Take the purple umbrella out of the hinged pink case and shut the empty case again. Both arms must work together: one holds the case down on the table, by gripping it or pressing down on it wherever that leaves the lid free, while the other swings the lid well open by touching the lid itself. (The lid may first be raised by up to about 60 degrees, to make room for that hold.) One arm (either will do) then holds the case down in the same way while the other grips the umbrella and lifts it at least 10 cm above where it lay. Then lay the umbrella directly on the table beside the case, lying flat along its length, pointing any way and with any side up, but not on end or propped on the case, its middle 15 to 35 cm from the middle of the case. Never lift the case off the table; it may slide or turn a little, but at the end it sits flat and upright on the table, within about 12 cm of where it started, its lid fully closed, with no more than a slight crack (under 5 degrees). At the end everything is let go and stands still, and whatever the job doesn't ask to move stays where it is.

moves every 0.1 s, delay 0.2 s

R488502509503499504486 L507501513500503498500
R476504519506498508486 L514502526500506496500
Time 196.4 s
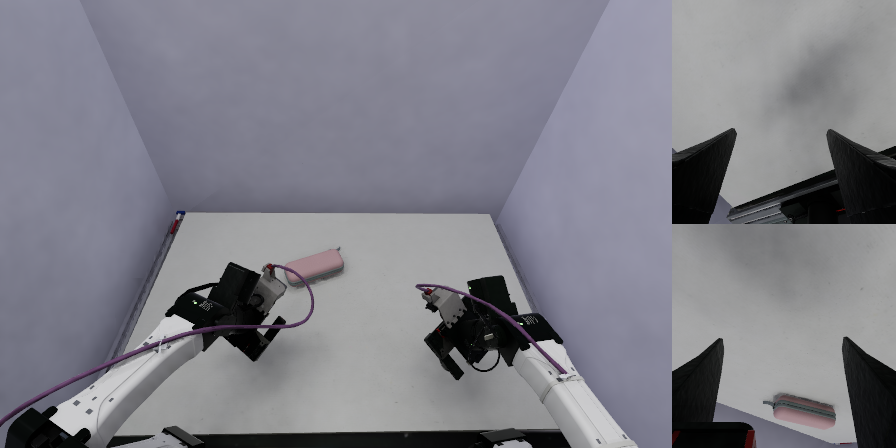C546 R570688336478589541426512434093 L452688345515588546579518441093

R467506528509498512490 L521502538501509495500
R459505535512497515486 L527496548503511492500
R455502539514498517487 L531491552506513490500
R453499540515498518491 L531489552506513490500
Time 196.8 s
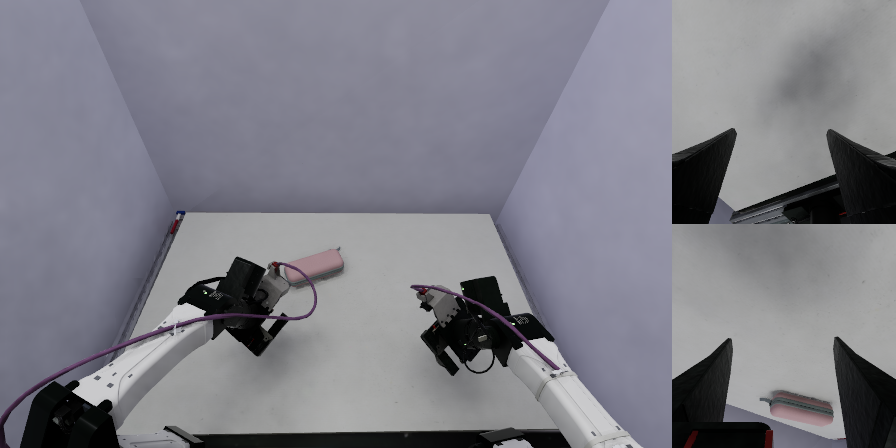C546 R566691339475587542427511433077 L454692350516590541577515438093

R451497542516497519486 L531491551506514490500
R451496542516497520486 L531492550505514490500
R452494542516497520490 L530493548505514490500
R451492542517497520486 L530492548505514490500
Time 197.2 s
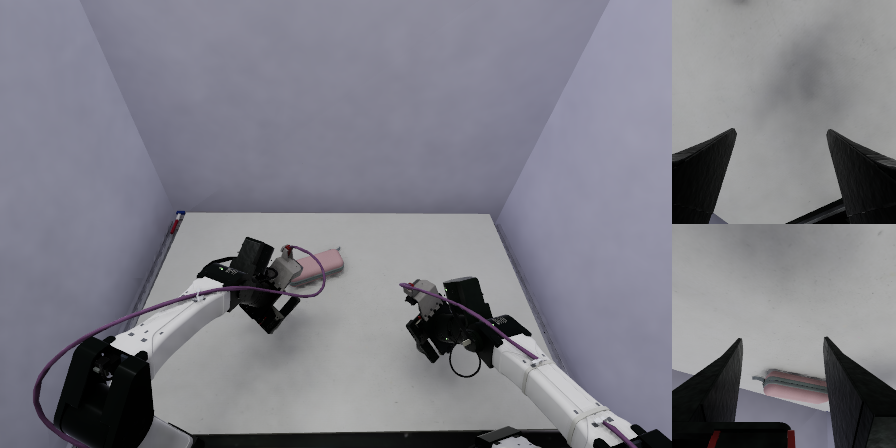C546 R554695348462578550427508432053 L462693365526588540571510430093

R450490543517497520487 L531492548505514490500
R450489542517496520490 L531491547505514490500
R450489542518496521486 L530492547505514490500
R450487541518496521487 L529493545504514490500
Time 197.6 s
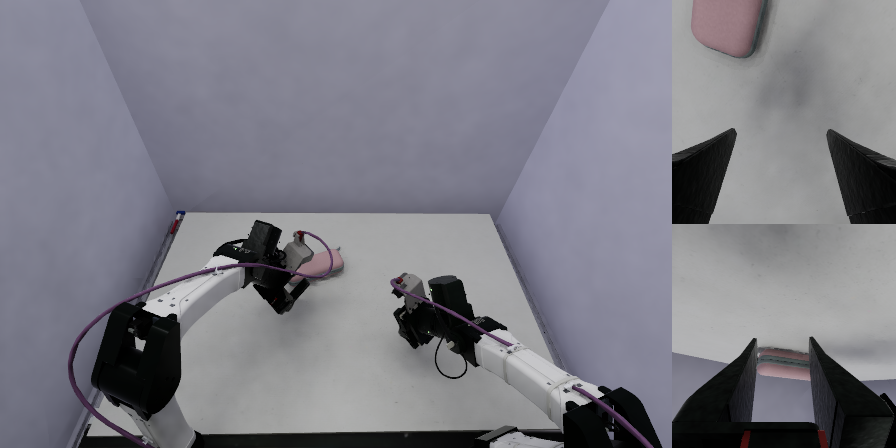C546 R543698358452567556427505432039 L470694378536586537564506424093

R450486540518496521491 L529493545504514490500
R449483540519496521486 L528494543503514490500
R449481540520496522486 L528495540501514490500
R452479537519496521490 L525496534500514491500
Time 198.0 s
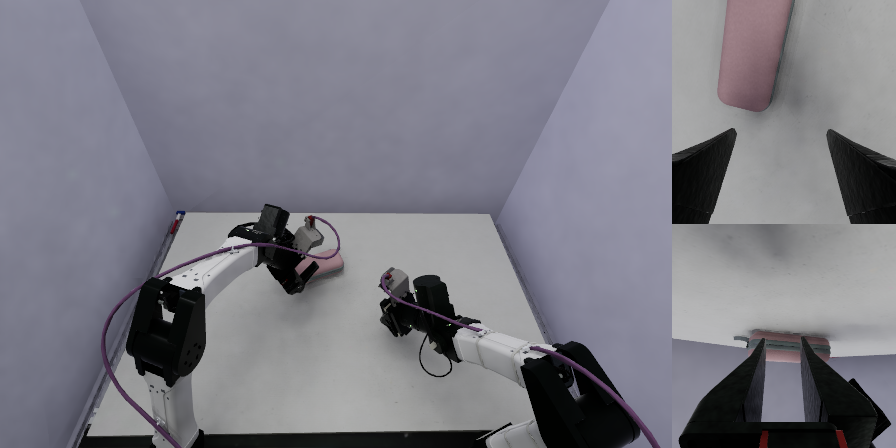C546 R533702366444557560428502431025 L476694391544582536557505418093

R461475530517496518500 L519496522499511493500
R465470528517496517487 L516497515499510494500
R467466527517496516487 L514496511498509494500
R467468526516496515493 L514494514499509494500
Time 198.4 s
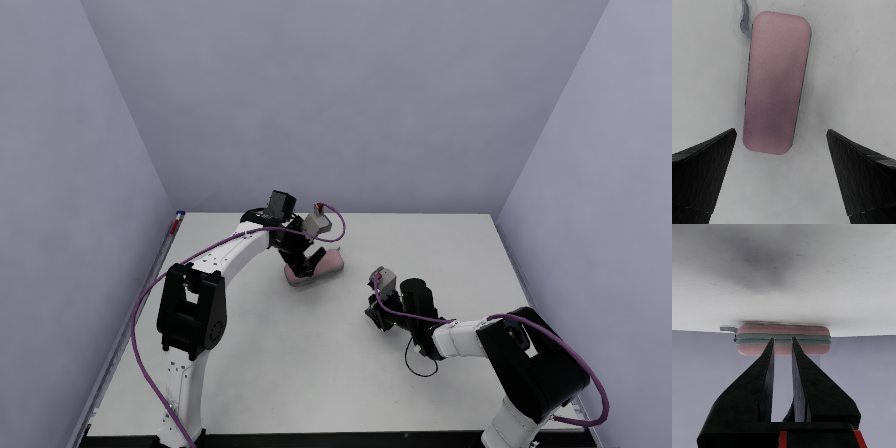C546 R524706373437545564429500430010 L483695403552579533550503413093

R469471523514496513500 L512496512499508494500
R472472520512496512500 L509498508498507495500
R475472518511497511500 L508498505498506496500
R477473516511497510500 L508496505499506496500
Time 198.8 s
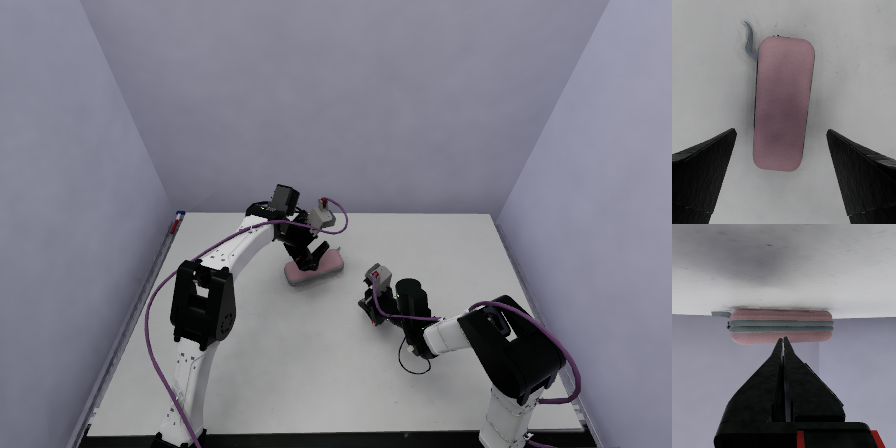C546 R518706378434535566429499429000 L486695409556577530545502411093

R479475514510497509500 L508496504499506496500
R479477513510497509500 L507496504499506496500
R480477513509497509500 L507496504499506496500
R482477511508497508500 L505496501499505496500
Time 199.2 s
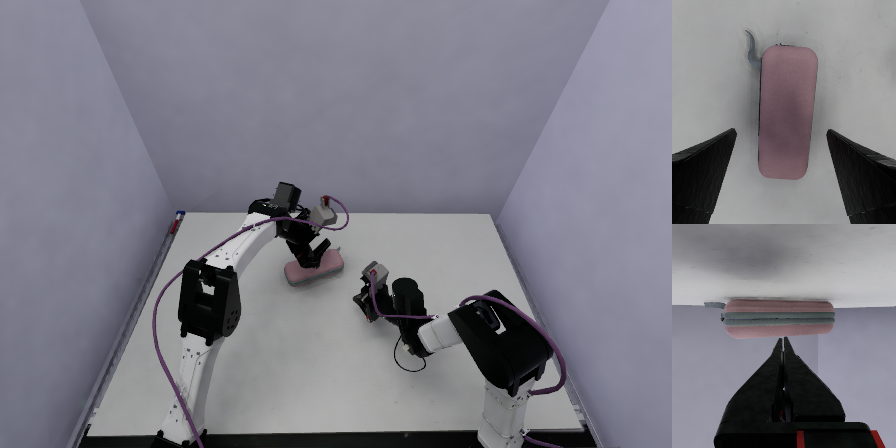C546 R515705381432530567430499429000 L488695411558576529543501410093

R485477509508497507500 L504497498498504497500
R486476508508497506500 L503496497498503497500
R487477507507497506500 L503495498499503497500
R487479507506497506500 L503496498499503497500
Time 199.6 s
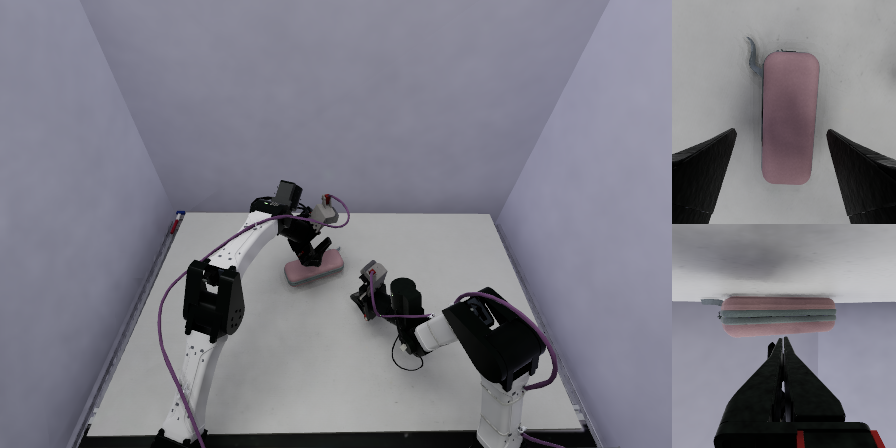C546 R514705382431527567430499429000 L489696413559576527541501409093

R487479506506497505500 L503496497499503497500
R489481506506498505500 L502496498499502497500
R492488502504498503500 L501497499
R497495500
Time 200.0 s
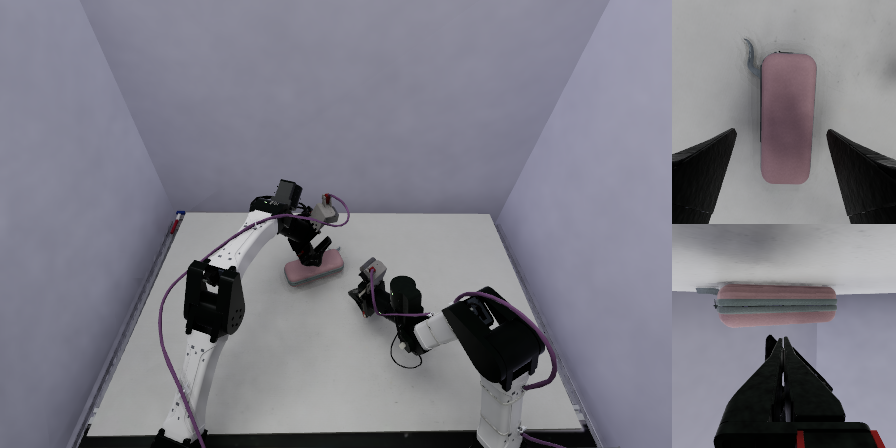C546 R512701384430523567431499428000 L489695412560575526540500408093

hold
hold
R501502501
R501502501
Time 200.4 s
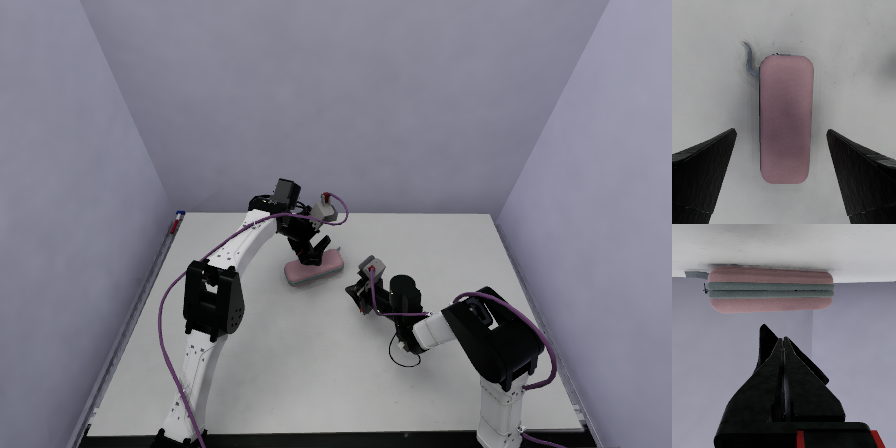C546 R510699384428519567432500427000 L489694412562574525539498408093

R501502501
R501502500
R501502500
R501502500
R501502500
R501502500
R501502500
R501502500
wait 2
L500516498500501500500
L500530496
L500535495
L501524498
L503506507507501498500
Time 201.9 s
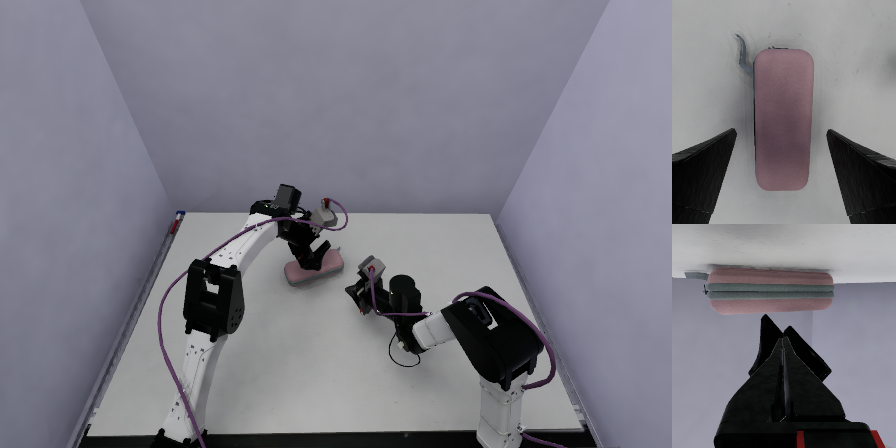C546 R510699384428519567432500427000 L488705409561577520539493408093

L504496509508501497500
L503493506507501498500
L502490504506501498489
L502488503505501499489
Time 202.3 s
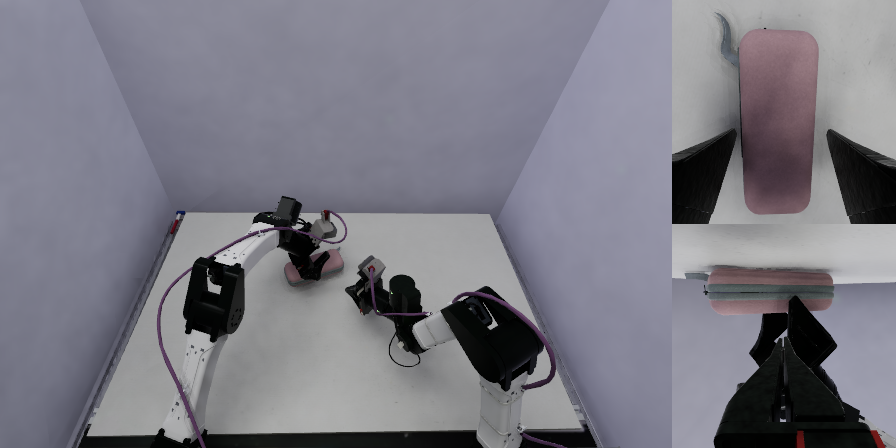C546 R510699384428519567432500427000 L489709410561576522539495408093

L501487503505501499492
L501487502504501499500
L501487502504501499500
L501487501503500499500
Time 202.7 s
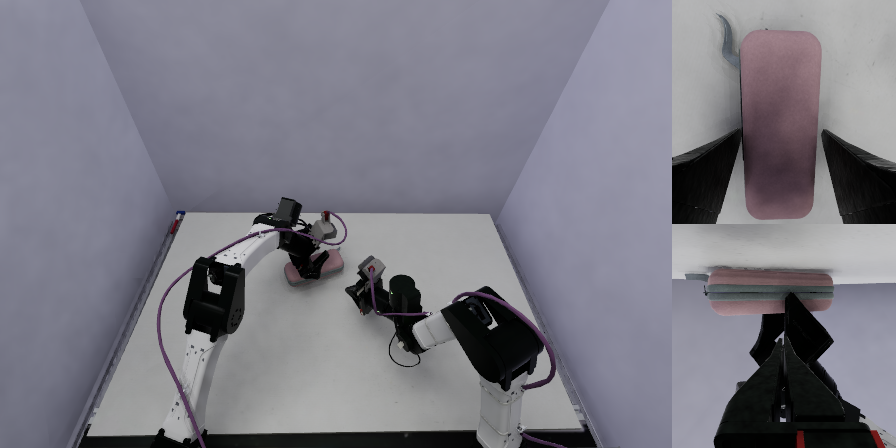C546 R510699384428519567432500427000 L489710410561576522539496408082

L501488500503500499473
L500491499502499499473
L497497491501496499480
L496501485500493500484
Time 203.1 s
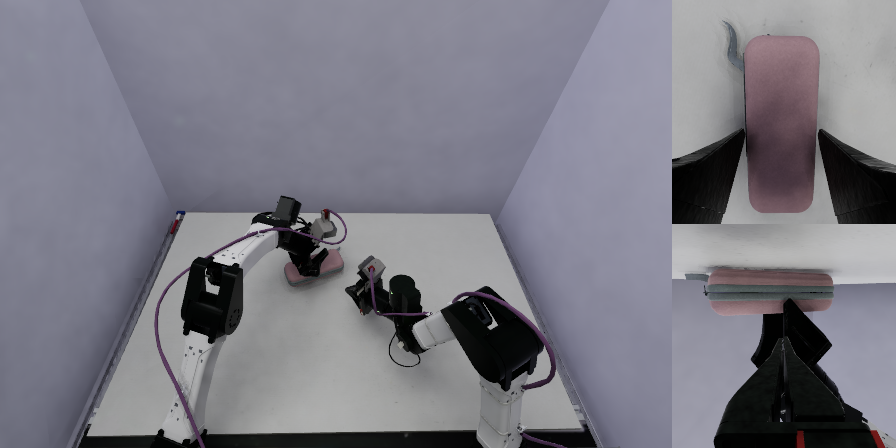C546 R510699384428519567432500427000 L489706410562575524538498408072

L494501478499490500484
L493502478499487501484
L494502478496486499490
L495500479493486497490
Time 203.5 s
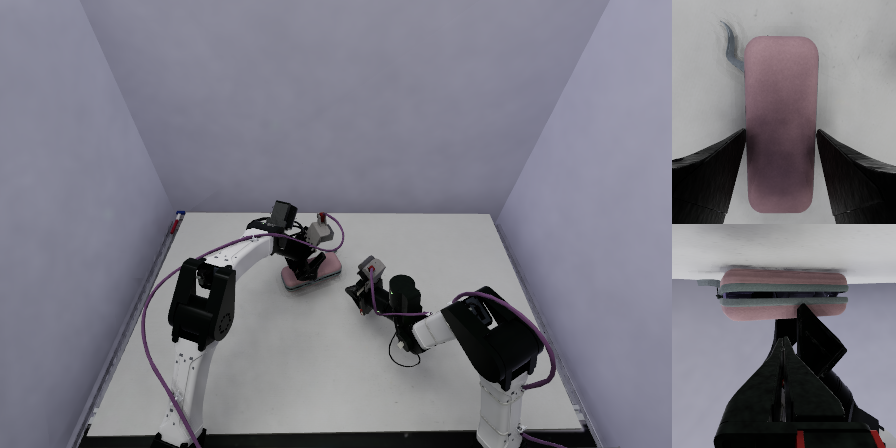C546 R510699384428519567432500427000 L487706404562574527542499409071

L496498481486486493490
L496496483482487490490
R497500504 L496494488478489487490
R494500507 L496492488474492484490
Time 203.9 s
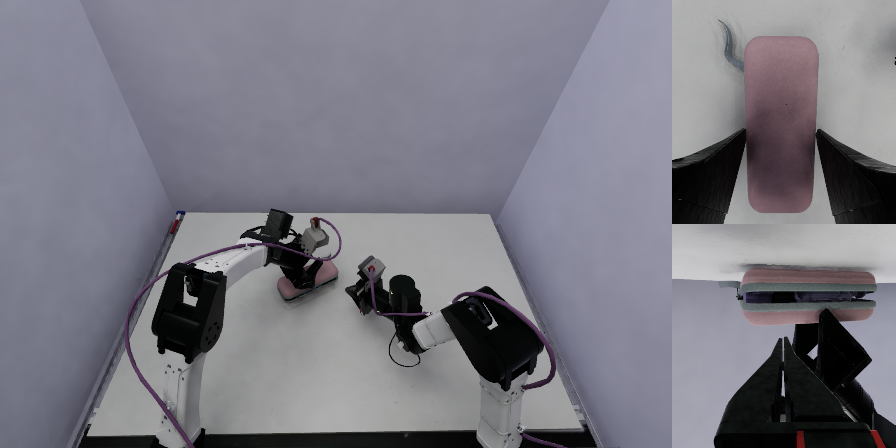C546 R510699384428519567432500427000 L485705398561574530551493414071

R491500511 L496490493472495482490
R489498513 L499491500471497481490
R488497513 L500500501470499481490
R487498512 L501507497468501481490
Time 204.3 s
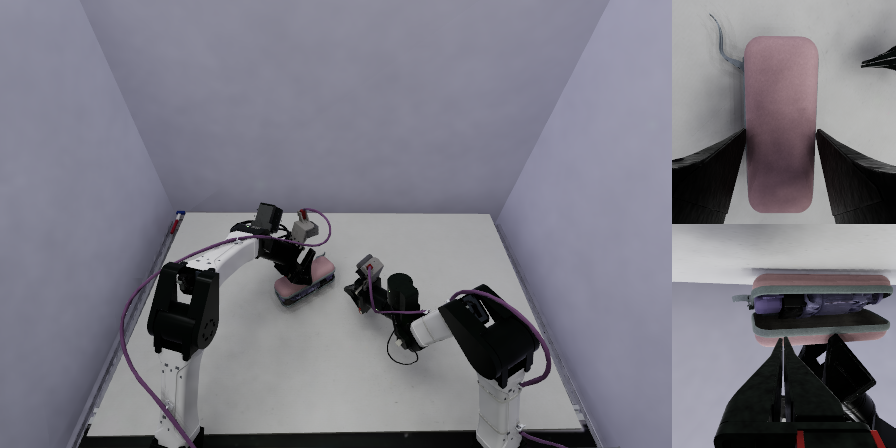C546 R509700386428520566432499427000 L482700397568570523556472422071

R489498508 L503509490473501485490
R490499507 L504507488475502486490
R491498507 L505506487477502486490
R490497508 L504504492477501486490
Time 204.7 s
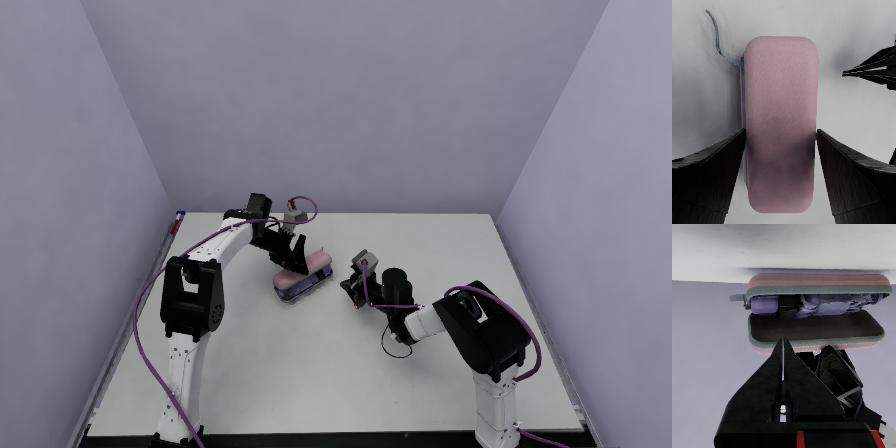C546 R506700390428520566432500426000 L480699400577563511552450431071

R490497508 L504508492479501488490
R490498507 L503508492481501489490
R490498507 L502508491483501491490
R492498506 L503508491485501492490
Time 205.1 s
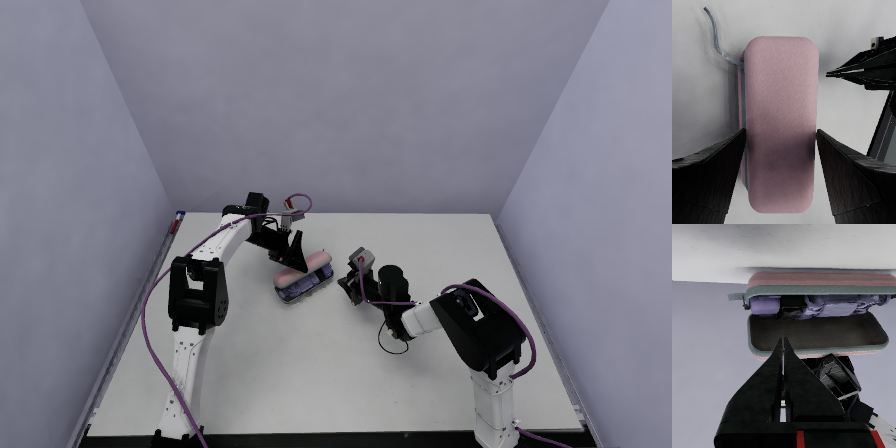C546 R504700392428520566432500426000 L480699402582558504546438436071

R494497504 L503508490487501494490
R495497502 L503509490489501495490
R496497501 L504508490490501495490
R496497501 L503509491490501495490
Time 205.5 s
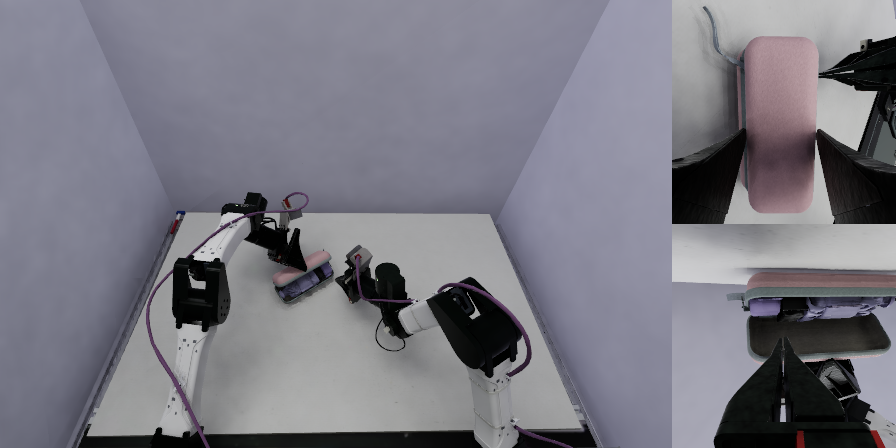C546 R503701393428520566432500426000 L480699402583555501544434439071

R496497501 L503509491490501495490
R497498500 L503509492491501496490
L502508493493500498490
L501504495496500499490
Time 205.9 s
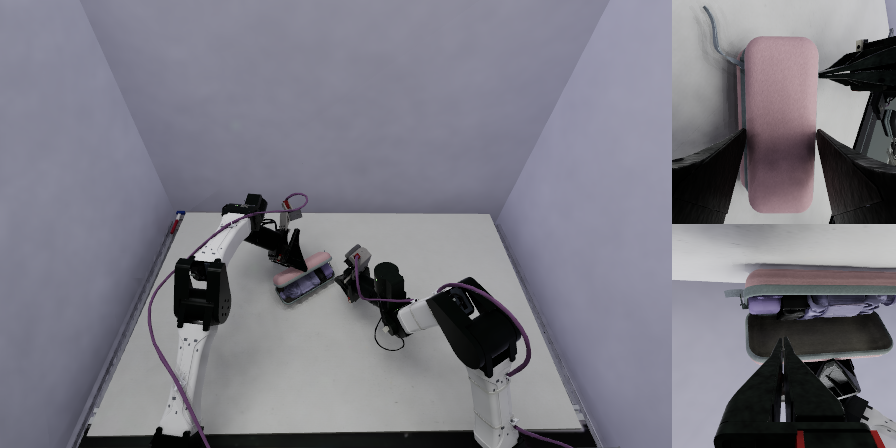C546 R502700394428520566432500426000 L481700401585552498542430442071

L500500497
L500499498
hold
hold
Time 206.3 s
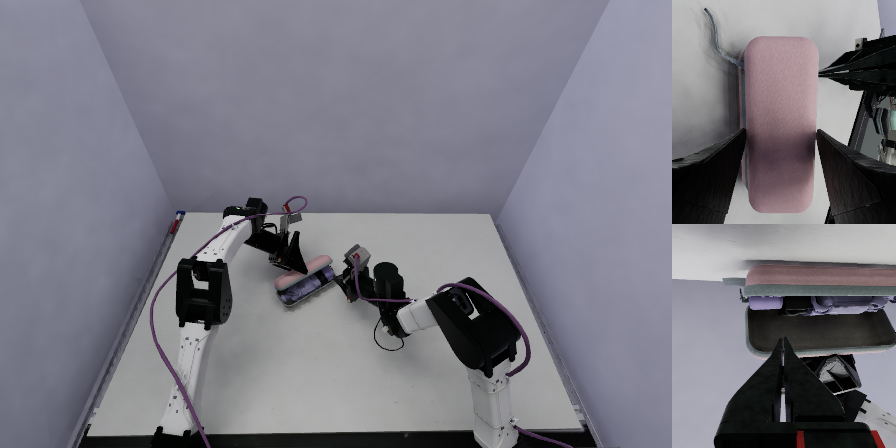C546 R502700394428520566432500426000 L481701400586551496541428444071

R488501493500505500500 L498502500498500500490
R474501487500510500500 L497503502496500498490
R472501486500511500500 L498504502496500498490
R469502484500513500500 L498504503497500498506
R474501490500518501500 L498503501
R484499497501518501500 L499501501
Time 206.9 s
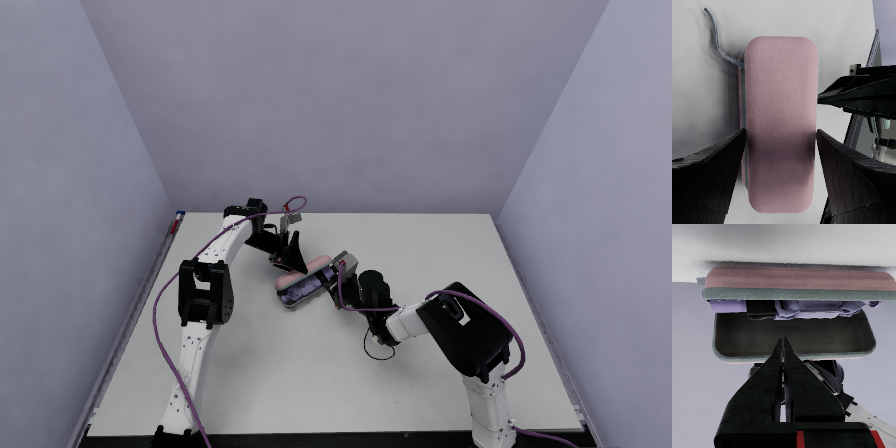C546 R491701386431521569429500429000 L481702400587549494539424447071

R481499495501519501500 L499501502501500501522
R477500491501519500500 L499501502501500501522
R482500495500518500500 L499501503502500501517
R478501491500518500500 L499502504
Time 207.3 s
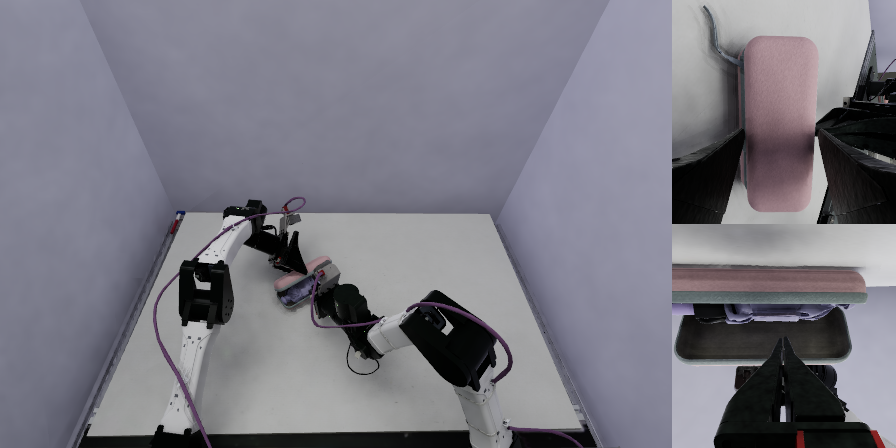C546 R484701384440520578421501439000 L481702399587549494539424449083

R479503491499520499500 L499503504
R485503494500518499500 L499503504
R493509499499513498500 L495500509508501506500
R503514504499509498500 L491497515514501512500
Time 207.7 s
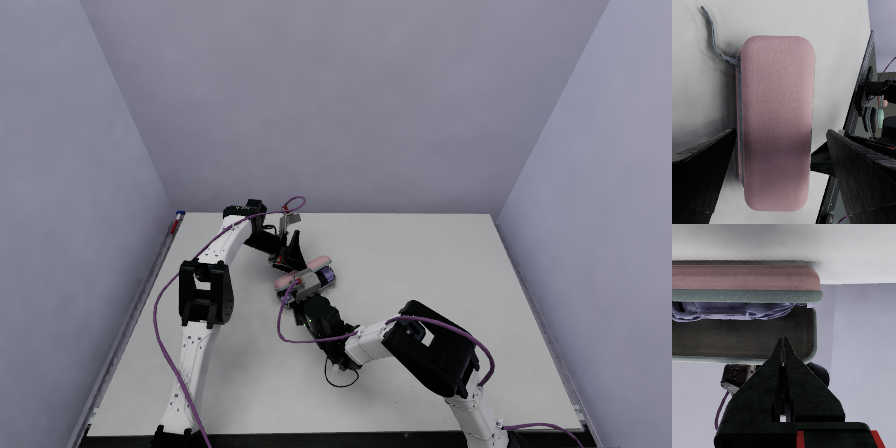C546 R472701379452518586413500451000 L481701399587549494539424448092

R509515510499507498500 L491494512519502518500
R510515510500506499500 L492493505521502522500
R509513508500504500500 L496494496523502524500
R508512507501503501500 L502487492528503524500
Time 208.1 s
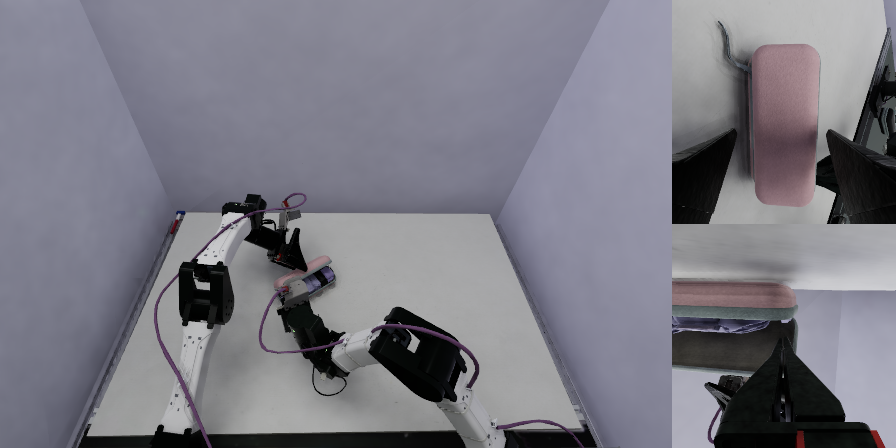C546 R470705377456520588411502455000 L479702402583555497544431442092

R507508506501503502500 L504488498531503523500
R508508505501503501500 L502493505530502520500
R509510504 L498500512526500517500
R510511503 L494504513520499513500
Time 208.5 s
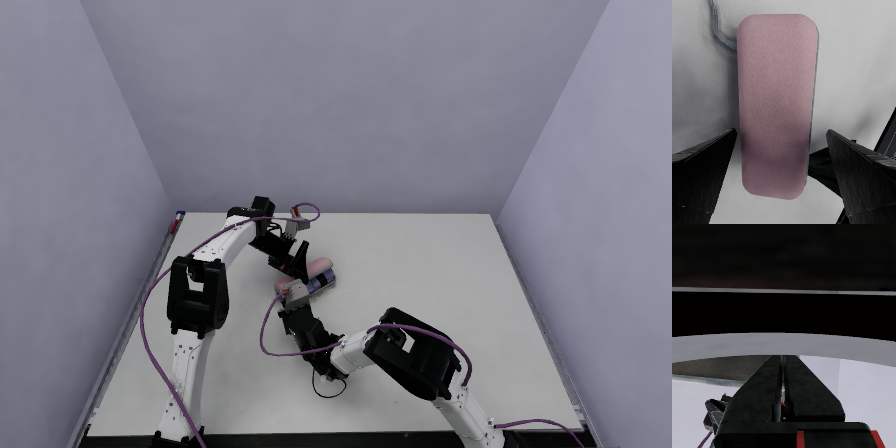C546 R470708378457519588410501456000 L480701395570571505552453429092

R509511502 L492504513519499513500
R510511502 L493499512520500514500
R510511502 L495495510522500515500
R510511502499501498500 L497489511520500512500
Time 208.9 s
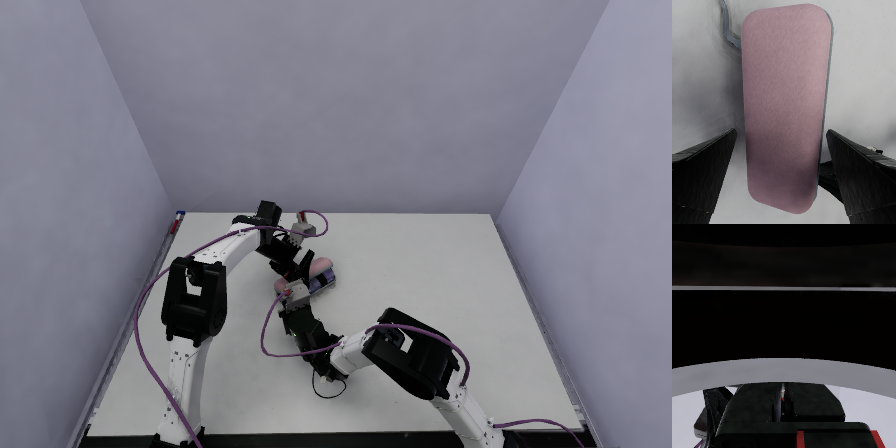C546 R470708378457518589410500457000 L479706395563577512556466425092

R510511502499501498500 L497485513522501513500
R510511502499501497500 L494483515523500515500
R509511502499501497500 L493485513520500513500
R508510501498501497500 L495484511516499509500
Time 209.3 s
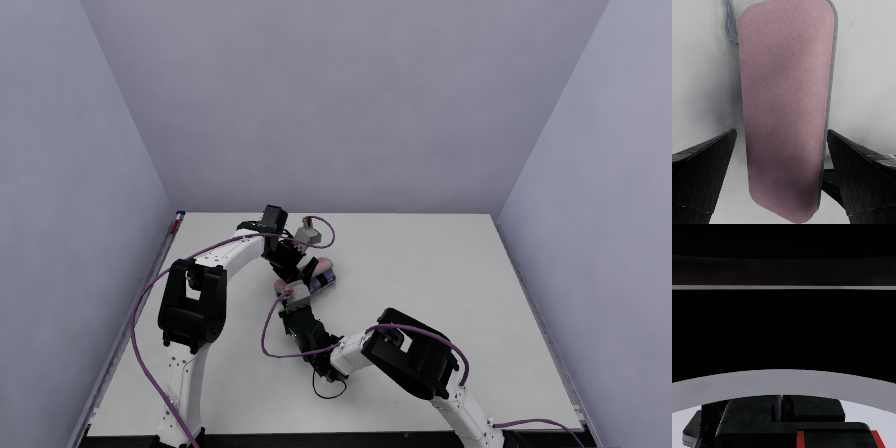C546 R470708378457517589410500457000 L479708396554582521557483420092

R507510501498501496500 L496483511512499505500
R505509500498501496500 L495486509510498504500
R504509499498500496500 L496486507508498503500
R503509498498500496500 L496486506508498503500
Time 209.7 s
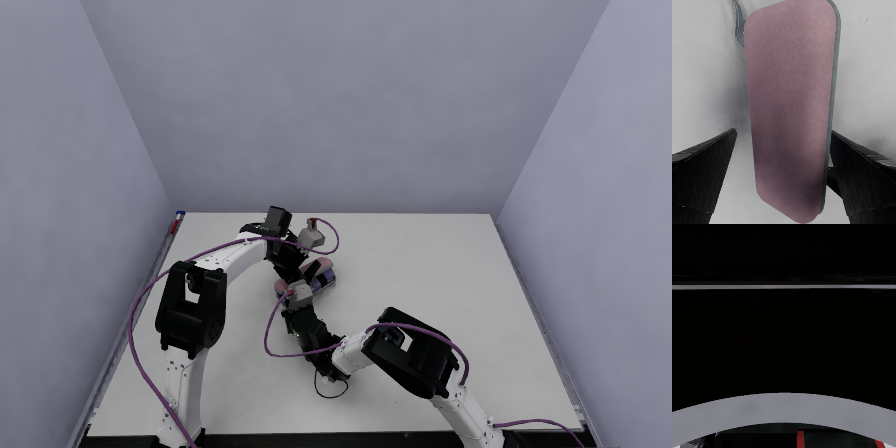C546 R472708379458516589409499458000 L478707397550583526557492418092

R503509498498500497500 L498486506507499502500
R503509498498500497500 L500489505505499501500
R503508498498500497500 L501495503
R503508498498500497500 L501502500
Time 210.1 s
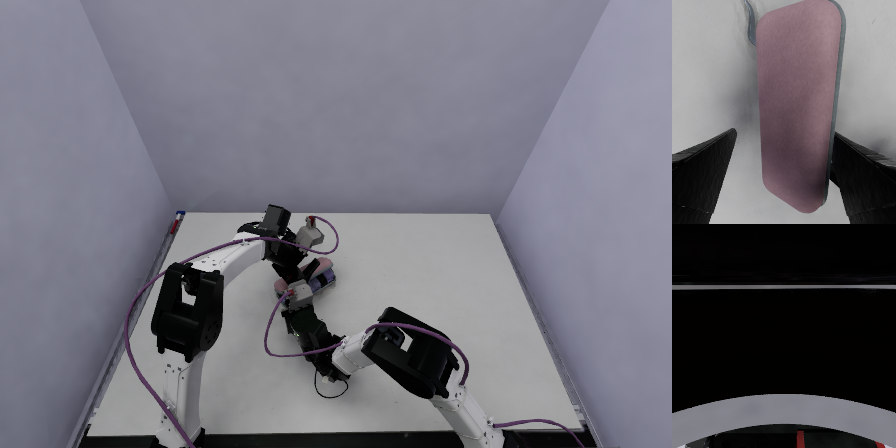C546 R472708379458516589409499458000 L477704398548582531558498419092

R503508498498500497500 L500504499
R503508498498500497500 L500504498
R502507499 L500504499
R502507499 L500504499
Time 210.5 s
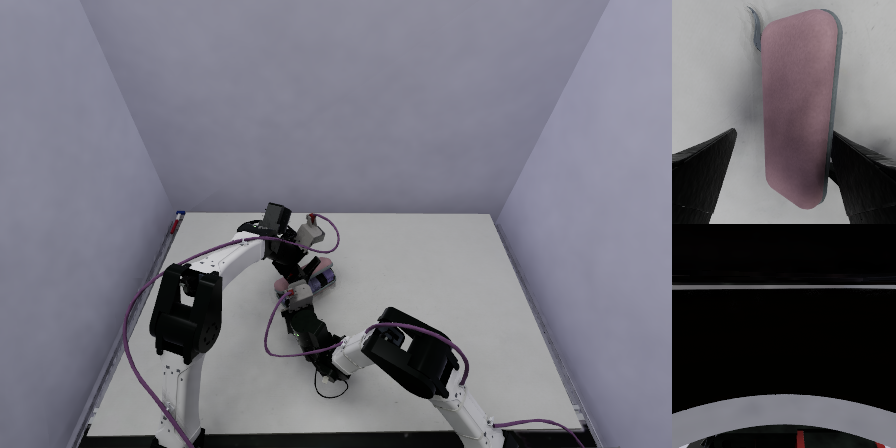C546 R472708379458516589409499458000 L477703399547582533558500419092

R502507499 L500504499
R502507499 L500504499
R502507499 L500504499
R502507499 L500504499
R502507499 L500504499
R502507499 L500504499
R502507499 L500504499
R502507499 L500503499
R502507499 L500503499
R502507499 L500503499
R502507499 L500503499
R502507499 L498497502
R502507499 L496489506
R502507499 L491484514
R502507499 L487479521
R502507499 L482482526
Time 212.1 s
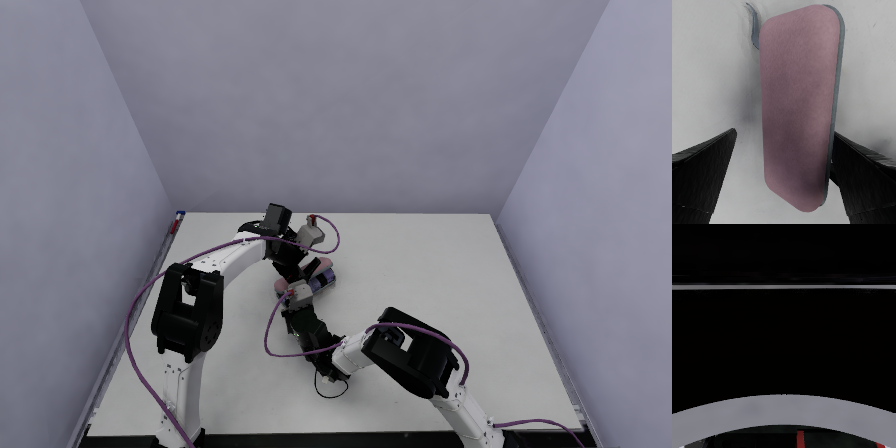C546 R472708379458516589409499458000 L477704399547582532558499419092

R502507499 L476489527
R502507499 L475496526
R502507499 L477499523
R502507498 L481498519
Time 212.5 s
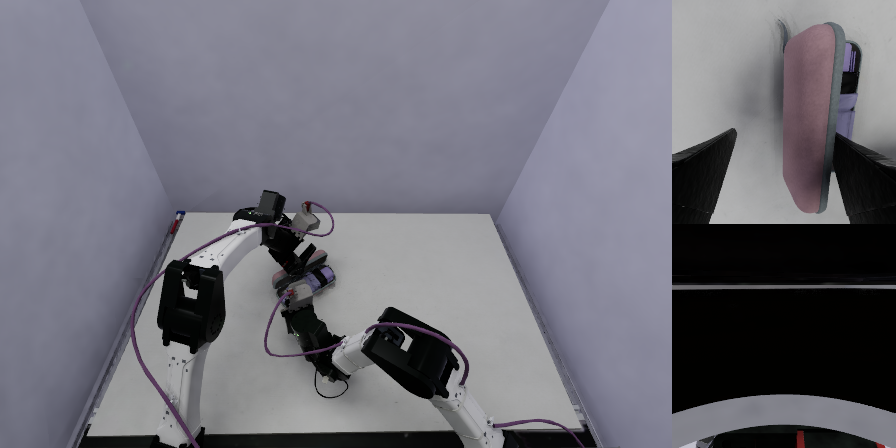C546 R472708379458516589409499458000 L472700409547582534560499420092

R502507499 L485495516
R502507499 L490484510
R502507499 L493474504
R502507498 L505454495
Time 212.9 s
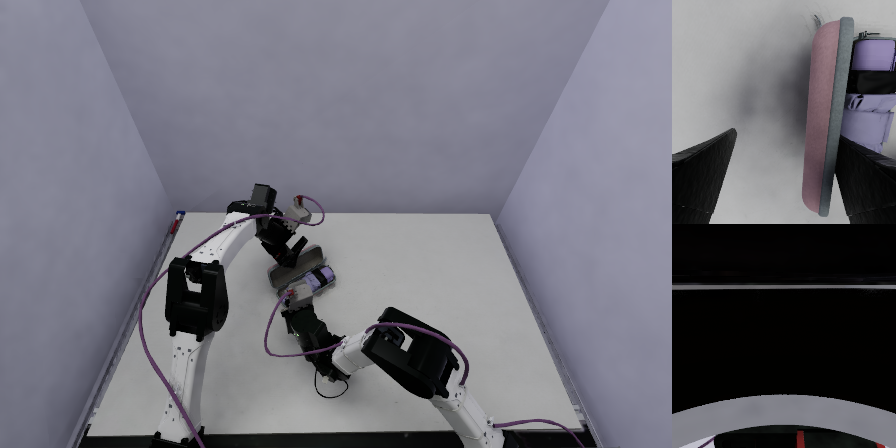C546 R472708379458516589409499458000 L468701415546582533560499420092

R502507498 L513437490
R502507498 L523446480502501499487
R501507498 L528465470500501500487
R501507498 L532487458496500501477
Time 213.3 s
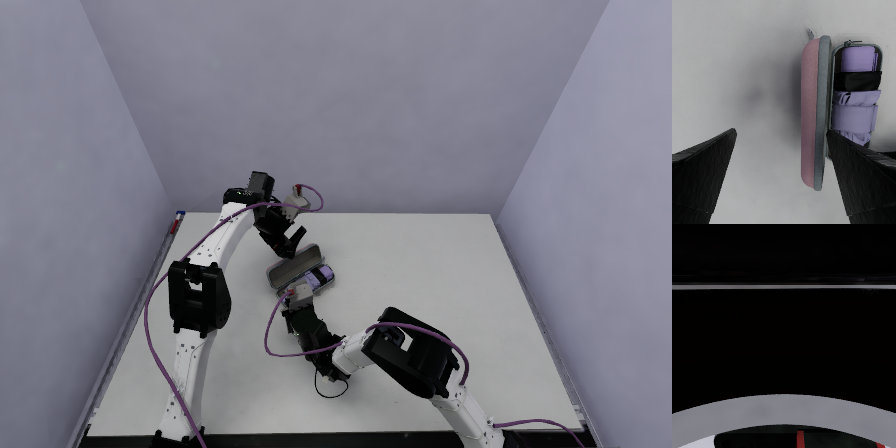C546 R472708379459516590409499458000 L468690416547581534559500419091

R501507498 L533483462499499501485
R501506498 L533476472505498500485
R501507498 L533472479508497500494
R501507498 L533476481508497500500
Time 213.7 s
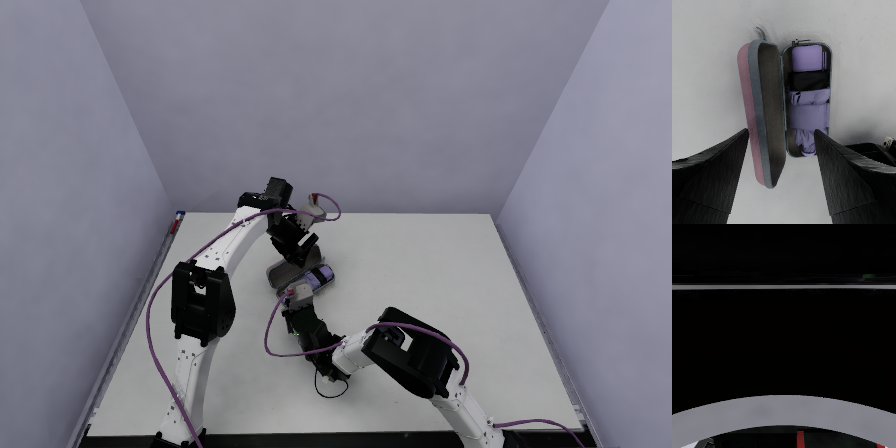C546 R472708379459516590409499458000 L479692403546585524556493417066

R501507498 L524479488507496499500
R501506498 L514494498509496501500
R501506498 L504503507510496502500
R501507498 L500507512512496503500
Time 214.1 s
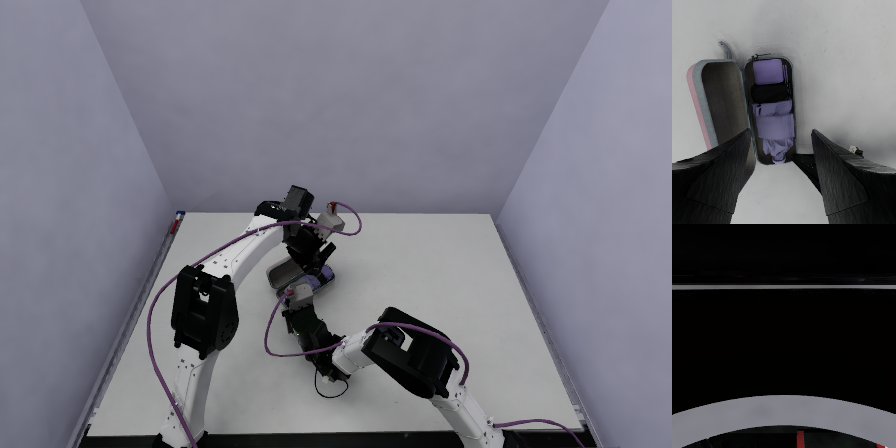C546 R472708379459516590409499458000 L490691395545586525555495417061

R501507498 L499502516512497502500
R501507498 L501491515512497501500
R501507498 L503488513511498499500
R501507498 L503490510509499499500
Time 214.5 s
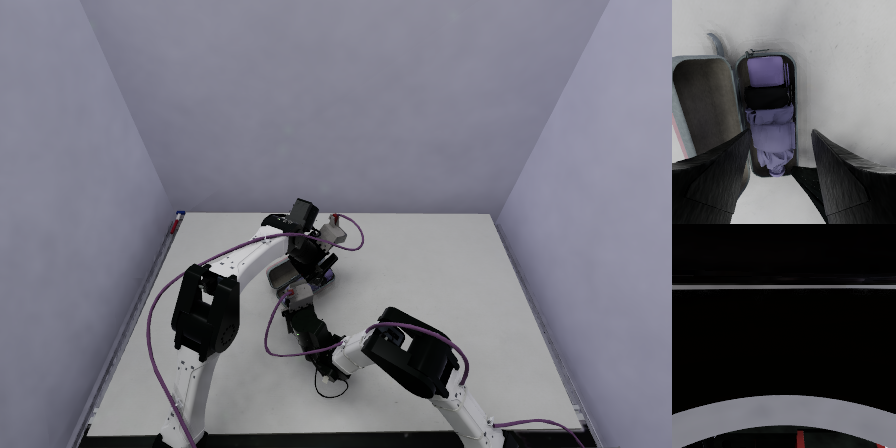C546 R472708379459516590409499458000 L489700395541587528557500418061

R501507498 L502493506507499499500
R501507498 L502490507507499499500
R501507498 L502490507507499499500
R501507498 L502490506506499499500
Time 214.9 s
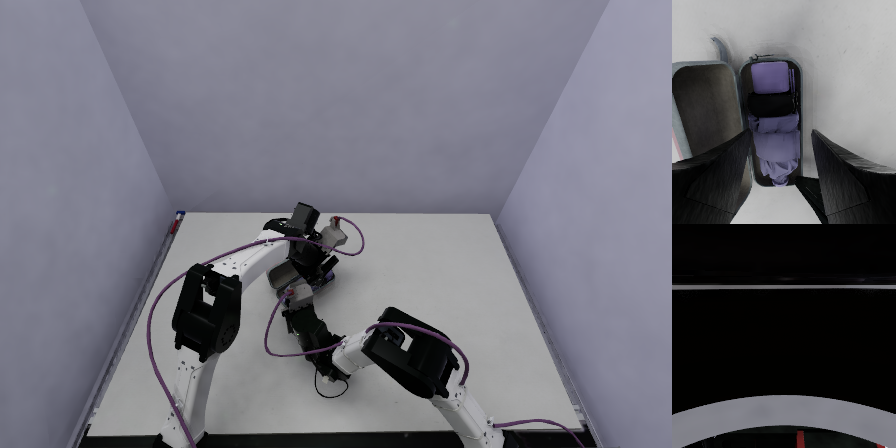C546 R472708379459516590409499458000 L489703397540586531557503418061

R501506498 L502492505506499499500
R501507498 L502492505505499499500
R501507498 L501490505505499499500
R501506498 L502487505505499499500
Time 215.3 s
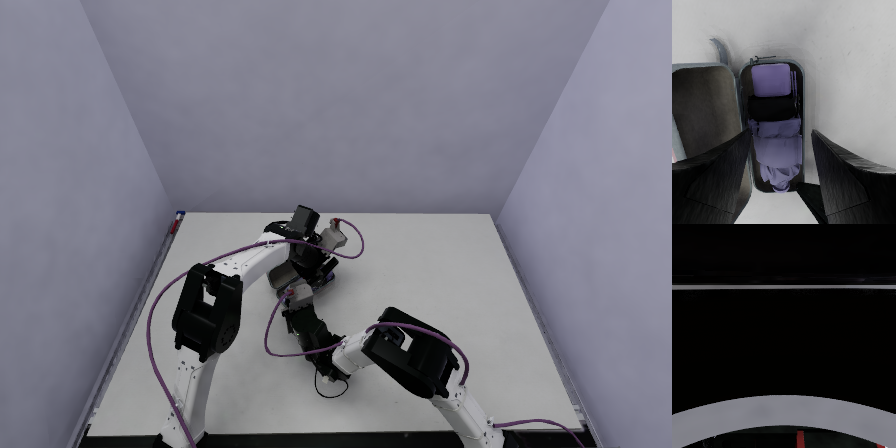C546 R472708379459516590409499458000 L489705397540586532557503418061

R501506498 L502487505505499499500
R501507498 L501487504505499499500
R501507498 L501487503504499499500
R501507498 L501487503504499499500
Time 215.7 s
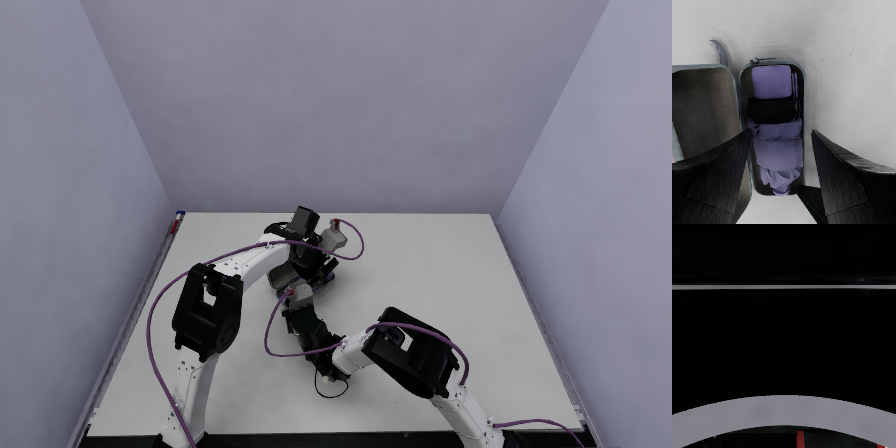C546 R472708379459516590409499458000 L490705397541585532557504418061

R501507498 L501486503504499499500
R501506498 L501486502504500499500
R501507498 L501487502503500499500
R501506498 L500490502
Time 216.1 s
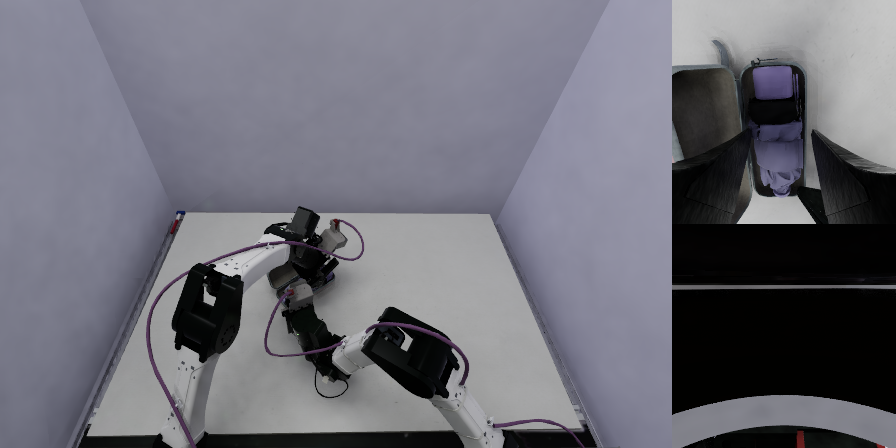C546 R472708379459516590409499458000 L490705398540585534558505419061

R501506498 L500496501
R501507498
R501507498
R501507498
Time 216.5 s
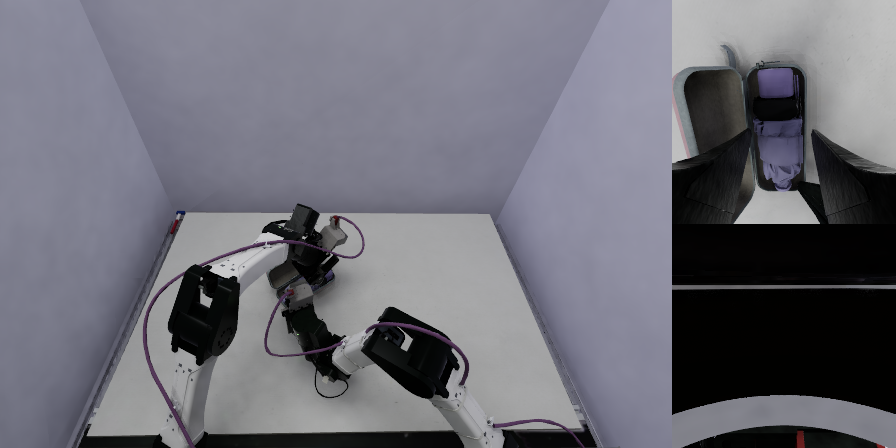C546 R472708379459516590409499458000 L490702398541584536558506419061

R501507498 L498504503500497500500
R501507498 L496506504500494500500
R501507498 L496509504500494500500
R501507498 L496513503499495500500
R501507498 L497513501499497501500
R501506498 L498514501
R501506498 L497516500
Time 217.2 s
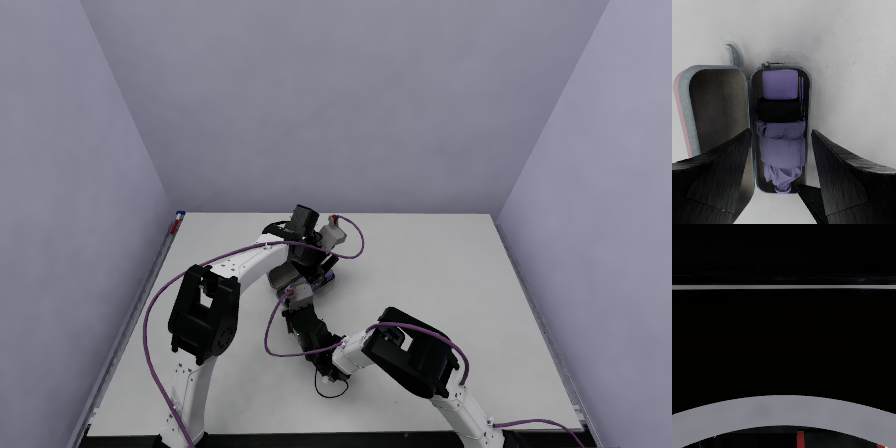C546 R472708379459516590409499458000 L489703399540583538561507421061

R501507498 L498519499
R501507498 L497519499
R501507498 L497518501
R501507498 L497516500498499500494
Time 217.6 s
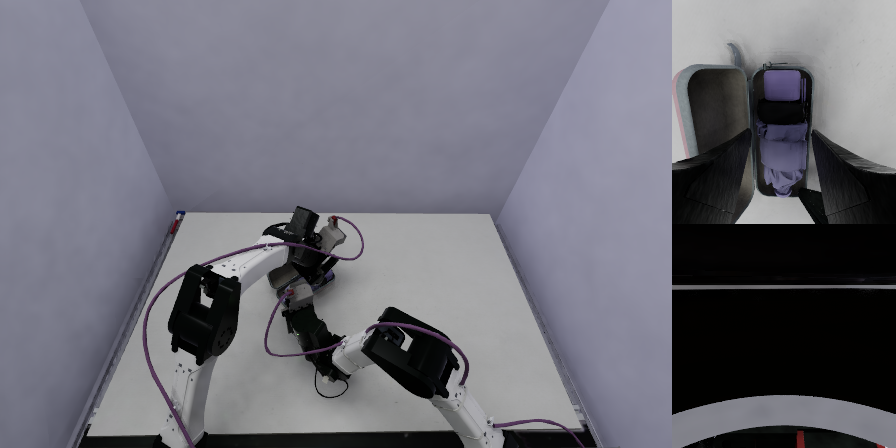C546 R472708379459516590409499458000 L489704399540583539562508422061

R501506498 L497516500498499501494
R501506498 L497516499497499501495
R501507498 L497515499497500501500
R501507498 L497515499497500501500
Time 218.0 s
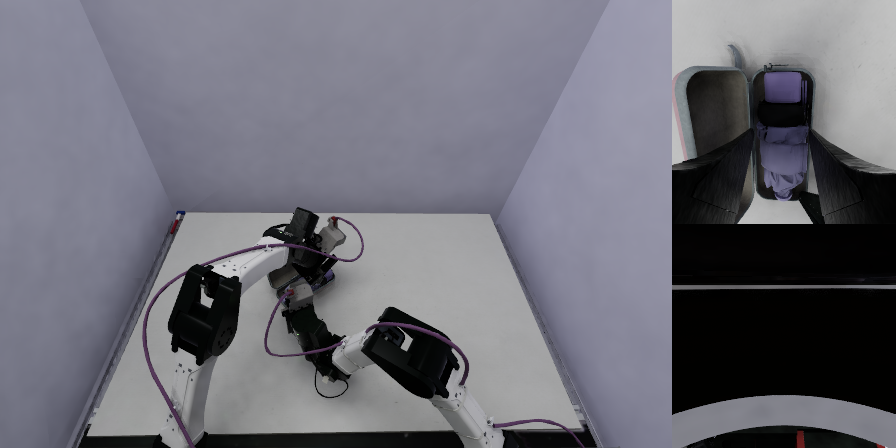C546 R472708379459516590409499458000 L489704400540583540562508422056

R501507498 L497515499497499501500
R501507498 L497514498497500501500
R501506498 L498514498
R501507498 L498512497
R501506498 L499508498
R501507498 L499507498
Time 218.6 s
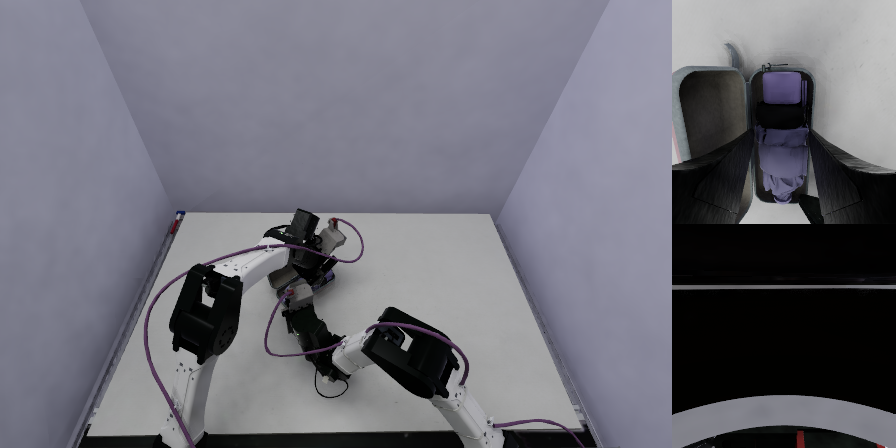C546 R472708379459516590409499458000 L490706400540583539562507422055

R501506498 L499505498
R501506498 L499504498
R501507498 L499503498
R501507498 L499502498
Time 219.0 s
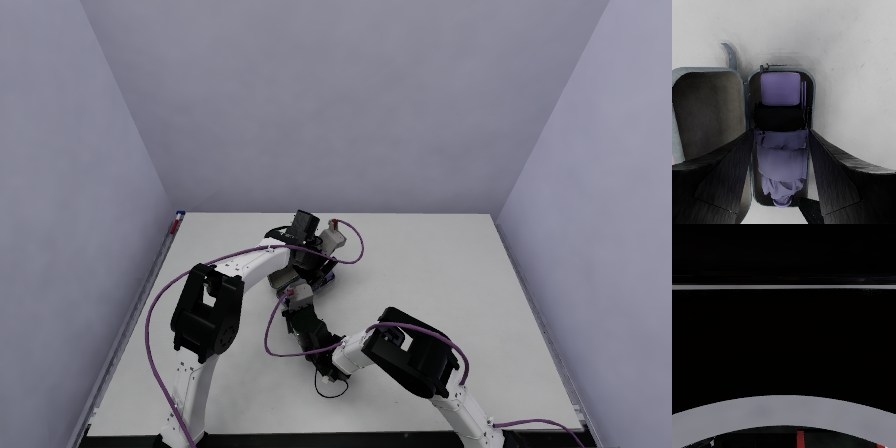C546 R472708379459516590409499458000 L490707400540583539562507422055

R501507498 L499502498
R501507498 L499501498
R501507498 L499501498
R501507498 L499500498
R501507498 L499500498
R501507498 L499500498
R501506498 L499500498
R501506498 L499500498
R501507498 L499500498
R501507498 L499500498
R501507498 L499500498
R501507498
R501507498 L498501498
R501507498 L497502498
R501507498 L498502499500500500460
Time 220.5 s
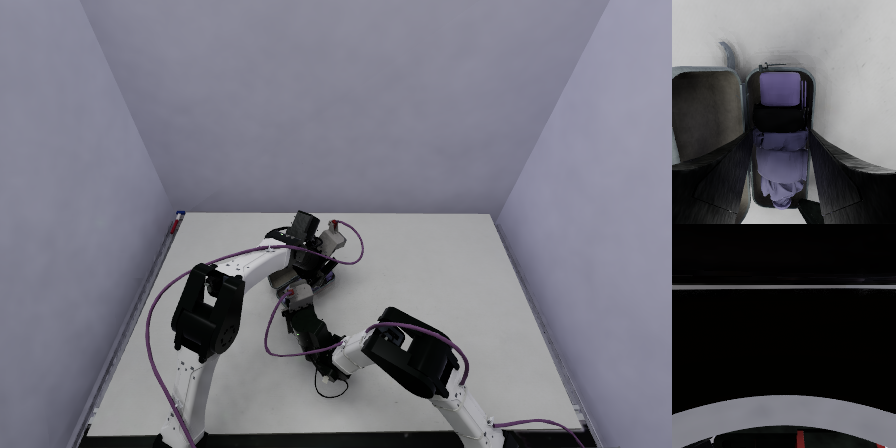C546 R472708379459516590409499458000 L490708399540583538562507422055

R501506498 L498501499500500500460
R501507498 L498500499500500500460
R501507498 L498500498499500500460
R501507498 L498500498499500500460
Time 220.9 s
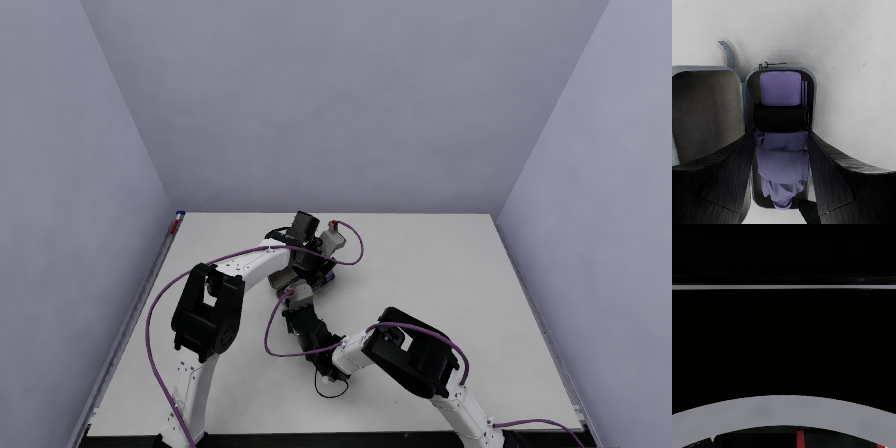C546 R472708379459516590409499458000 L489708399540583538562507422050

R501506498 L498500498500500500460
R501507498 L498496498
R501507498 L497491498
R501506498 L498485498
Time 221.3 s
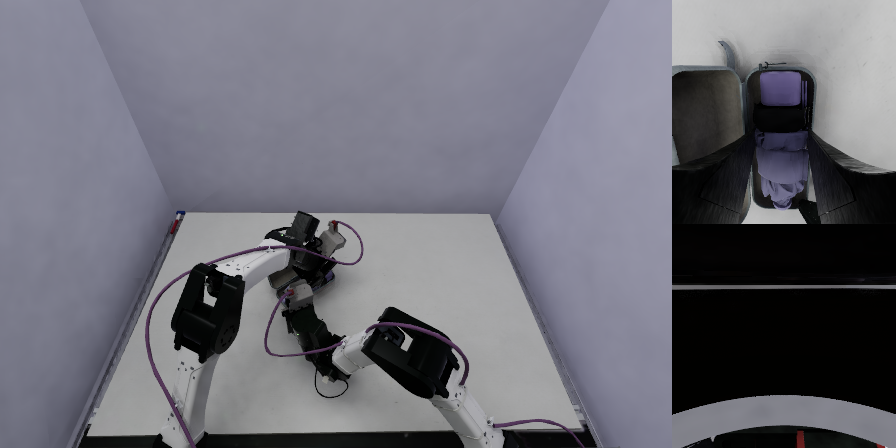C546 R472708379459516590409499458000 L489708399540583539562507422050

R501507498 L498478499
R501507498 L497469498
R501507498 L497461498
R501506498 L496444498
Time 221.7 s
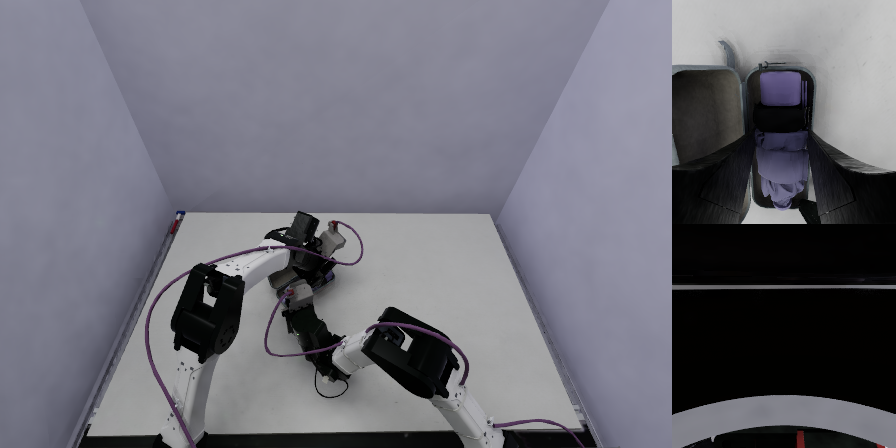C546 R472708379459516590409499458000 L489708399539584538562507422050

R501506498 L496428499
R501506498 L497412501503499498490
R501506498 L499423502504499497490
R501506498 L502414507508500496490
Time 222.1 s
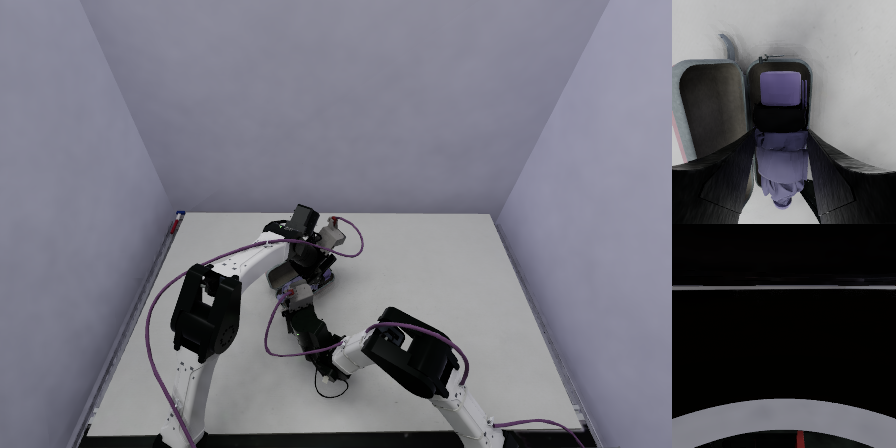C546 R472708379459516590409500458000 L488702397537587533561504421050

R501506498 L490432514508498496490
R501506498 L477442521508496496490
R501506498 L467458529507495496490
R501506498 L472473525506496497490
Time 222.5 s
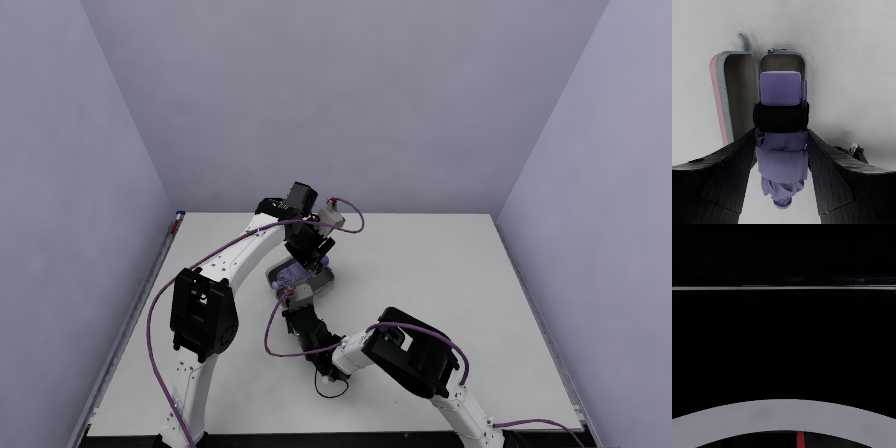C546 R472708379459516590409500458000 L486685397537587533562504422050

R501506498 L475478526506497497490
R501506498 L478479526507499497490
R501506498 L476475531509499496490
R501506498 L484473528510500496490
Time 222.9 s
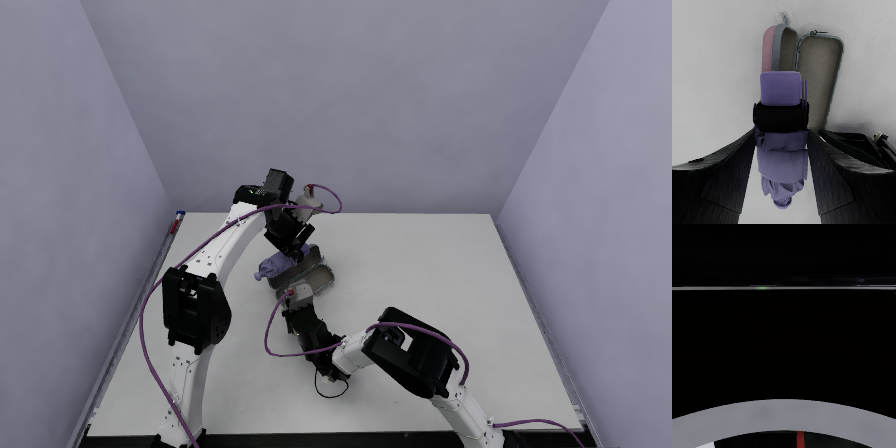C546 R472708379459516590409500458000 L472683402532588534569503428050

R501506498 L478477529510499496490
R501506498 L476482530510499497490
R501506498 L472485533510498496490
R501506498 L481484529510499496490
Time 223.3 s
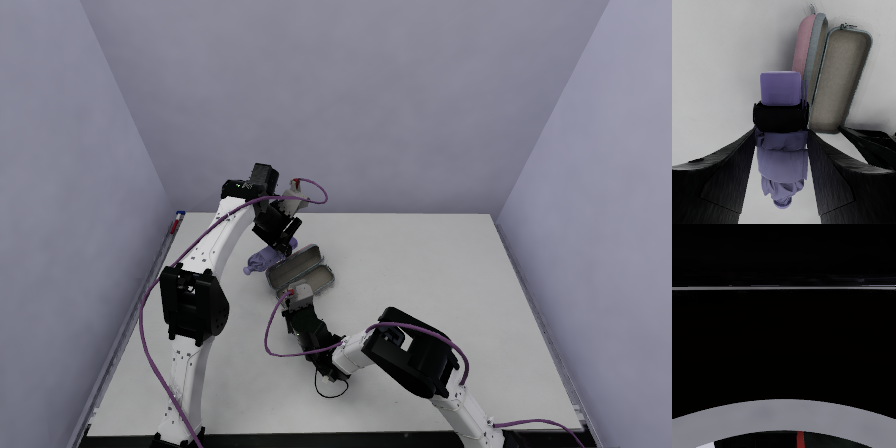C546 R472708379459516590409500458000 L463683408531588535572502431050

R501506498 L481490529510499497490
R501506498 L482494528511500497490
R501506498 L483496530512501497490
R501506498 L487506530512502496490
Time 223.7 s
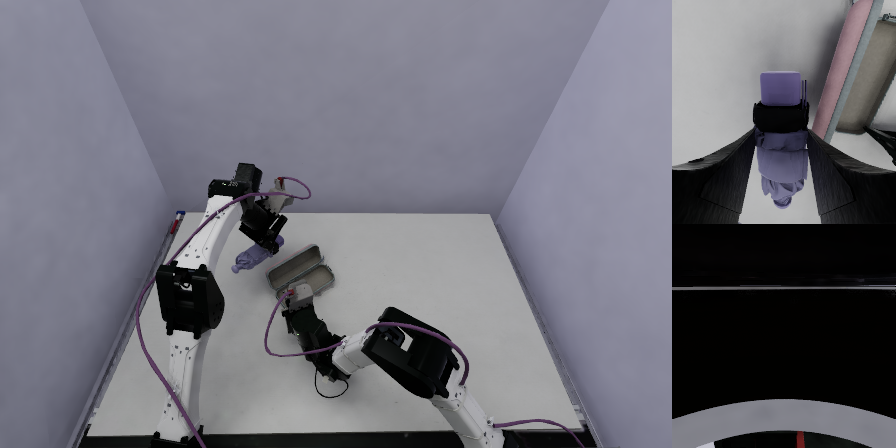C546 R472708379459516590409500458000 L453687412529589535576502435050

R501506498 L490515531512502497490
R501506498 L491521531513502497490
R501506498 L497507530514502497490
R501506498 L501501532516503497490
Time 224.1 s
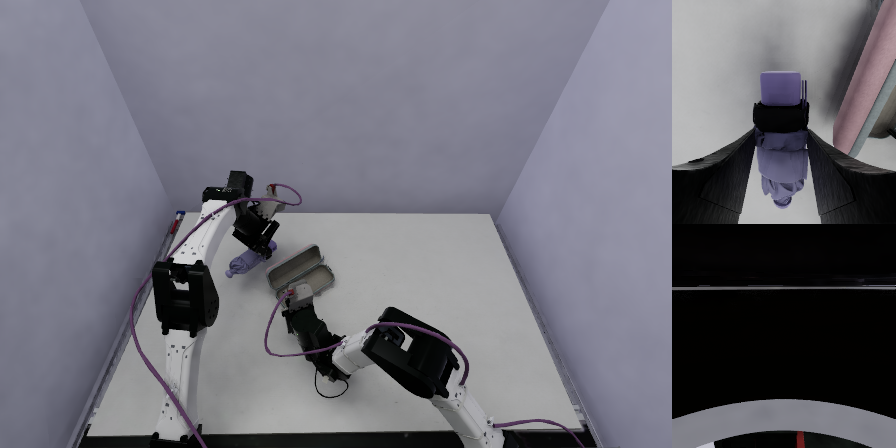C546 R472708379459516590409500458000 L447698413529590533576499435050

R501506498 L502494534517503496490
R501506498 L502496533516503496490
R501506498 L501496530515502497490
R501506498 L501494529514502497490
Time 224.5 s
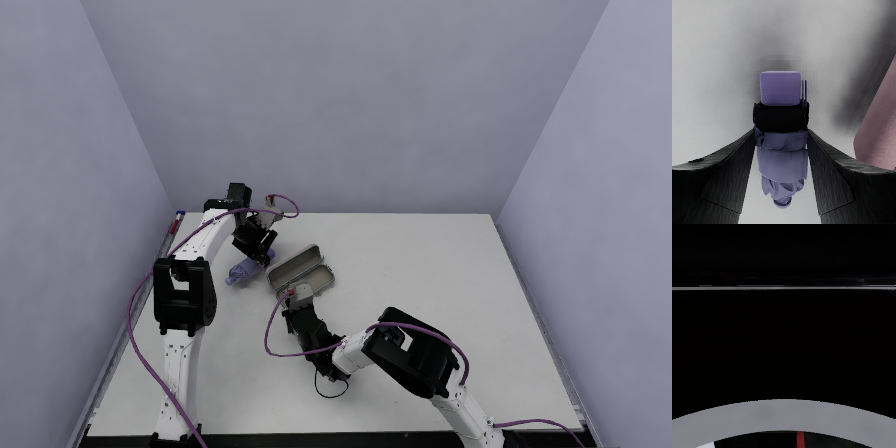C546 R472708379459516590409500458000 L446705415529590534576500435050

R501506498 L502493527514502497490
R501506498 L503490526513503497490
R501506498 L504490526513503498490
R501506498 L503493523512502498490
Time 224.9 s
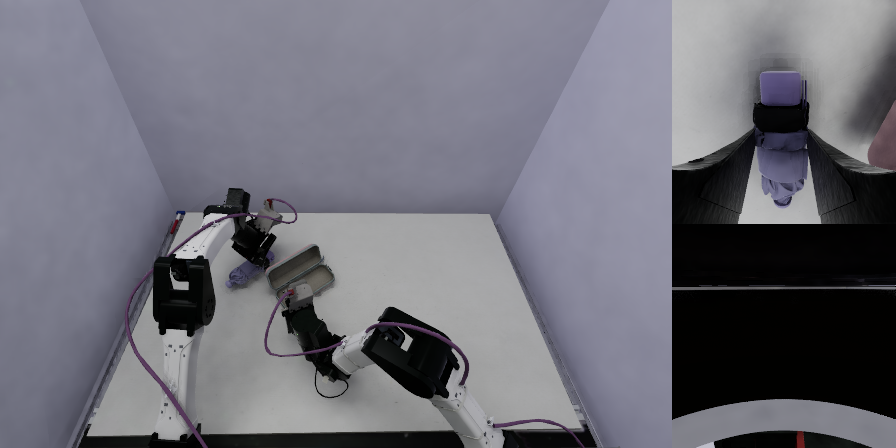C546 R472708379459516590409500458000 L445709416530589535576500435050

R501506498 L503496521511502499490
R501506498 L503498520510502499490
R501506498 L503498520509502499490
R501506498 L503497519509502499490
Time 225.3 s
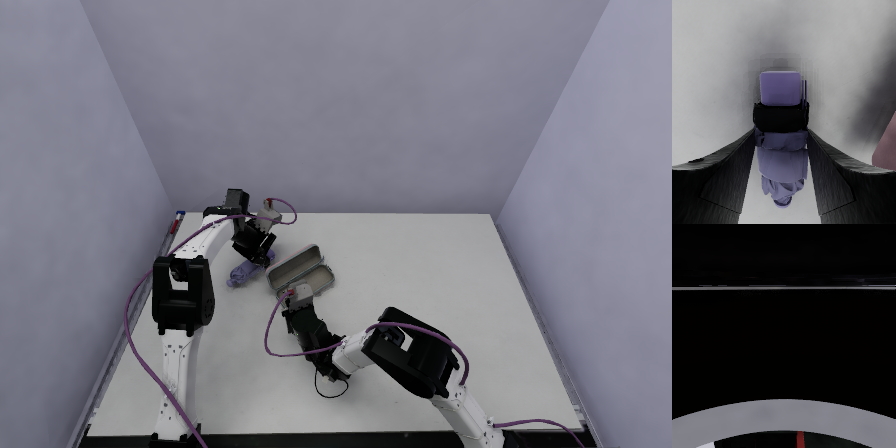C546 R472708379459516590409500458000 L445709417531587538576501435050

R501506498 L503497519509502499490
R501506498 L503497518509502499490
R501506498 L502497518509502499490
R501506498 L502497518508502499490
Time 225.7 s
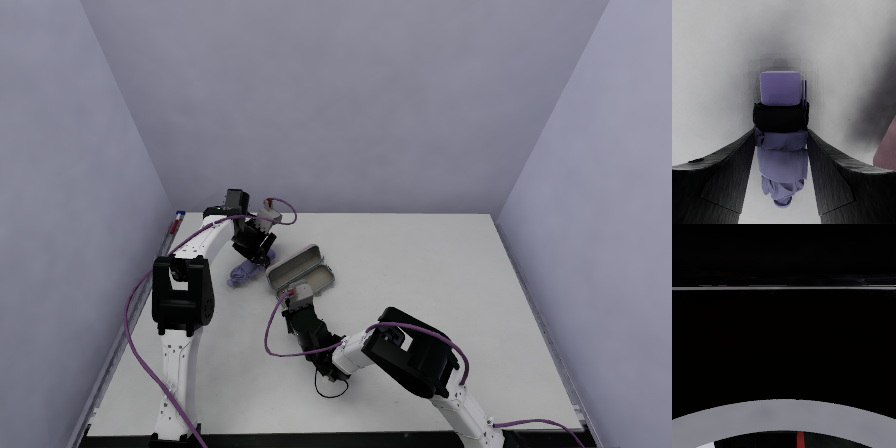C546 R472708379459516590409500458000 L445710418531587538576502435050

R501506498 L502497518508502499490
R501506498 L502497518508502500490
R501506498 L501496511508502500522
R501506498 L500495504508502500522
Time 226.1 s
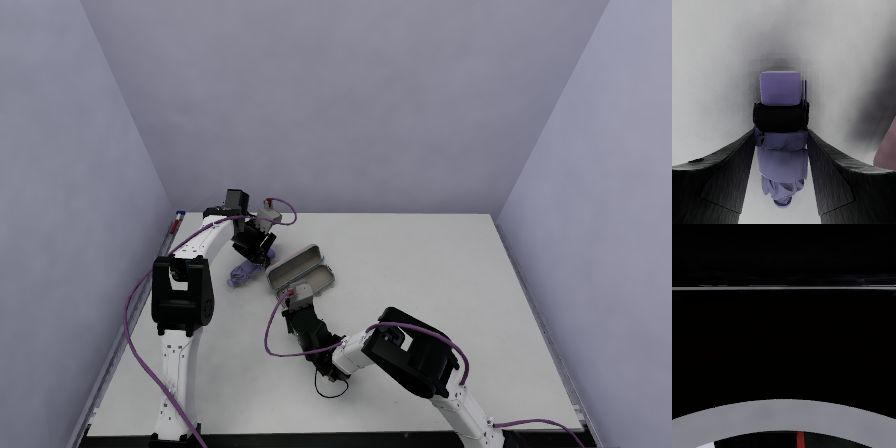C546 R472708379459516590409500458000 L445710418531587539576502435050

R499483500505500503500 L500477504508502500521
R497461503511500508500 L501453507507501499500
R497462502511500507500 L516436525512506496489
R496464503510500507500 L529438532512511494489
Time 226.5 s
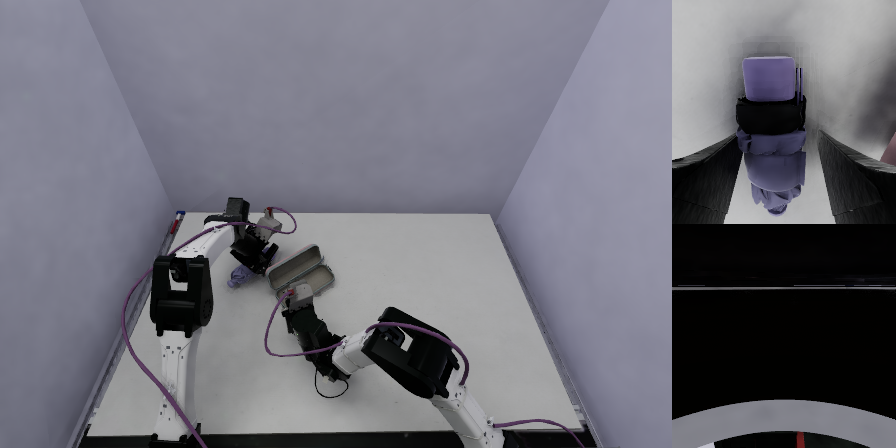C546 R472708379459516590409500458000 L444715414531589534575499434071

R495464503508500507500 L541455531509515492481
R494464504508500508500 L547480523503518491489
R494464503508500509500 L541499509498515493492
R494469503507500508500 L537507493497511495493
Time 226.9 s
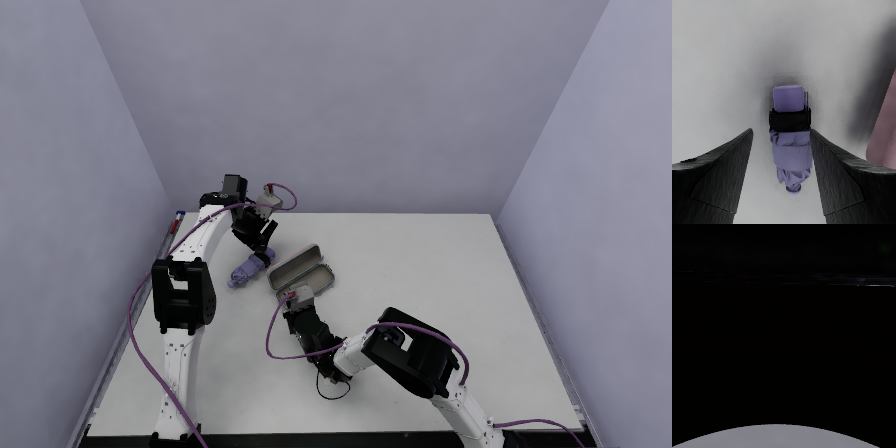C546 R473708379458515590409502458000 L448698424536583542572504430054

R494473503506500508500 L530503485499507497494
R493476503505500508500 L527492490504504497495
R493479503505500508500 L528475503511503496500
R493482503504500508500 L526477504510502496500
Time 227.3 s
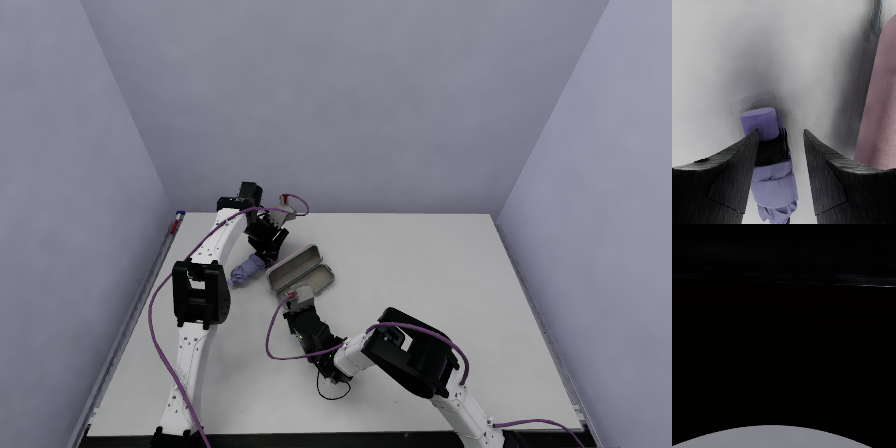C546 R473708379459515590409503458000 L457708420541586529565495424045

R493484503504500508500 L525480507509501496500
R493484503504500508500 L521479509509500496500
R493486503504500507500 L520478507508500497500
R493488503504500507500 L520478506508500497500
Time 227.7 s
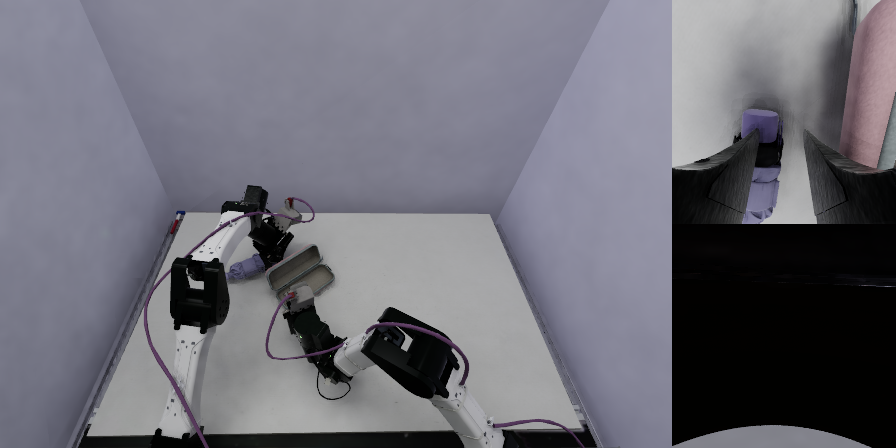C546 R473708379459515590409503458000 L460708418543586530563495423044

R493489503503500507500 L521478504508501497500
R493489503503500507500 L519478505507501497500
R493491503503500507500 L517478506507501497500
R493494503503500507500 L514478508507500497500
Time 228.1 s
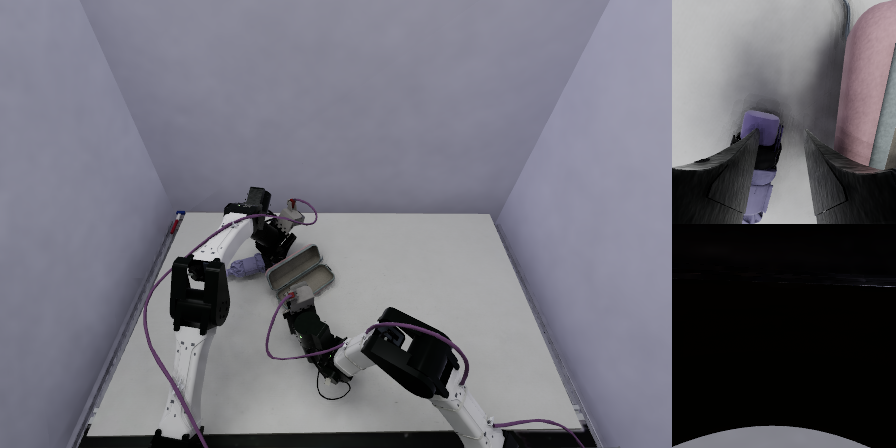C546 R473708379459515590409503458000 L462709417543585531563496423044

R492493503503500507500 L513478508507500497500
R492493503503500507500 L513478508507500497500
R492493503502500506500 L513478507507500497500
R492493502502499506500 L512478507507501498500
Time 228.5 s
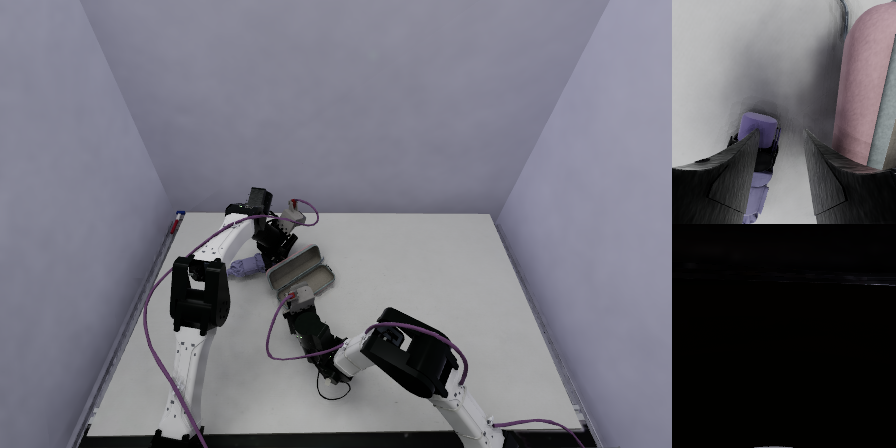C546 R473708379459514590409503458000 L463709417543585531563496423044

R492493502502499506500 L509480507506501498500
R492493502502499505500 L504483508505500498500
R492493502502499505500 L499488508504499499500
R493493502502499504500 L497490508504499499500
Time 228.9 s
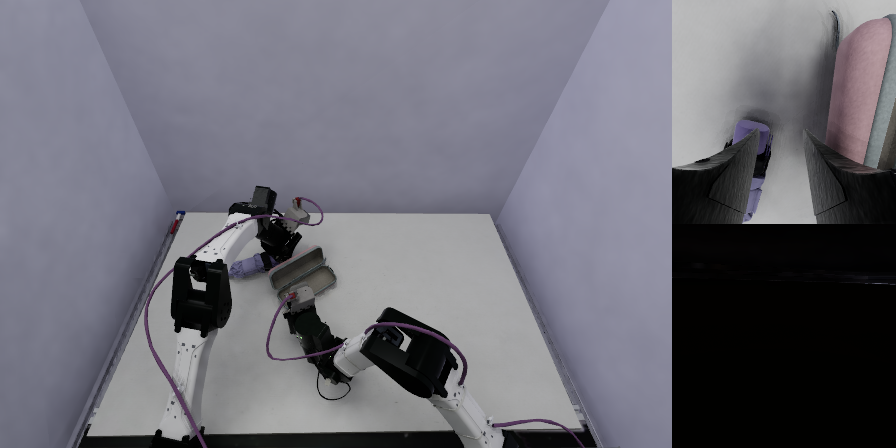C546 R473708379459513590409503459000 L467706416544584532563497422044

R494494501501499504500 L497491507504500499500
R495494500501499503500 L497492506503500499500
R496494500501499503500 L498494504
R496494500 L500498502
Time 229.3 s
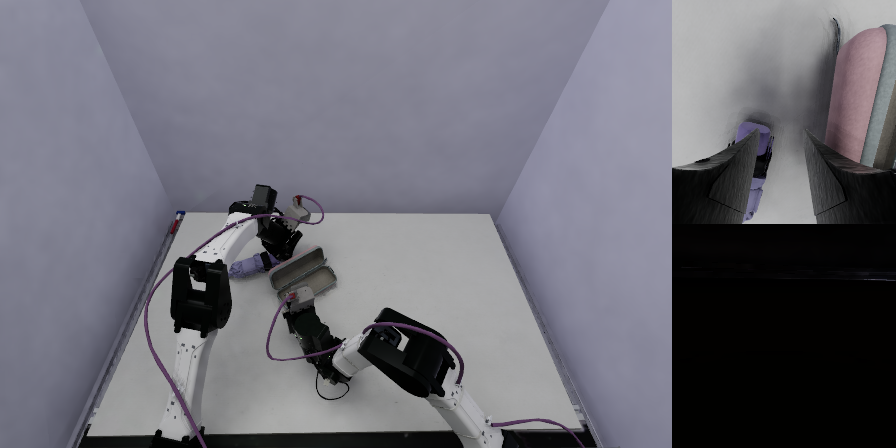C546 R473708380459512591409501459000 L467704417545583534563498422044

R497494500
R497494500 L499503499
R498494500 L499503499
R498494500 L499503499
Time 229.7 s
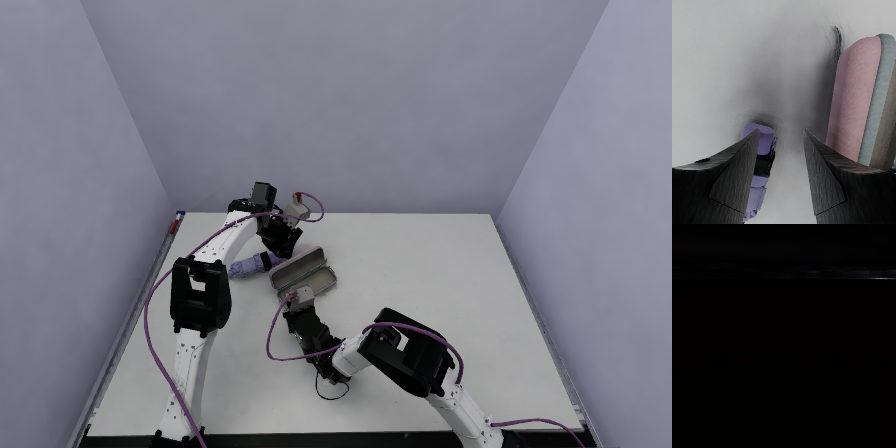C546 R472708380459511591409501459000 L468702419545582536563499422044

R498494500 L499504499
R498495500 L499504498
R498495500 L499504498
R499496500 L499504498
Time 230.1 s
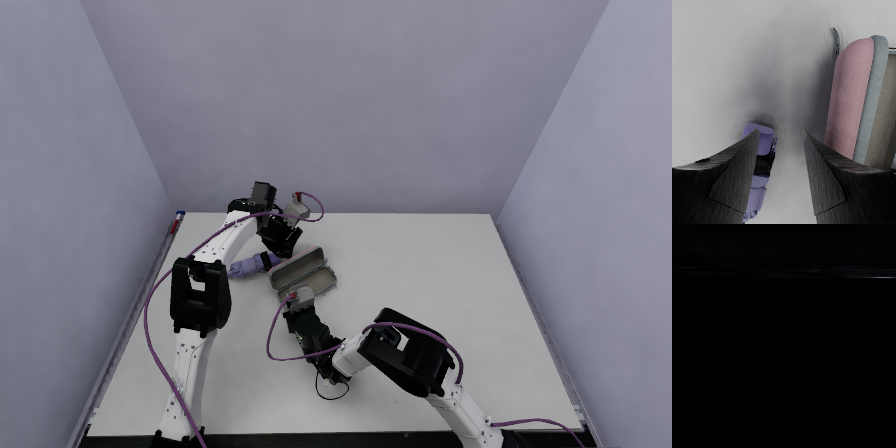C546 R472708380459511591409500459000 L468702419546581536563499422044

R499496500 L499504498
R499496500 L499504498
R499496500 L499504498
R499497500 L500504498
R500497500 L500504498
R501489499 L500504498
R502482497 L500504498
R514480488 L500504498
R526478479 L500503498
R531480476 L500504498
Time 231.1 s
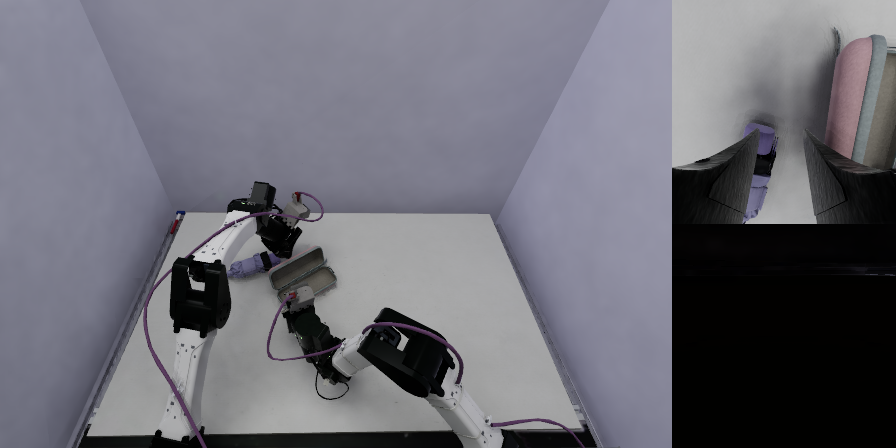C546 R472707380458510590409500458000 L467702419546581536563499422044

R535486486498500499500 L500503498
R537493498496500498500 L500503498
R531498501496500498500 L500503498
R528506508496500497500 L500503499
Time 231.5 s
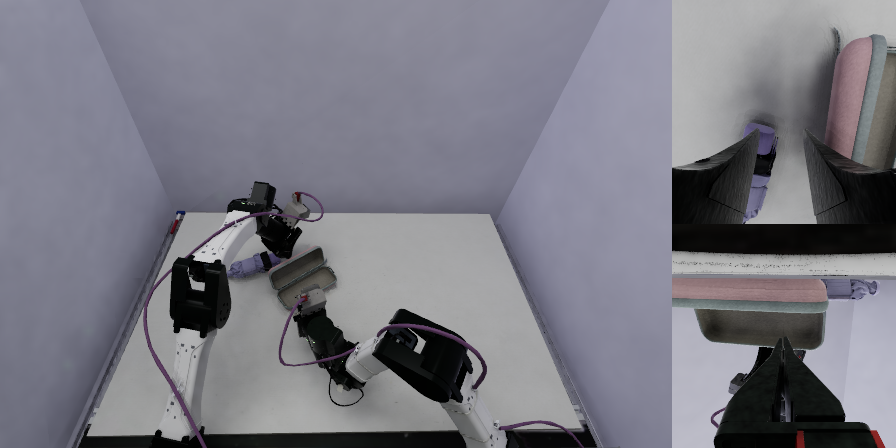C546 R480703374458512590409500458000 L467702419546581536563499422044

R523514510496499496500 L500503499
R520520508495498496500 L500502500
R519522507495497495500
R516521504495498495500
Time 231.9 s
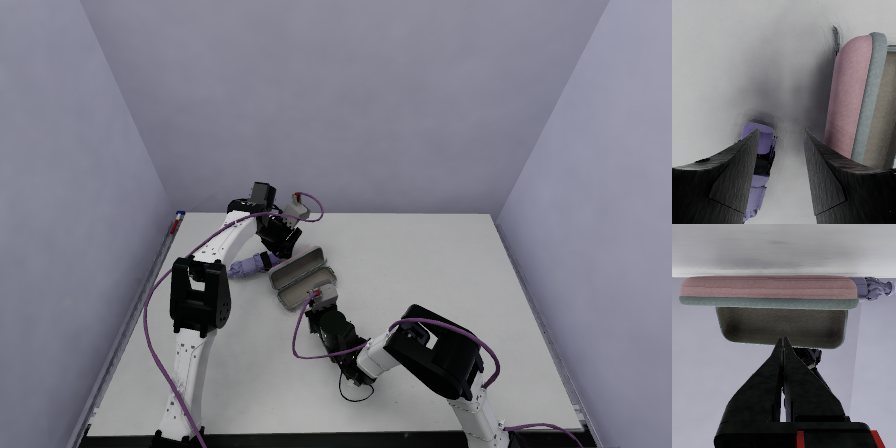C546 R487703377459514590409500458000 L467703418545582535563499422044

R511524502496498495500
R506526500496499495500
R505527500496499495500
R504523502497500496500
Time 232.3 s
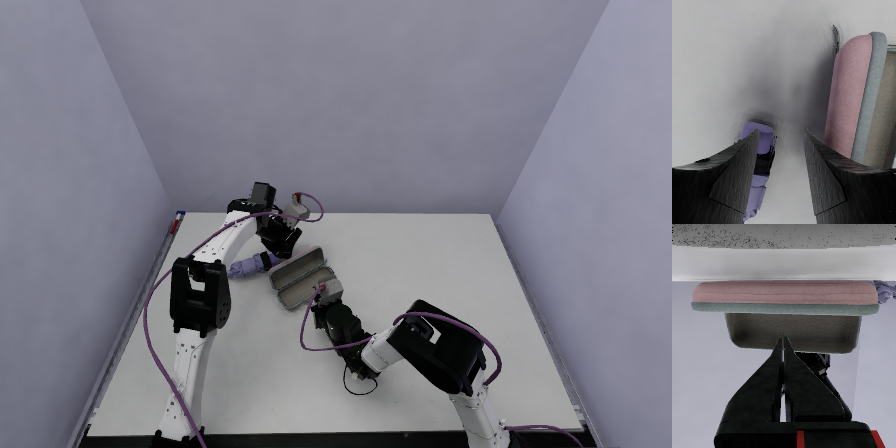C546 R489705380457515589410499457000 L467703418545582535563499422044

R502513505
R500508508
R499505509
R502506507
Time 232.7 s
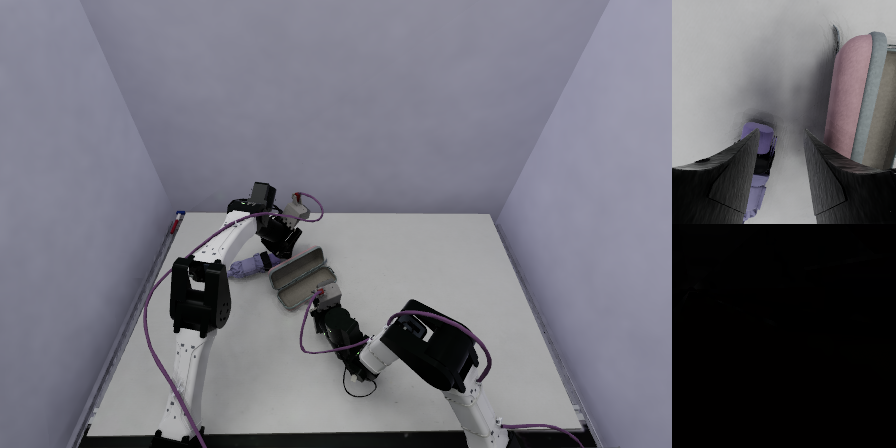C546 R489710380457519588410501456000 L467703418545582535563499422044

R504508504
R506510502498501497500
R506510502498500497500
R506510502498500497500
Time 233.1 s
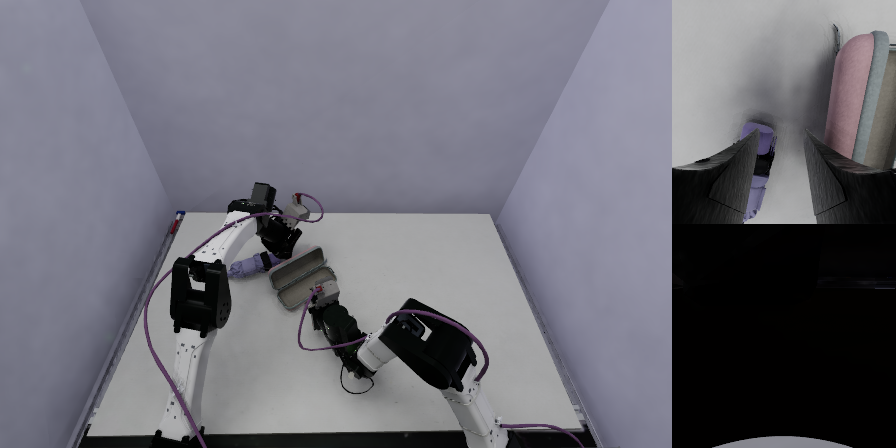C546 R487709382457517588410500456000 L467703418545582535563498422044

R506510502498501497500 L500498501
R505510502499501497500 L500498501
R504508500
R502506499
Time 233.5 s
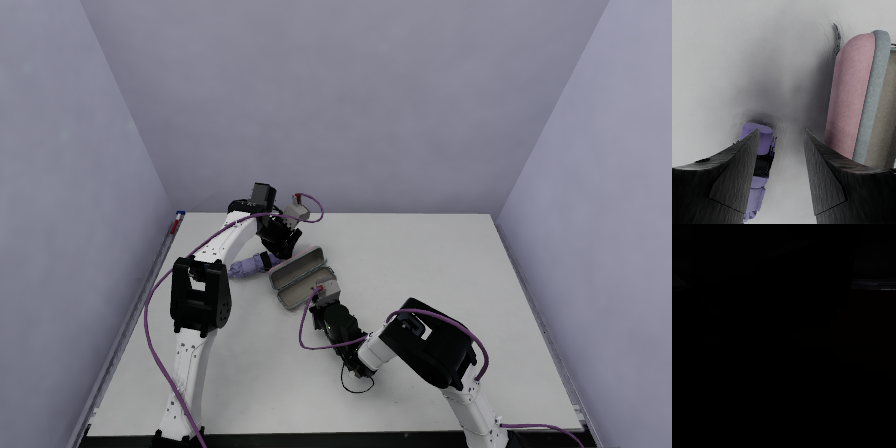C546 R488710382457518588410500456000 L467703418545582535563498422044

R501501500
R501500500
hold
hold
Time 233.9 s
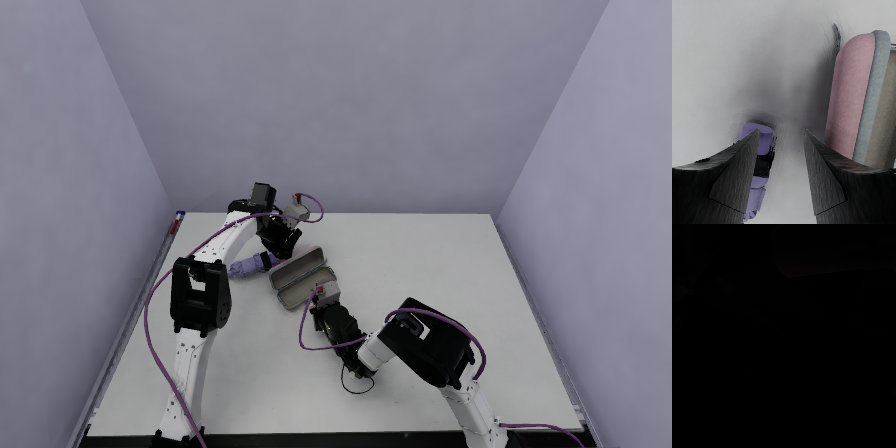C546 R489711382457519588410501456000 L467703418545582535563499422044

hold
hold
L510495489500502500500
L520491479500505500500
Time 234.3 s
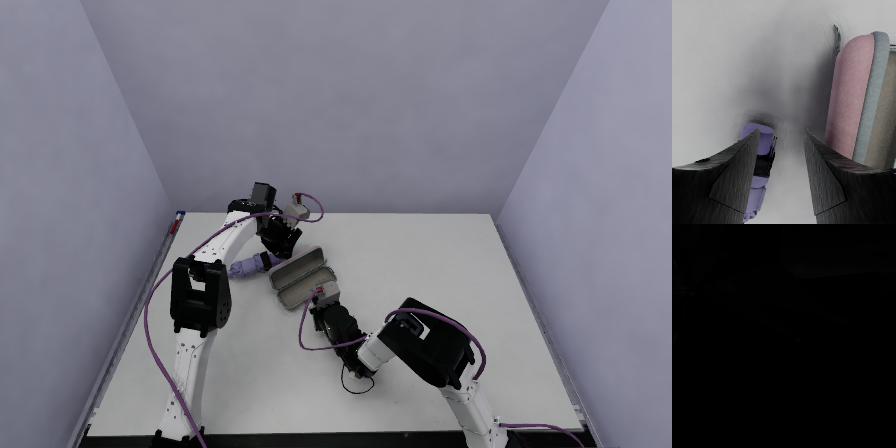C546 R489712382457519588410502456000 L467703418545582535563499422044

L524489472500504500500
L526480472502504500500
L527468477506502499500
L525465480507500499500
L522470479506498499500
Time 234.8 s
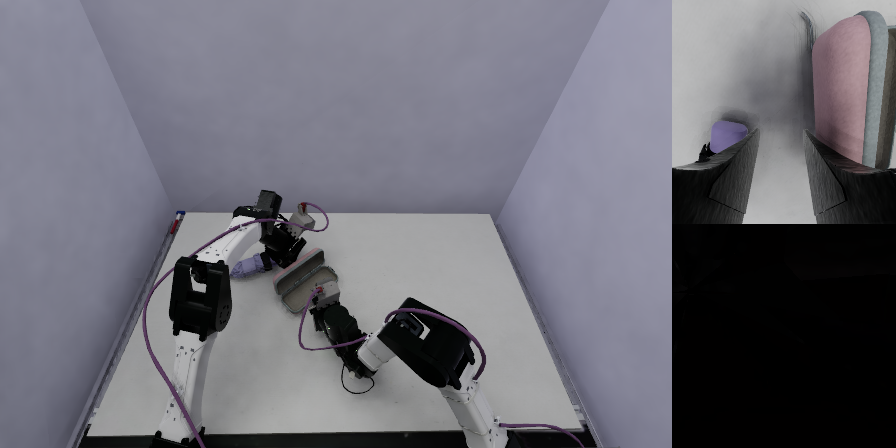C546 R489712382457519588410502456000 L471706410546584529559495420044

L521475477504497499500
R509493490500500501530 L518485477503497500500
R519487479500500501530 L515492479503497500500
R522485475500500501525 L509496485503497500500
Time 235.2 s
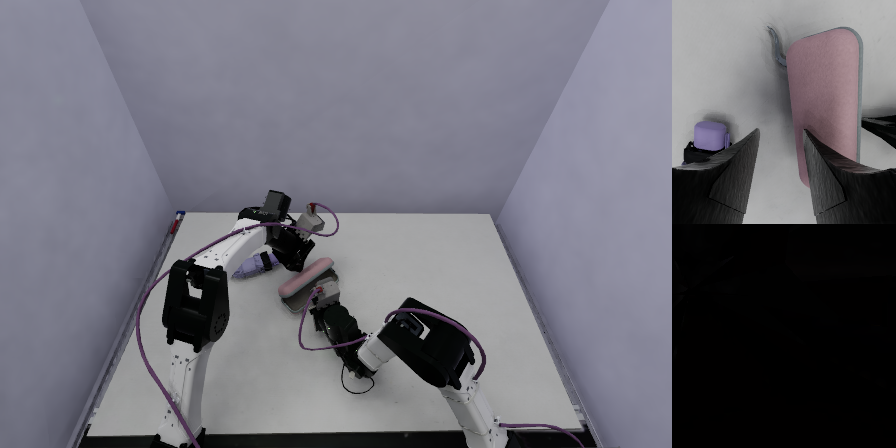C546 R489712382457520588410502456002 L478700404547583530557497418044

R519463477502500504534 L504499491504496500500
R515453479503500504532 L502500497505496500500
R515450480503500504523 L501500498505496500500
R512460483502500503500 L502497499506497500500
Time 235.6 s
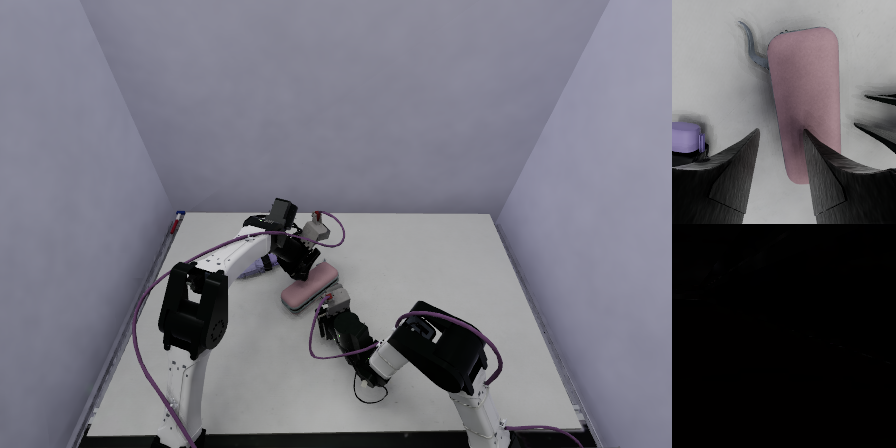C546 R496711376458523588410503456049 L481702398547583528557495418044

R510470485501501501531 L501499499505497501500
R509482485499501499531 L501500499504498501500
R509486485498500498522 L501501499503498501500
R508485486 L500502499502498502500
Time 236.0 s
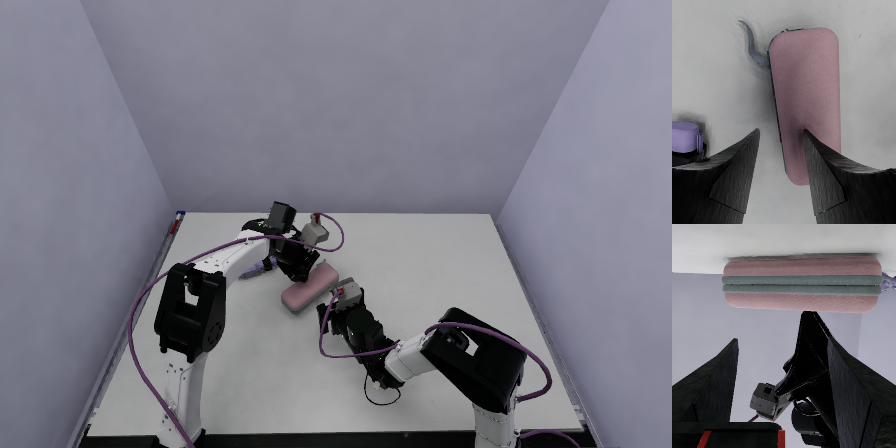C546 R500697372457518589410501456080 L481702398548582531558497419044

R506484488 L500503498502498502500
R505488489 L499503497502498502500
R504491489 L499503497502498502500
R504492489 L499504497501498502500
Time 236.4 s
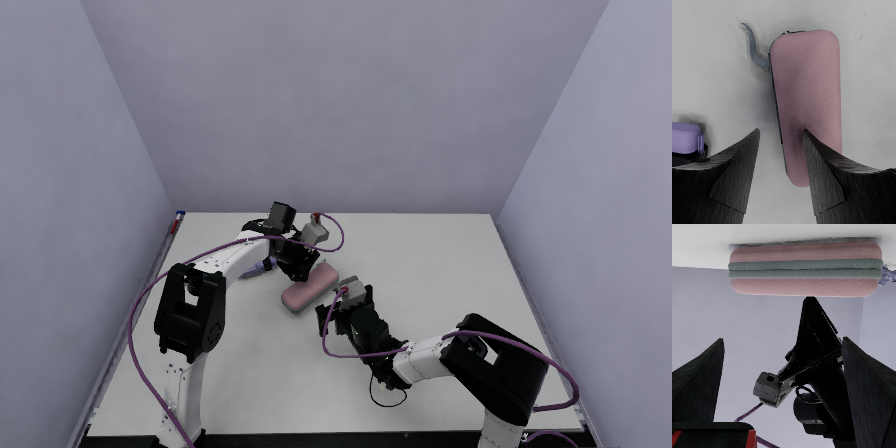C546 R502693370457518589410501456092 L481702398548582532558497419044

R504491489 L499504497501498502500
R504490489 L499505497501498502500
R503492490 L499505497501498502500
R502496491 L499505497
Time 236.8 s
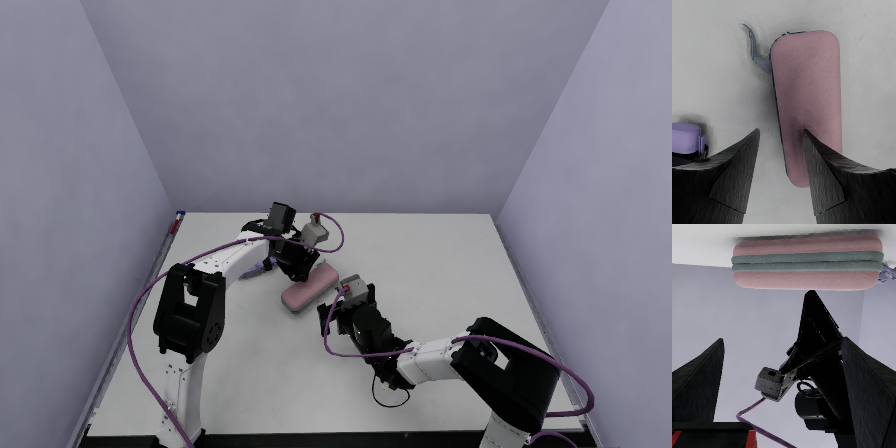C546 R503691369457519588410502456092 L481702398549581533558498419044

R501498492 L499505497
R501500492 L499505497
R500499493 L499505497
R500498493 L499505497
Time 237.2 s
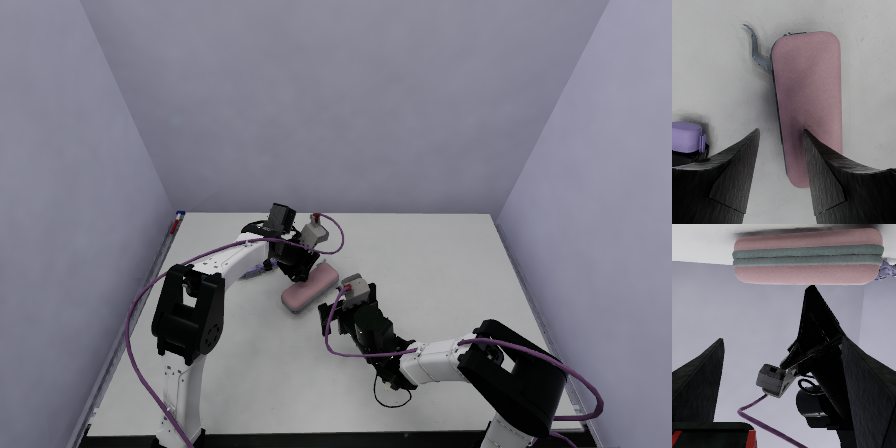C546 R503689369457519588410502456092 L481702398548581534559499419044

R500497494 L499505497
R501496497 L499505497
R501497499 L499505497
L499505497
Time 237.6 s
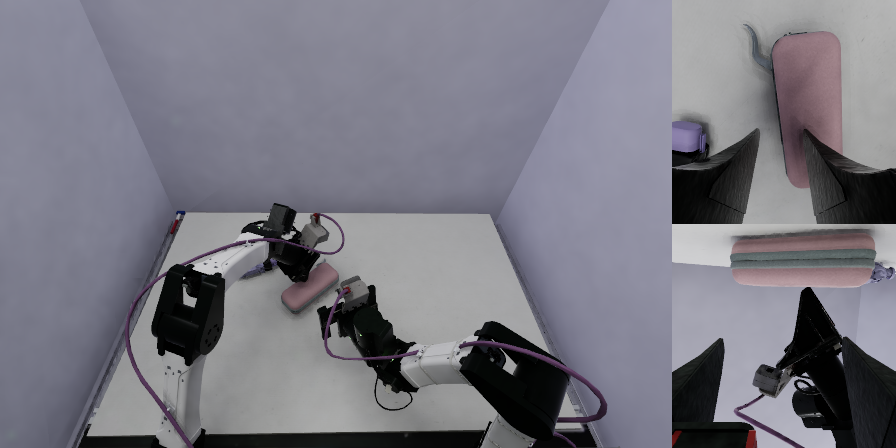C546 R503689367457519588410502455092 L481702398548581534559499419044

L499505497
L499505497
L499505497
L499505497
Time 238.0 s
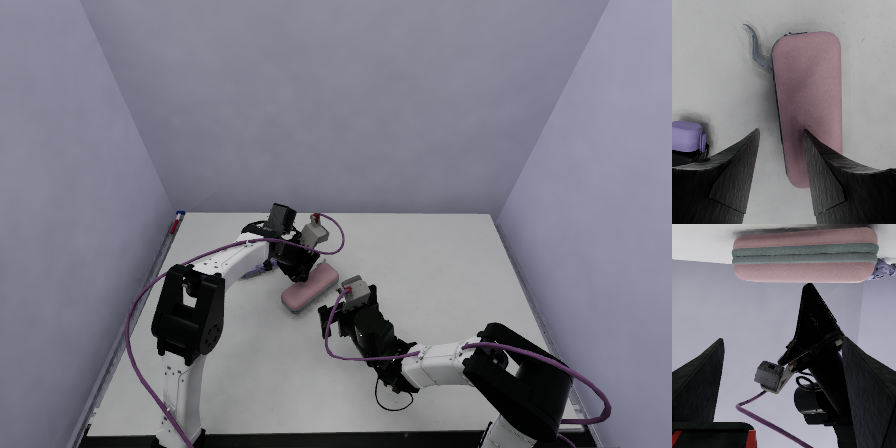C546 R504689367457519588410502456092 L481702398548581535559499419044

L499490497
L499475497
L495459503498499501526
L491444510499500500526
L486440520500500500540
L480452521498500500524
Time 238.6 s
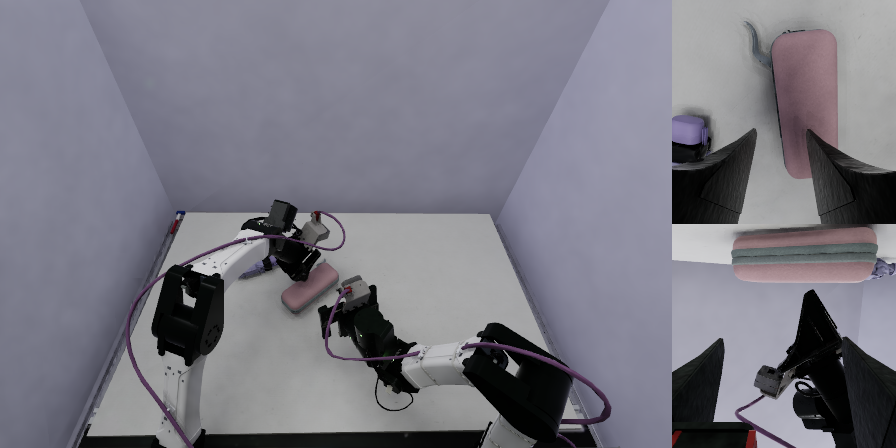C546 R503689367457519588410502456092 L481694399547581535560500420068

L479480510494500501517
L483501497491501502500
L491509488491503501500
L497504492495503500500
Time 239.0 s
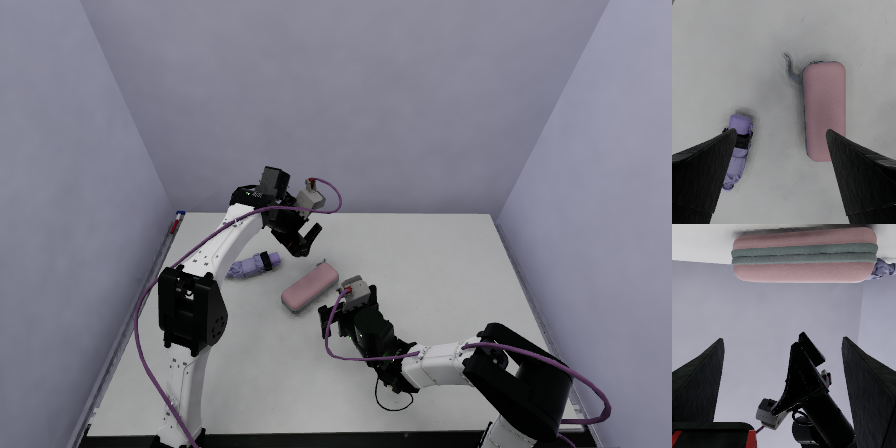C546 R503689367457519588410502456092 L476681407545580539562503422092

L501498497498503498500
L502496499499503498500
L502496500500502498500
L502498501
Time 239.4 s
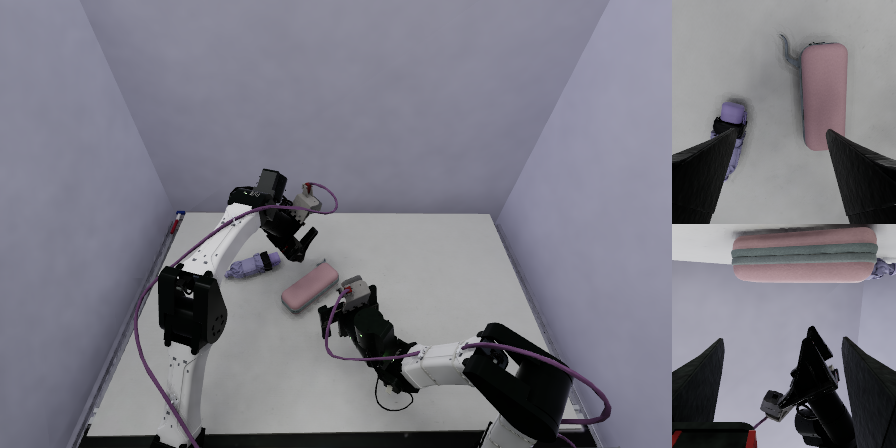C546 R503689367457519588410502456092 L475682405544583535561500421092

hold
hold
hold
hold
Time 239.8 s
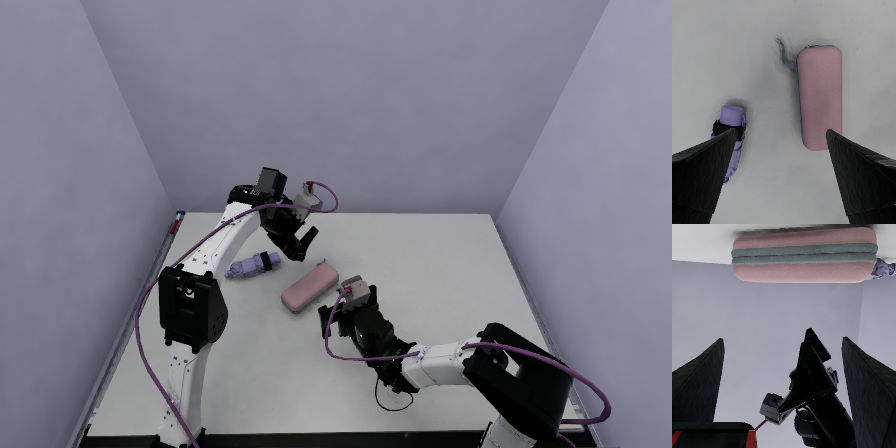C546 R503689367457519588410502456092 L476681405546582534560499420092

hold
hold
hold
hold
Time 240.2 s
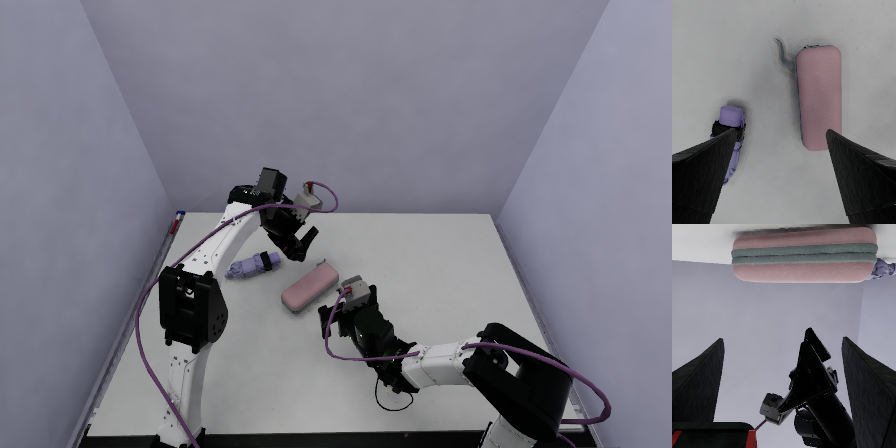C546 R503689367457519588410502456092 L476681405546582534559499420092

hold
hold
hold
hold
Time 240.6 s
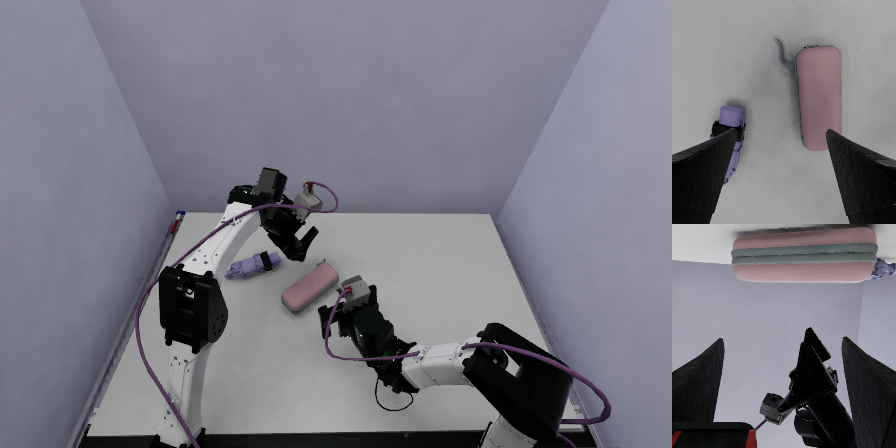C546 R503689367457519588410502456092 L476681405546582534559499420092

hold
hold
hold
hold
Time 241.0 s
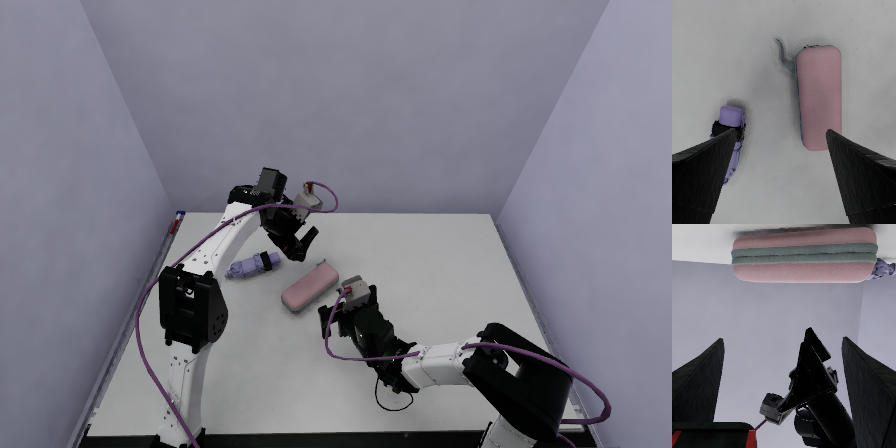C546 R503689367457519588410502456092 L476681405546582534559499420092

done
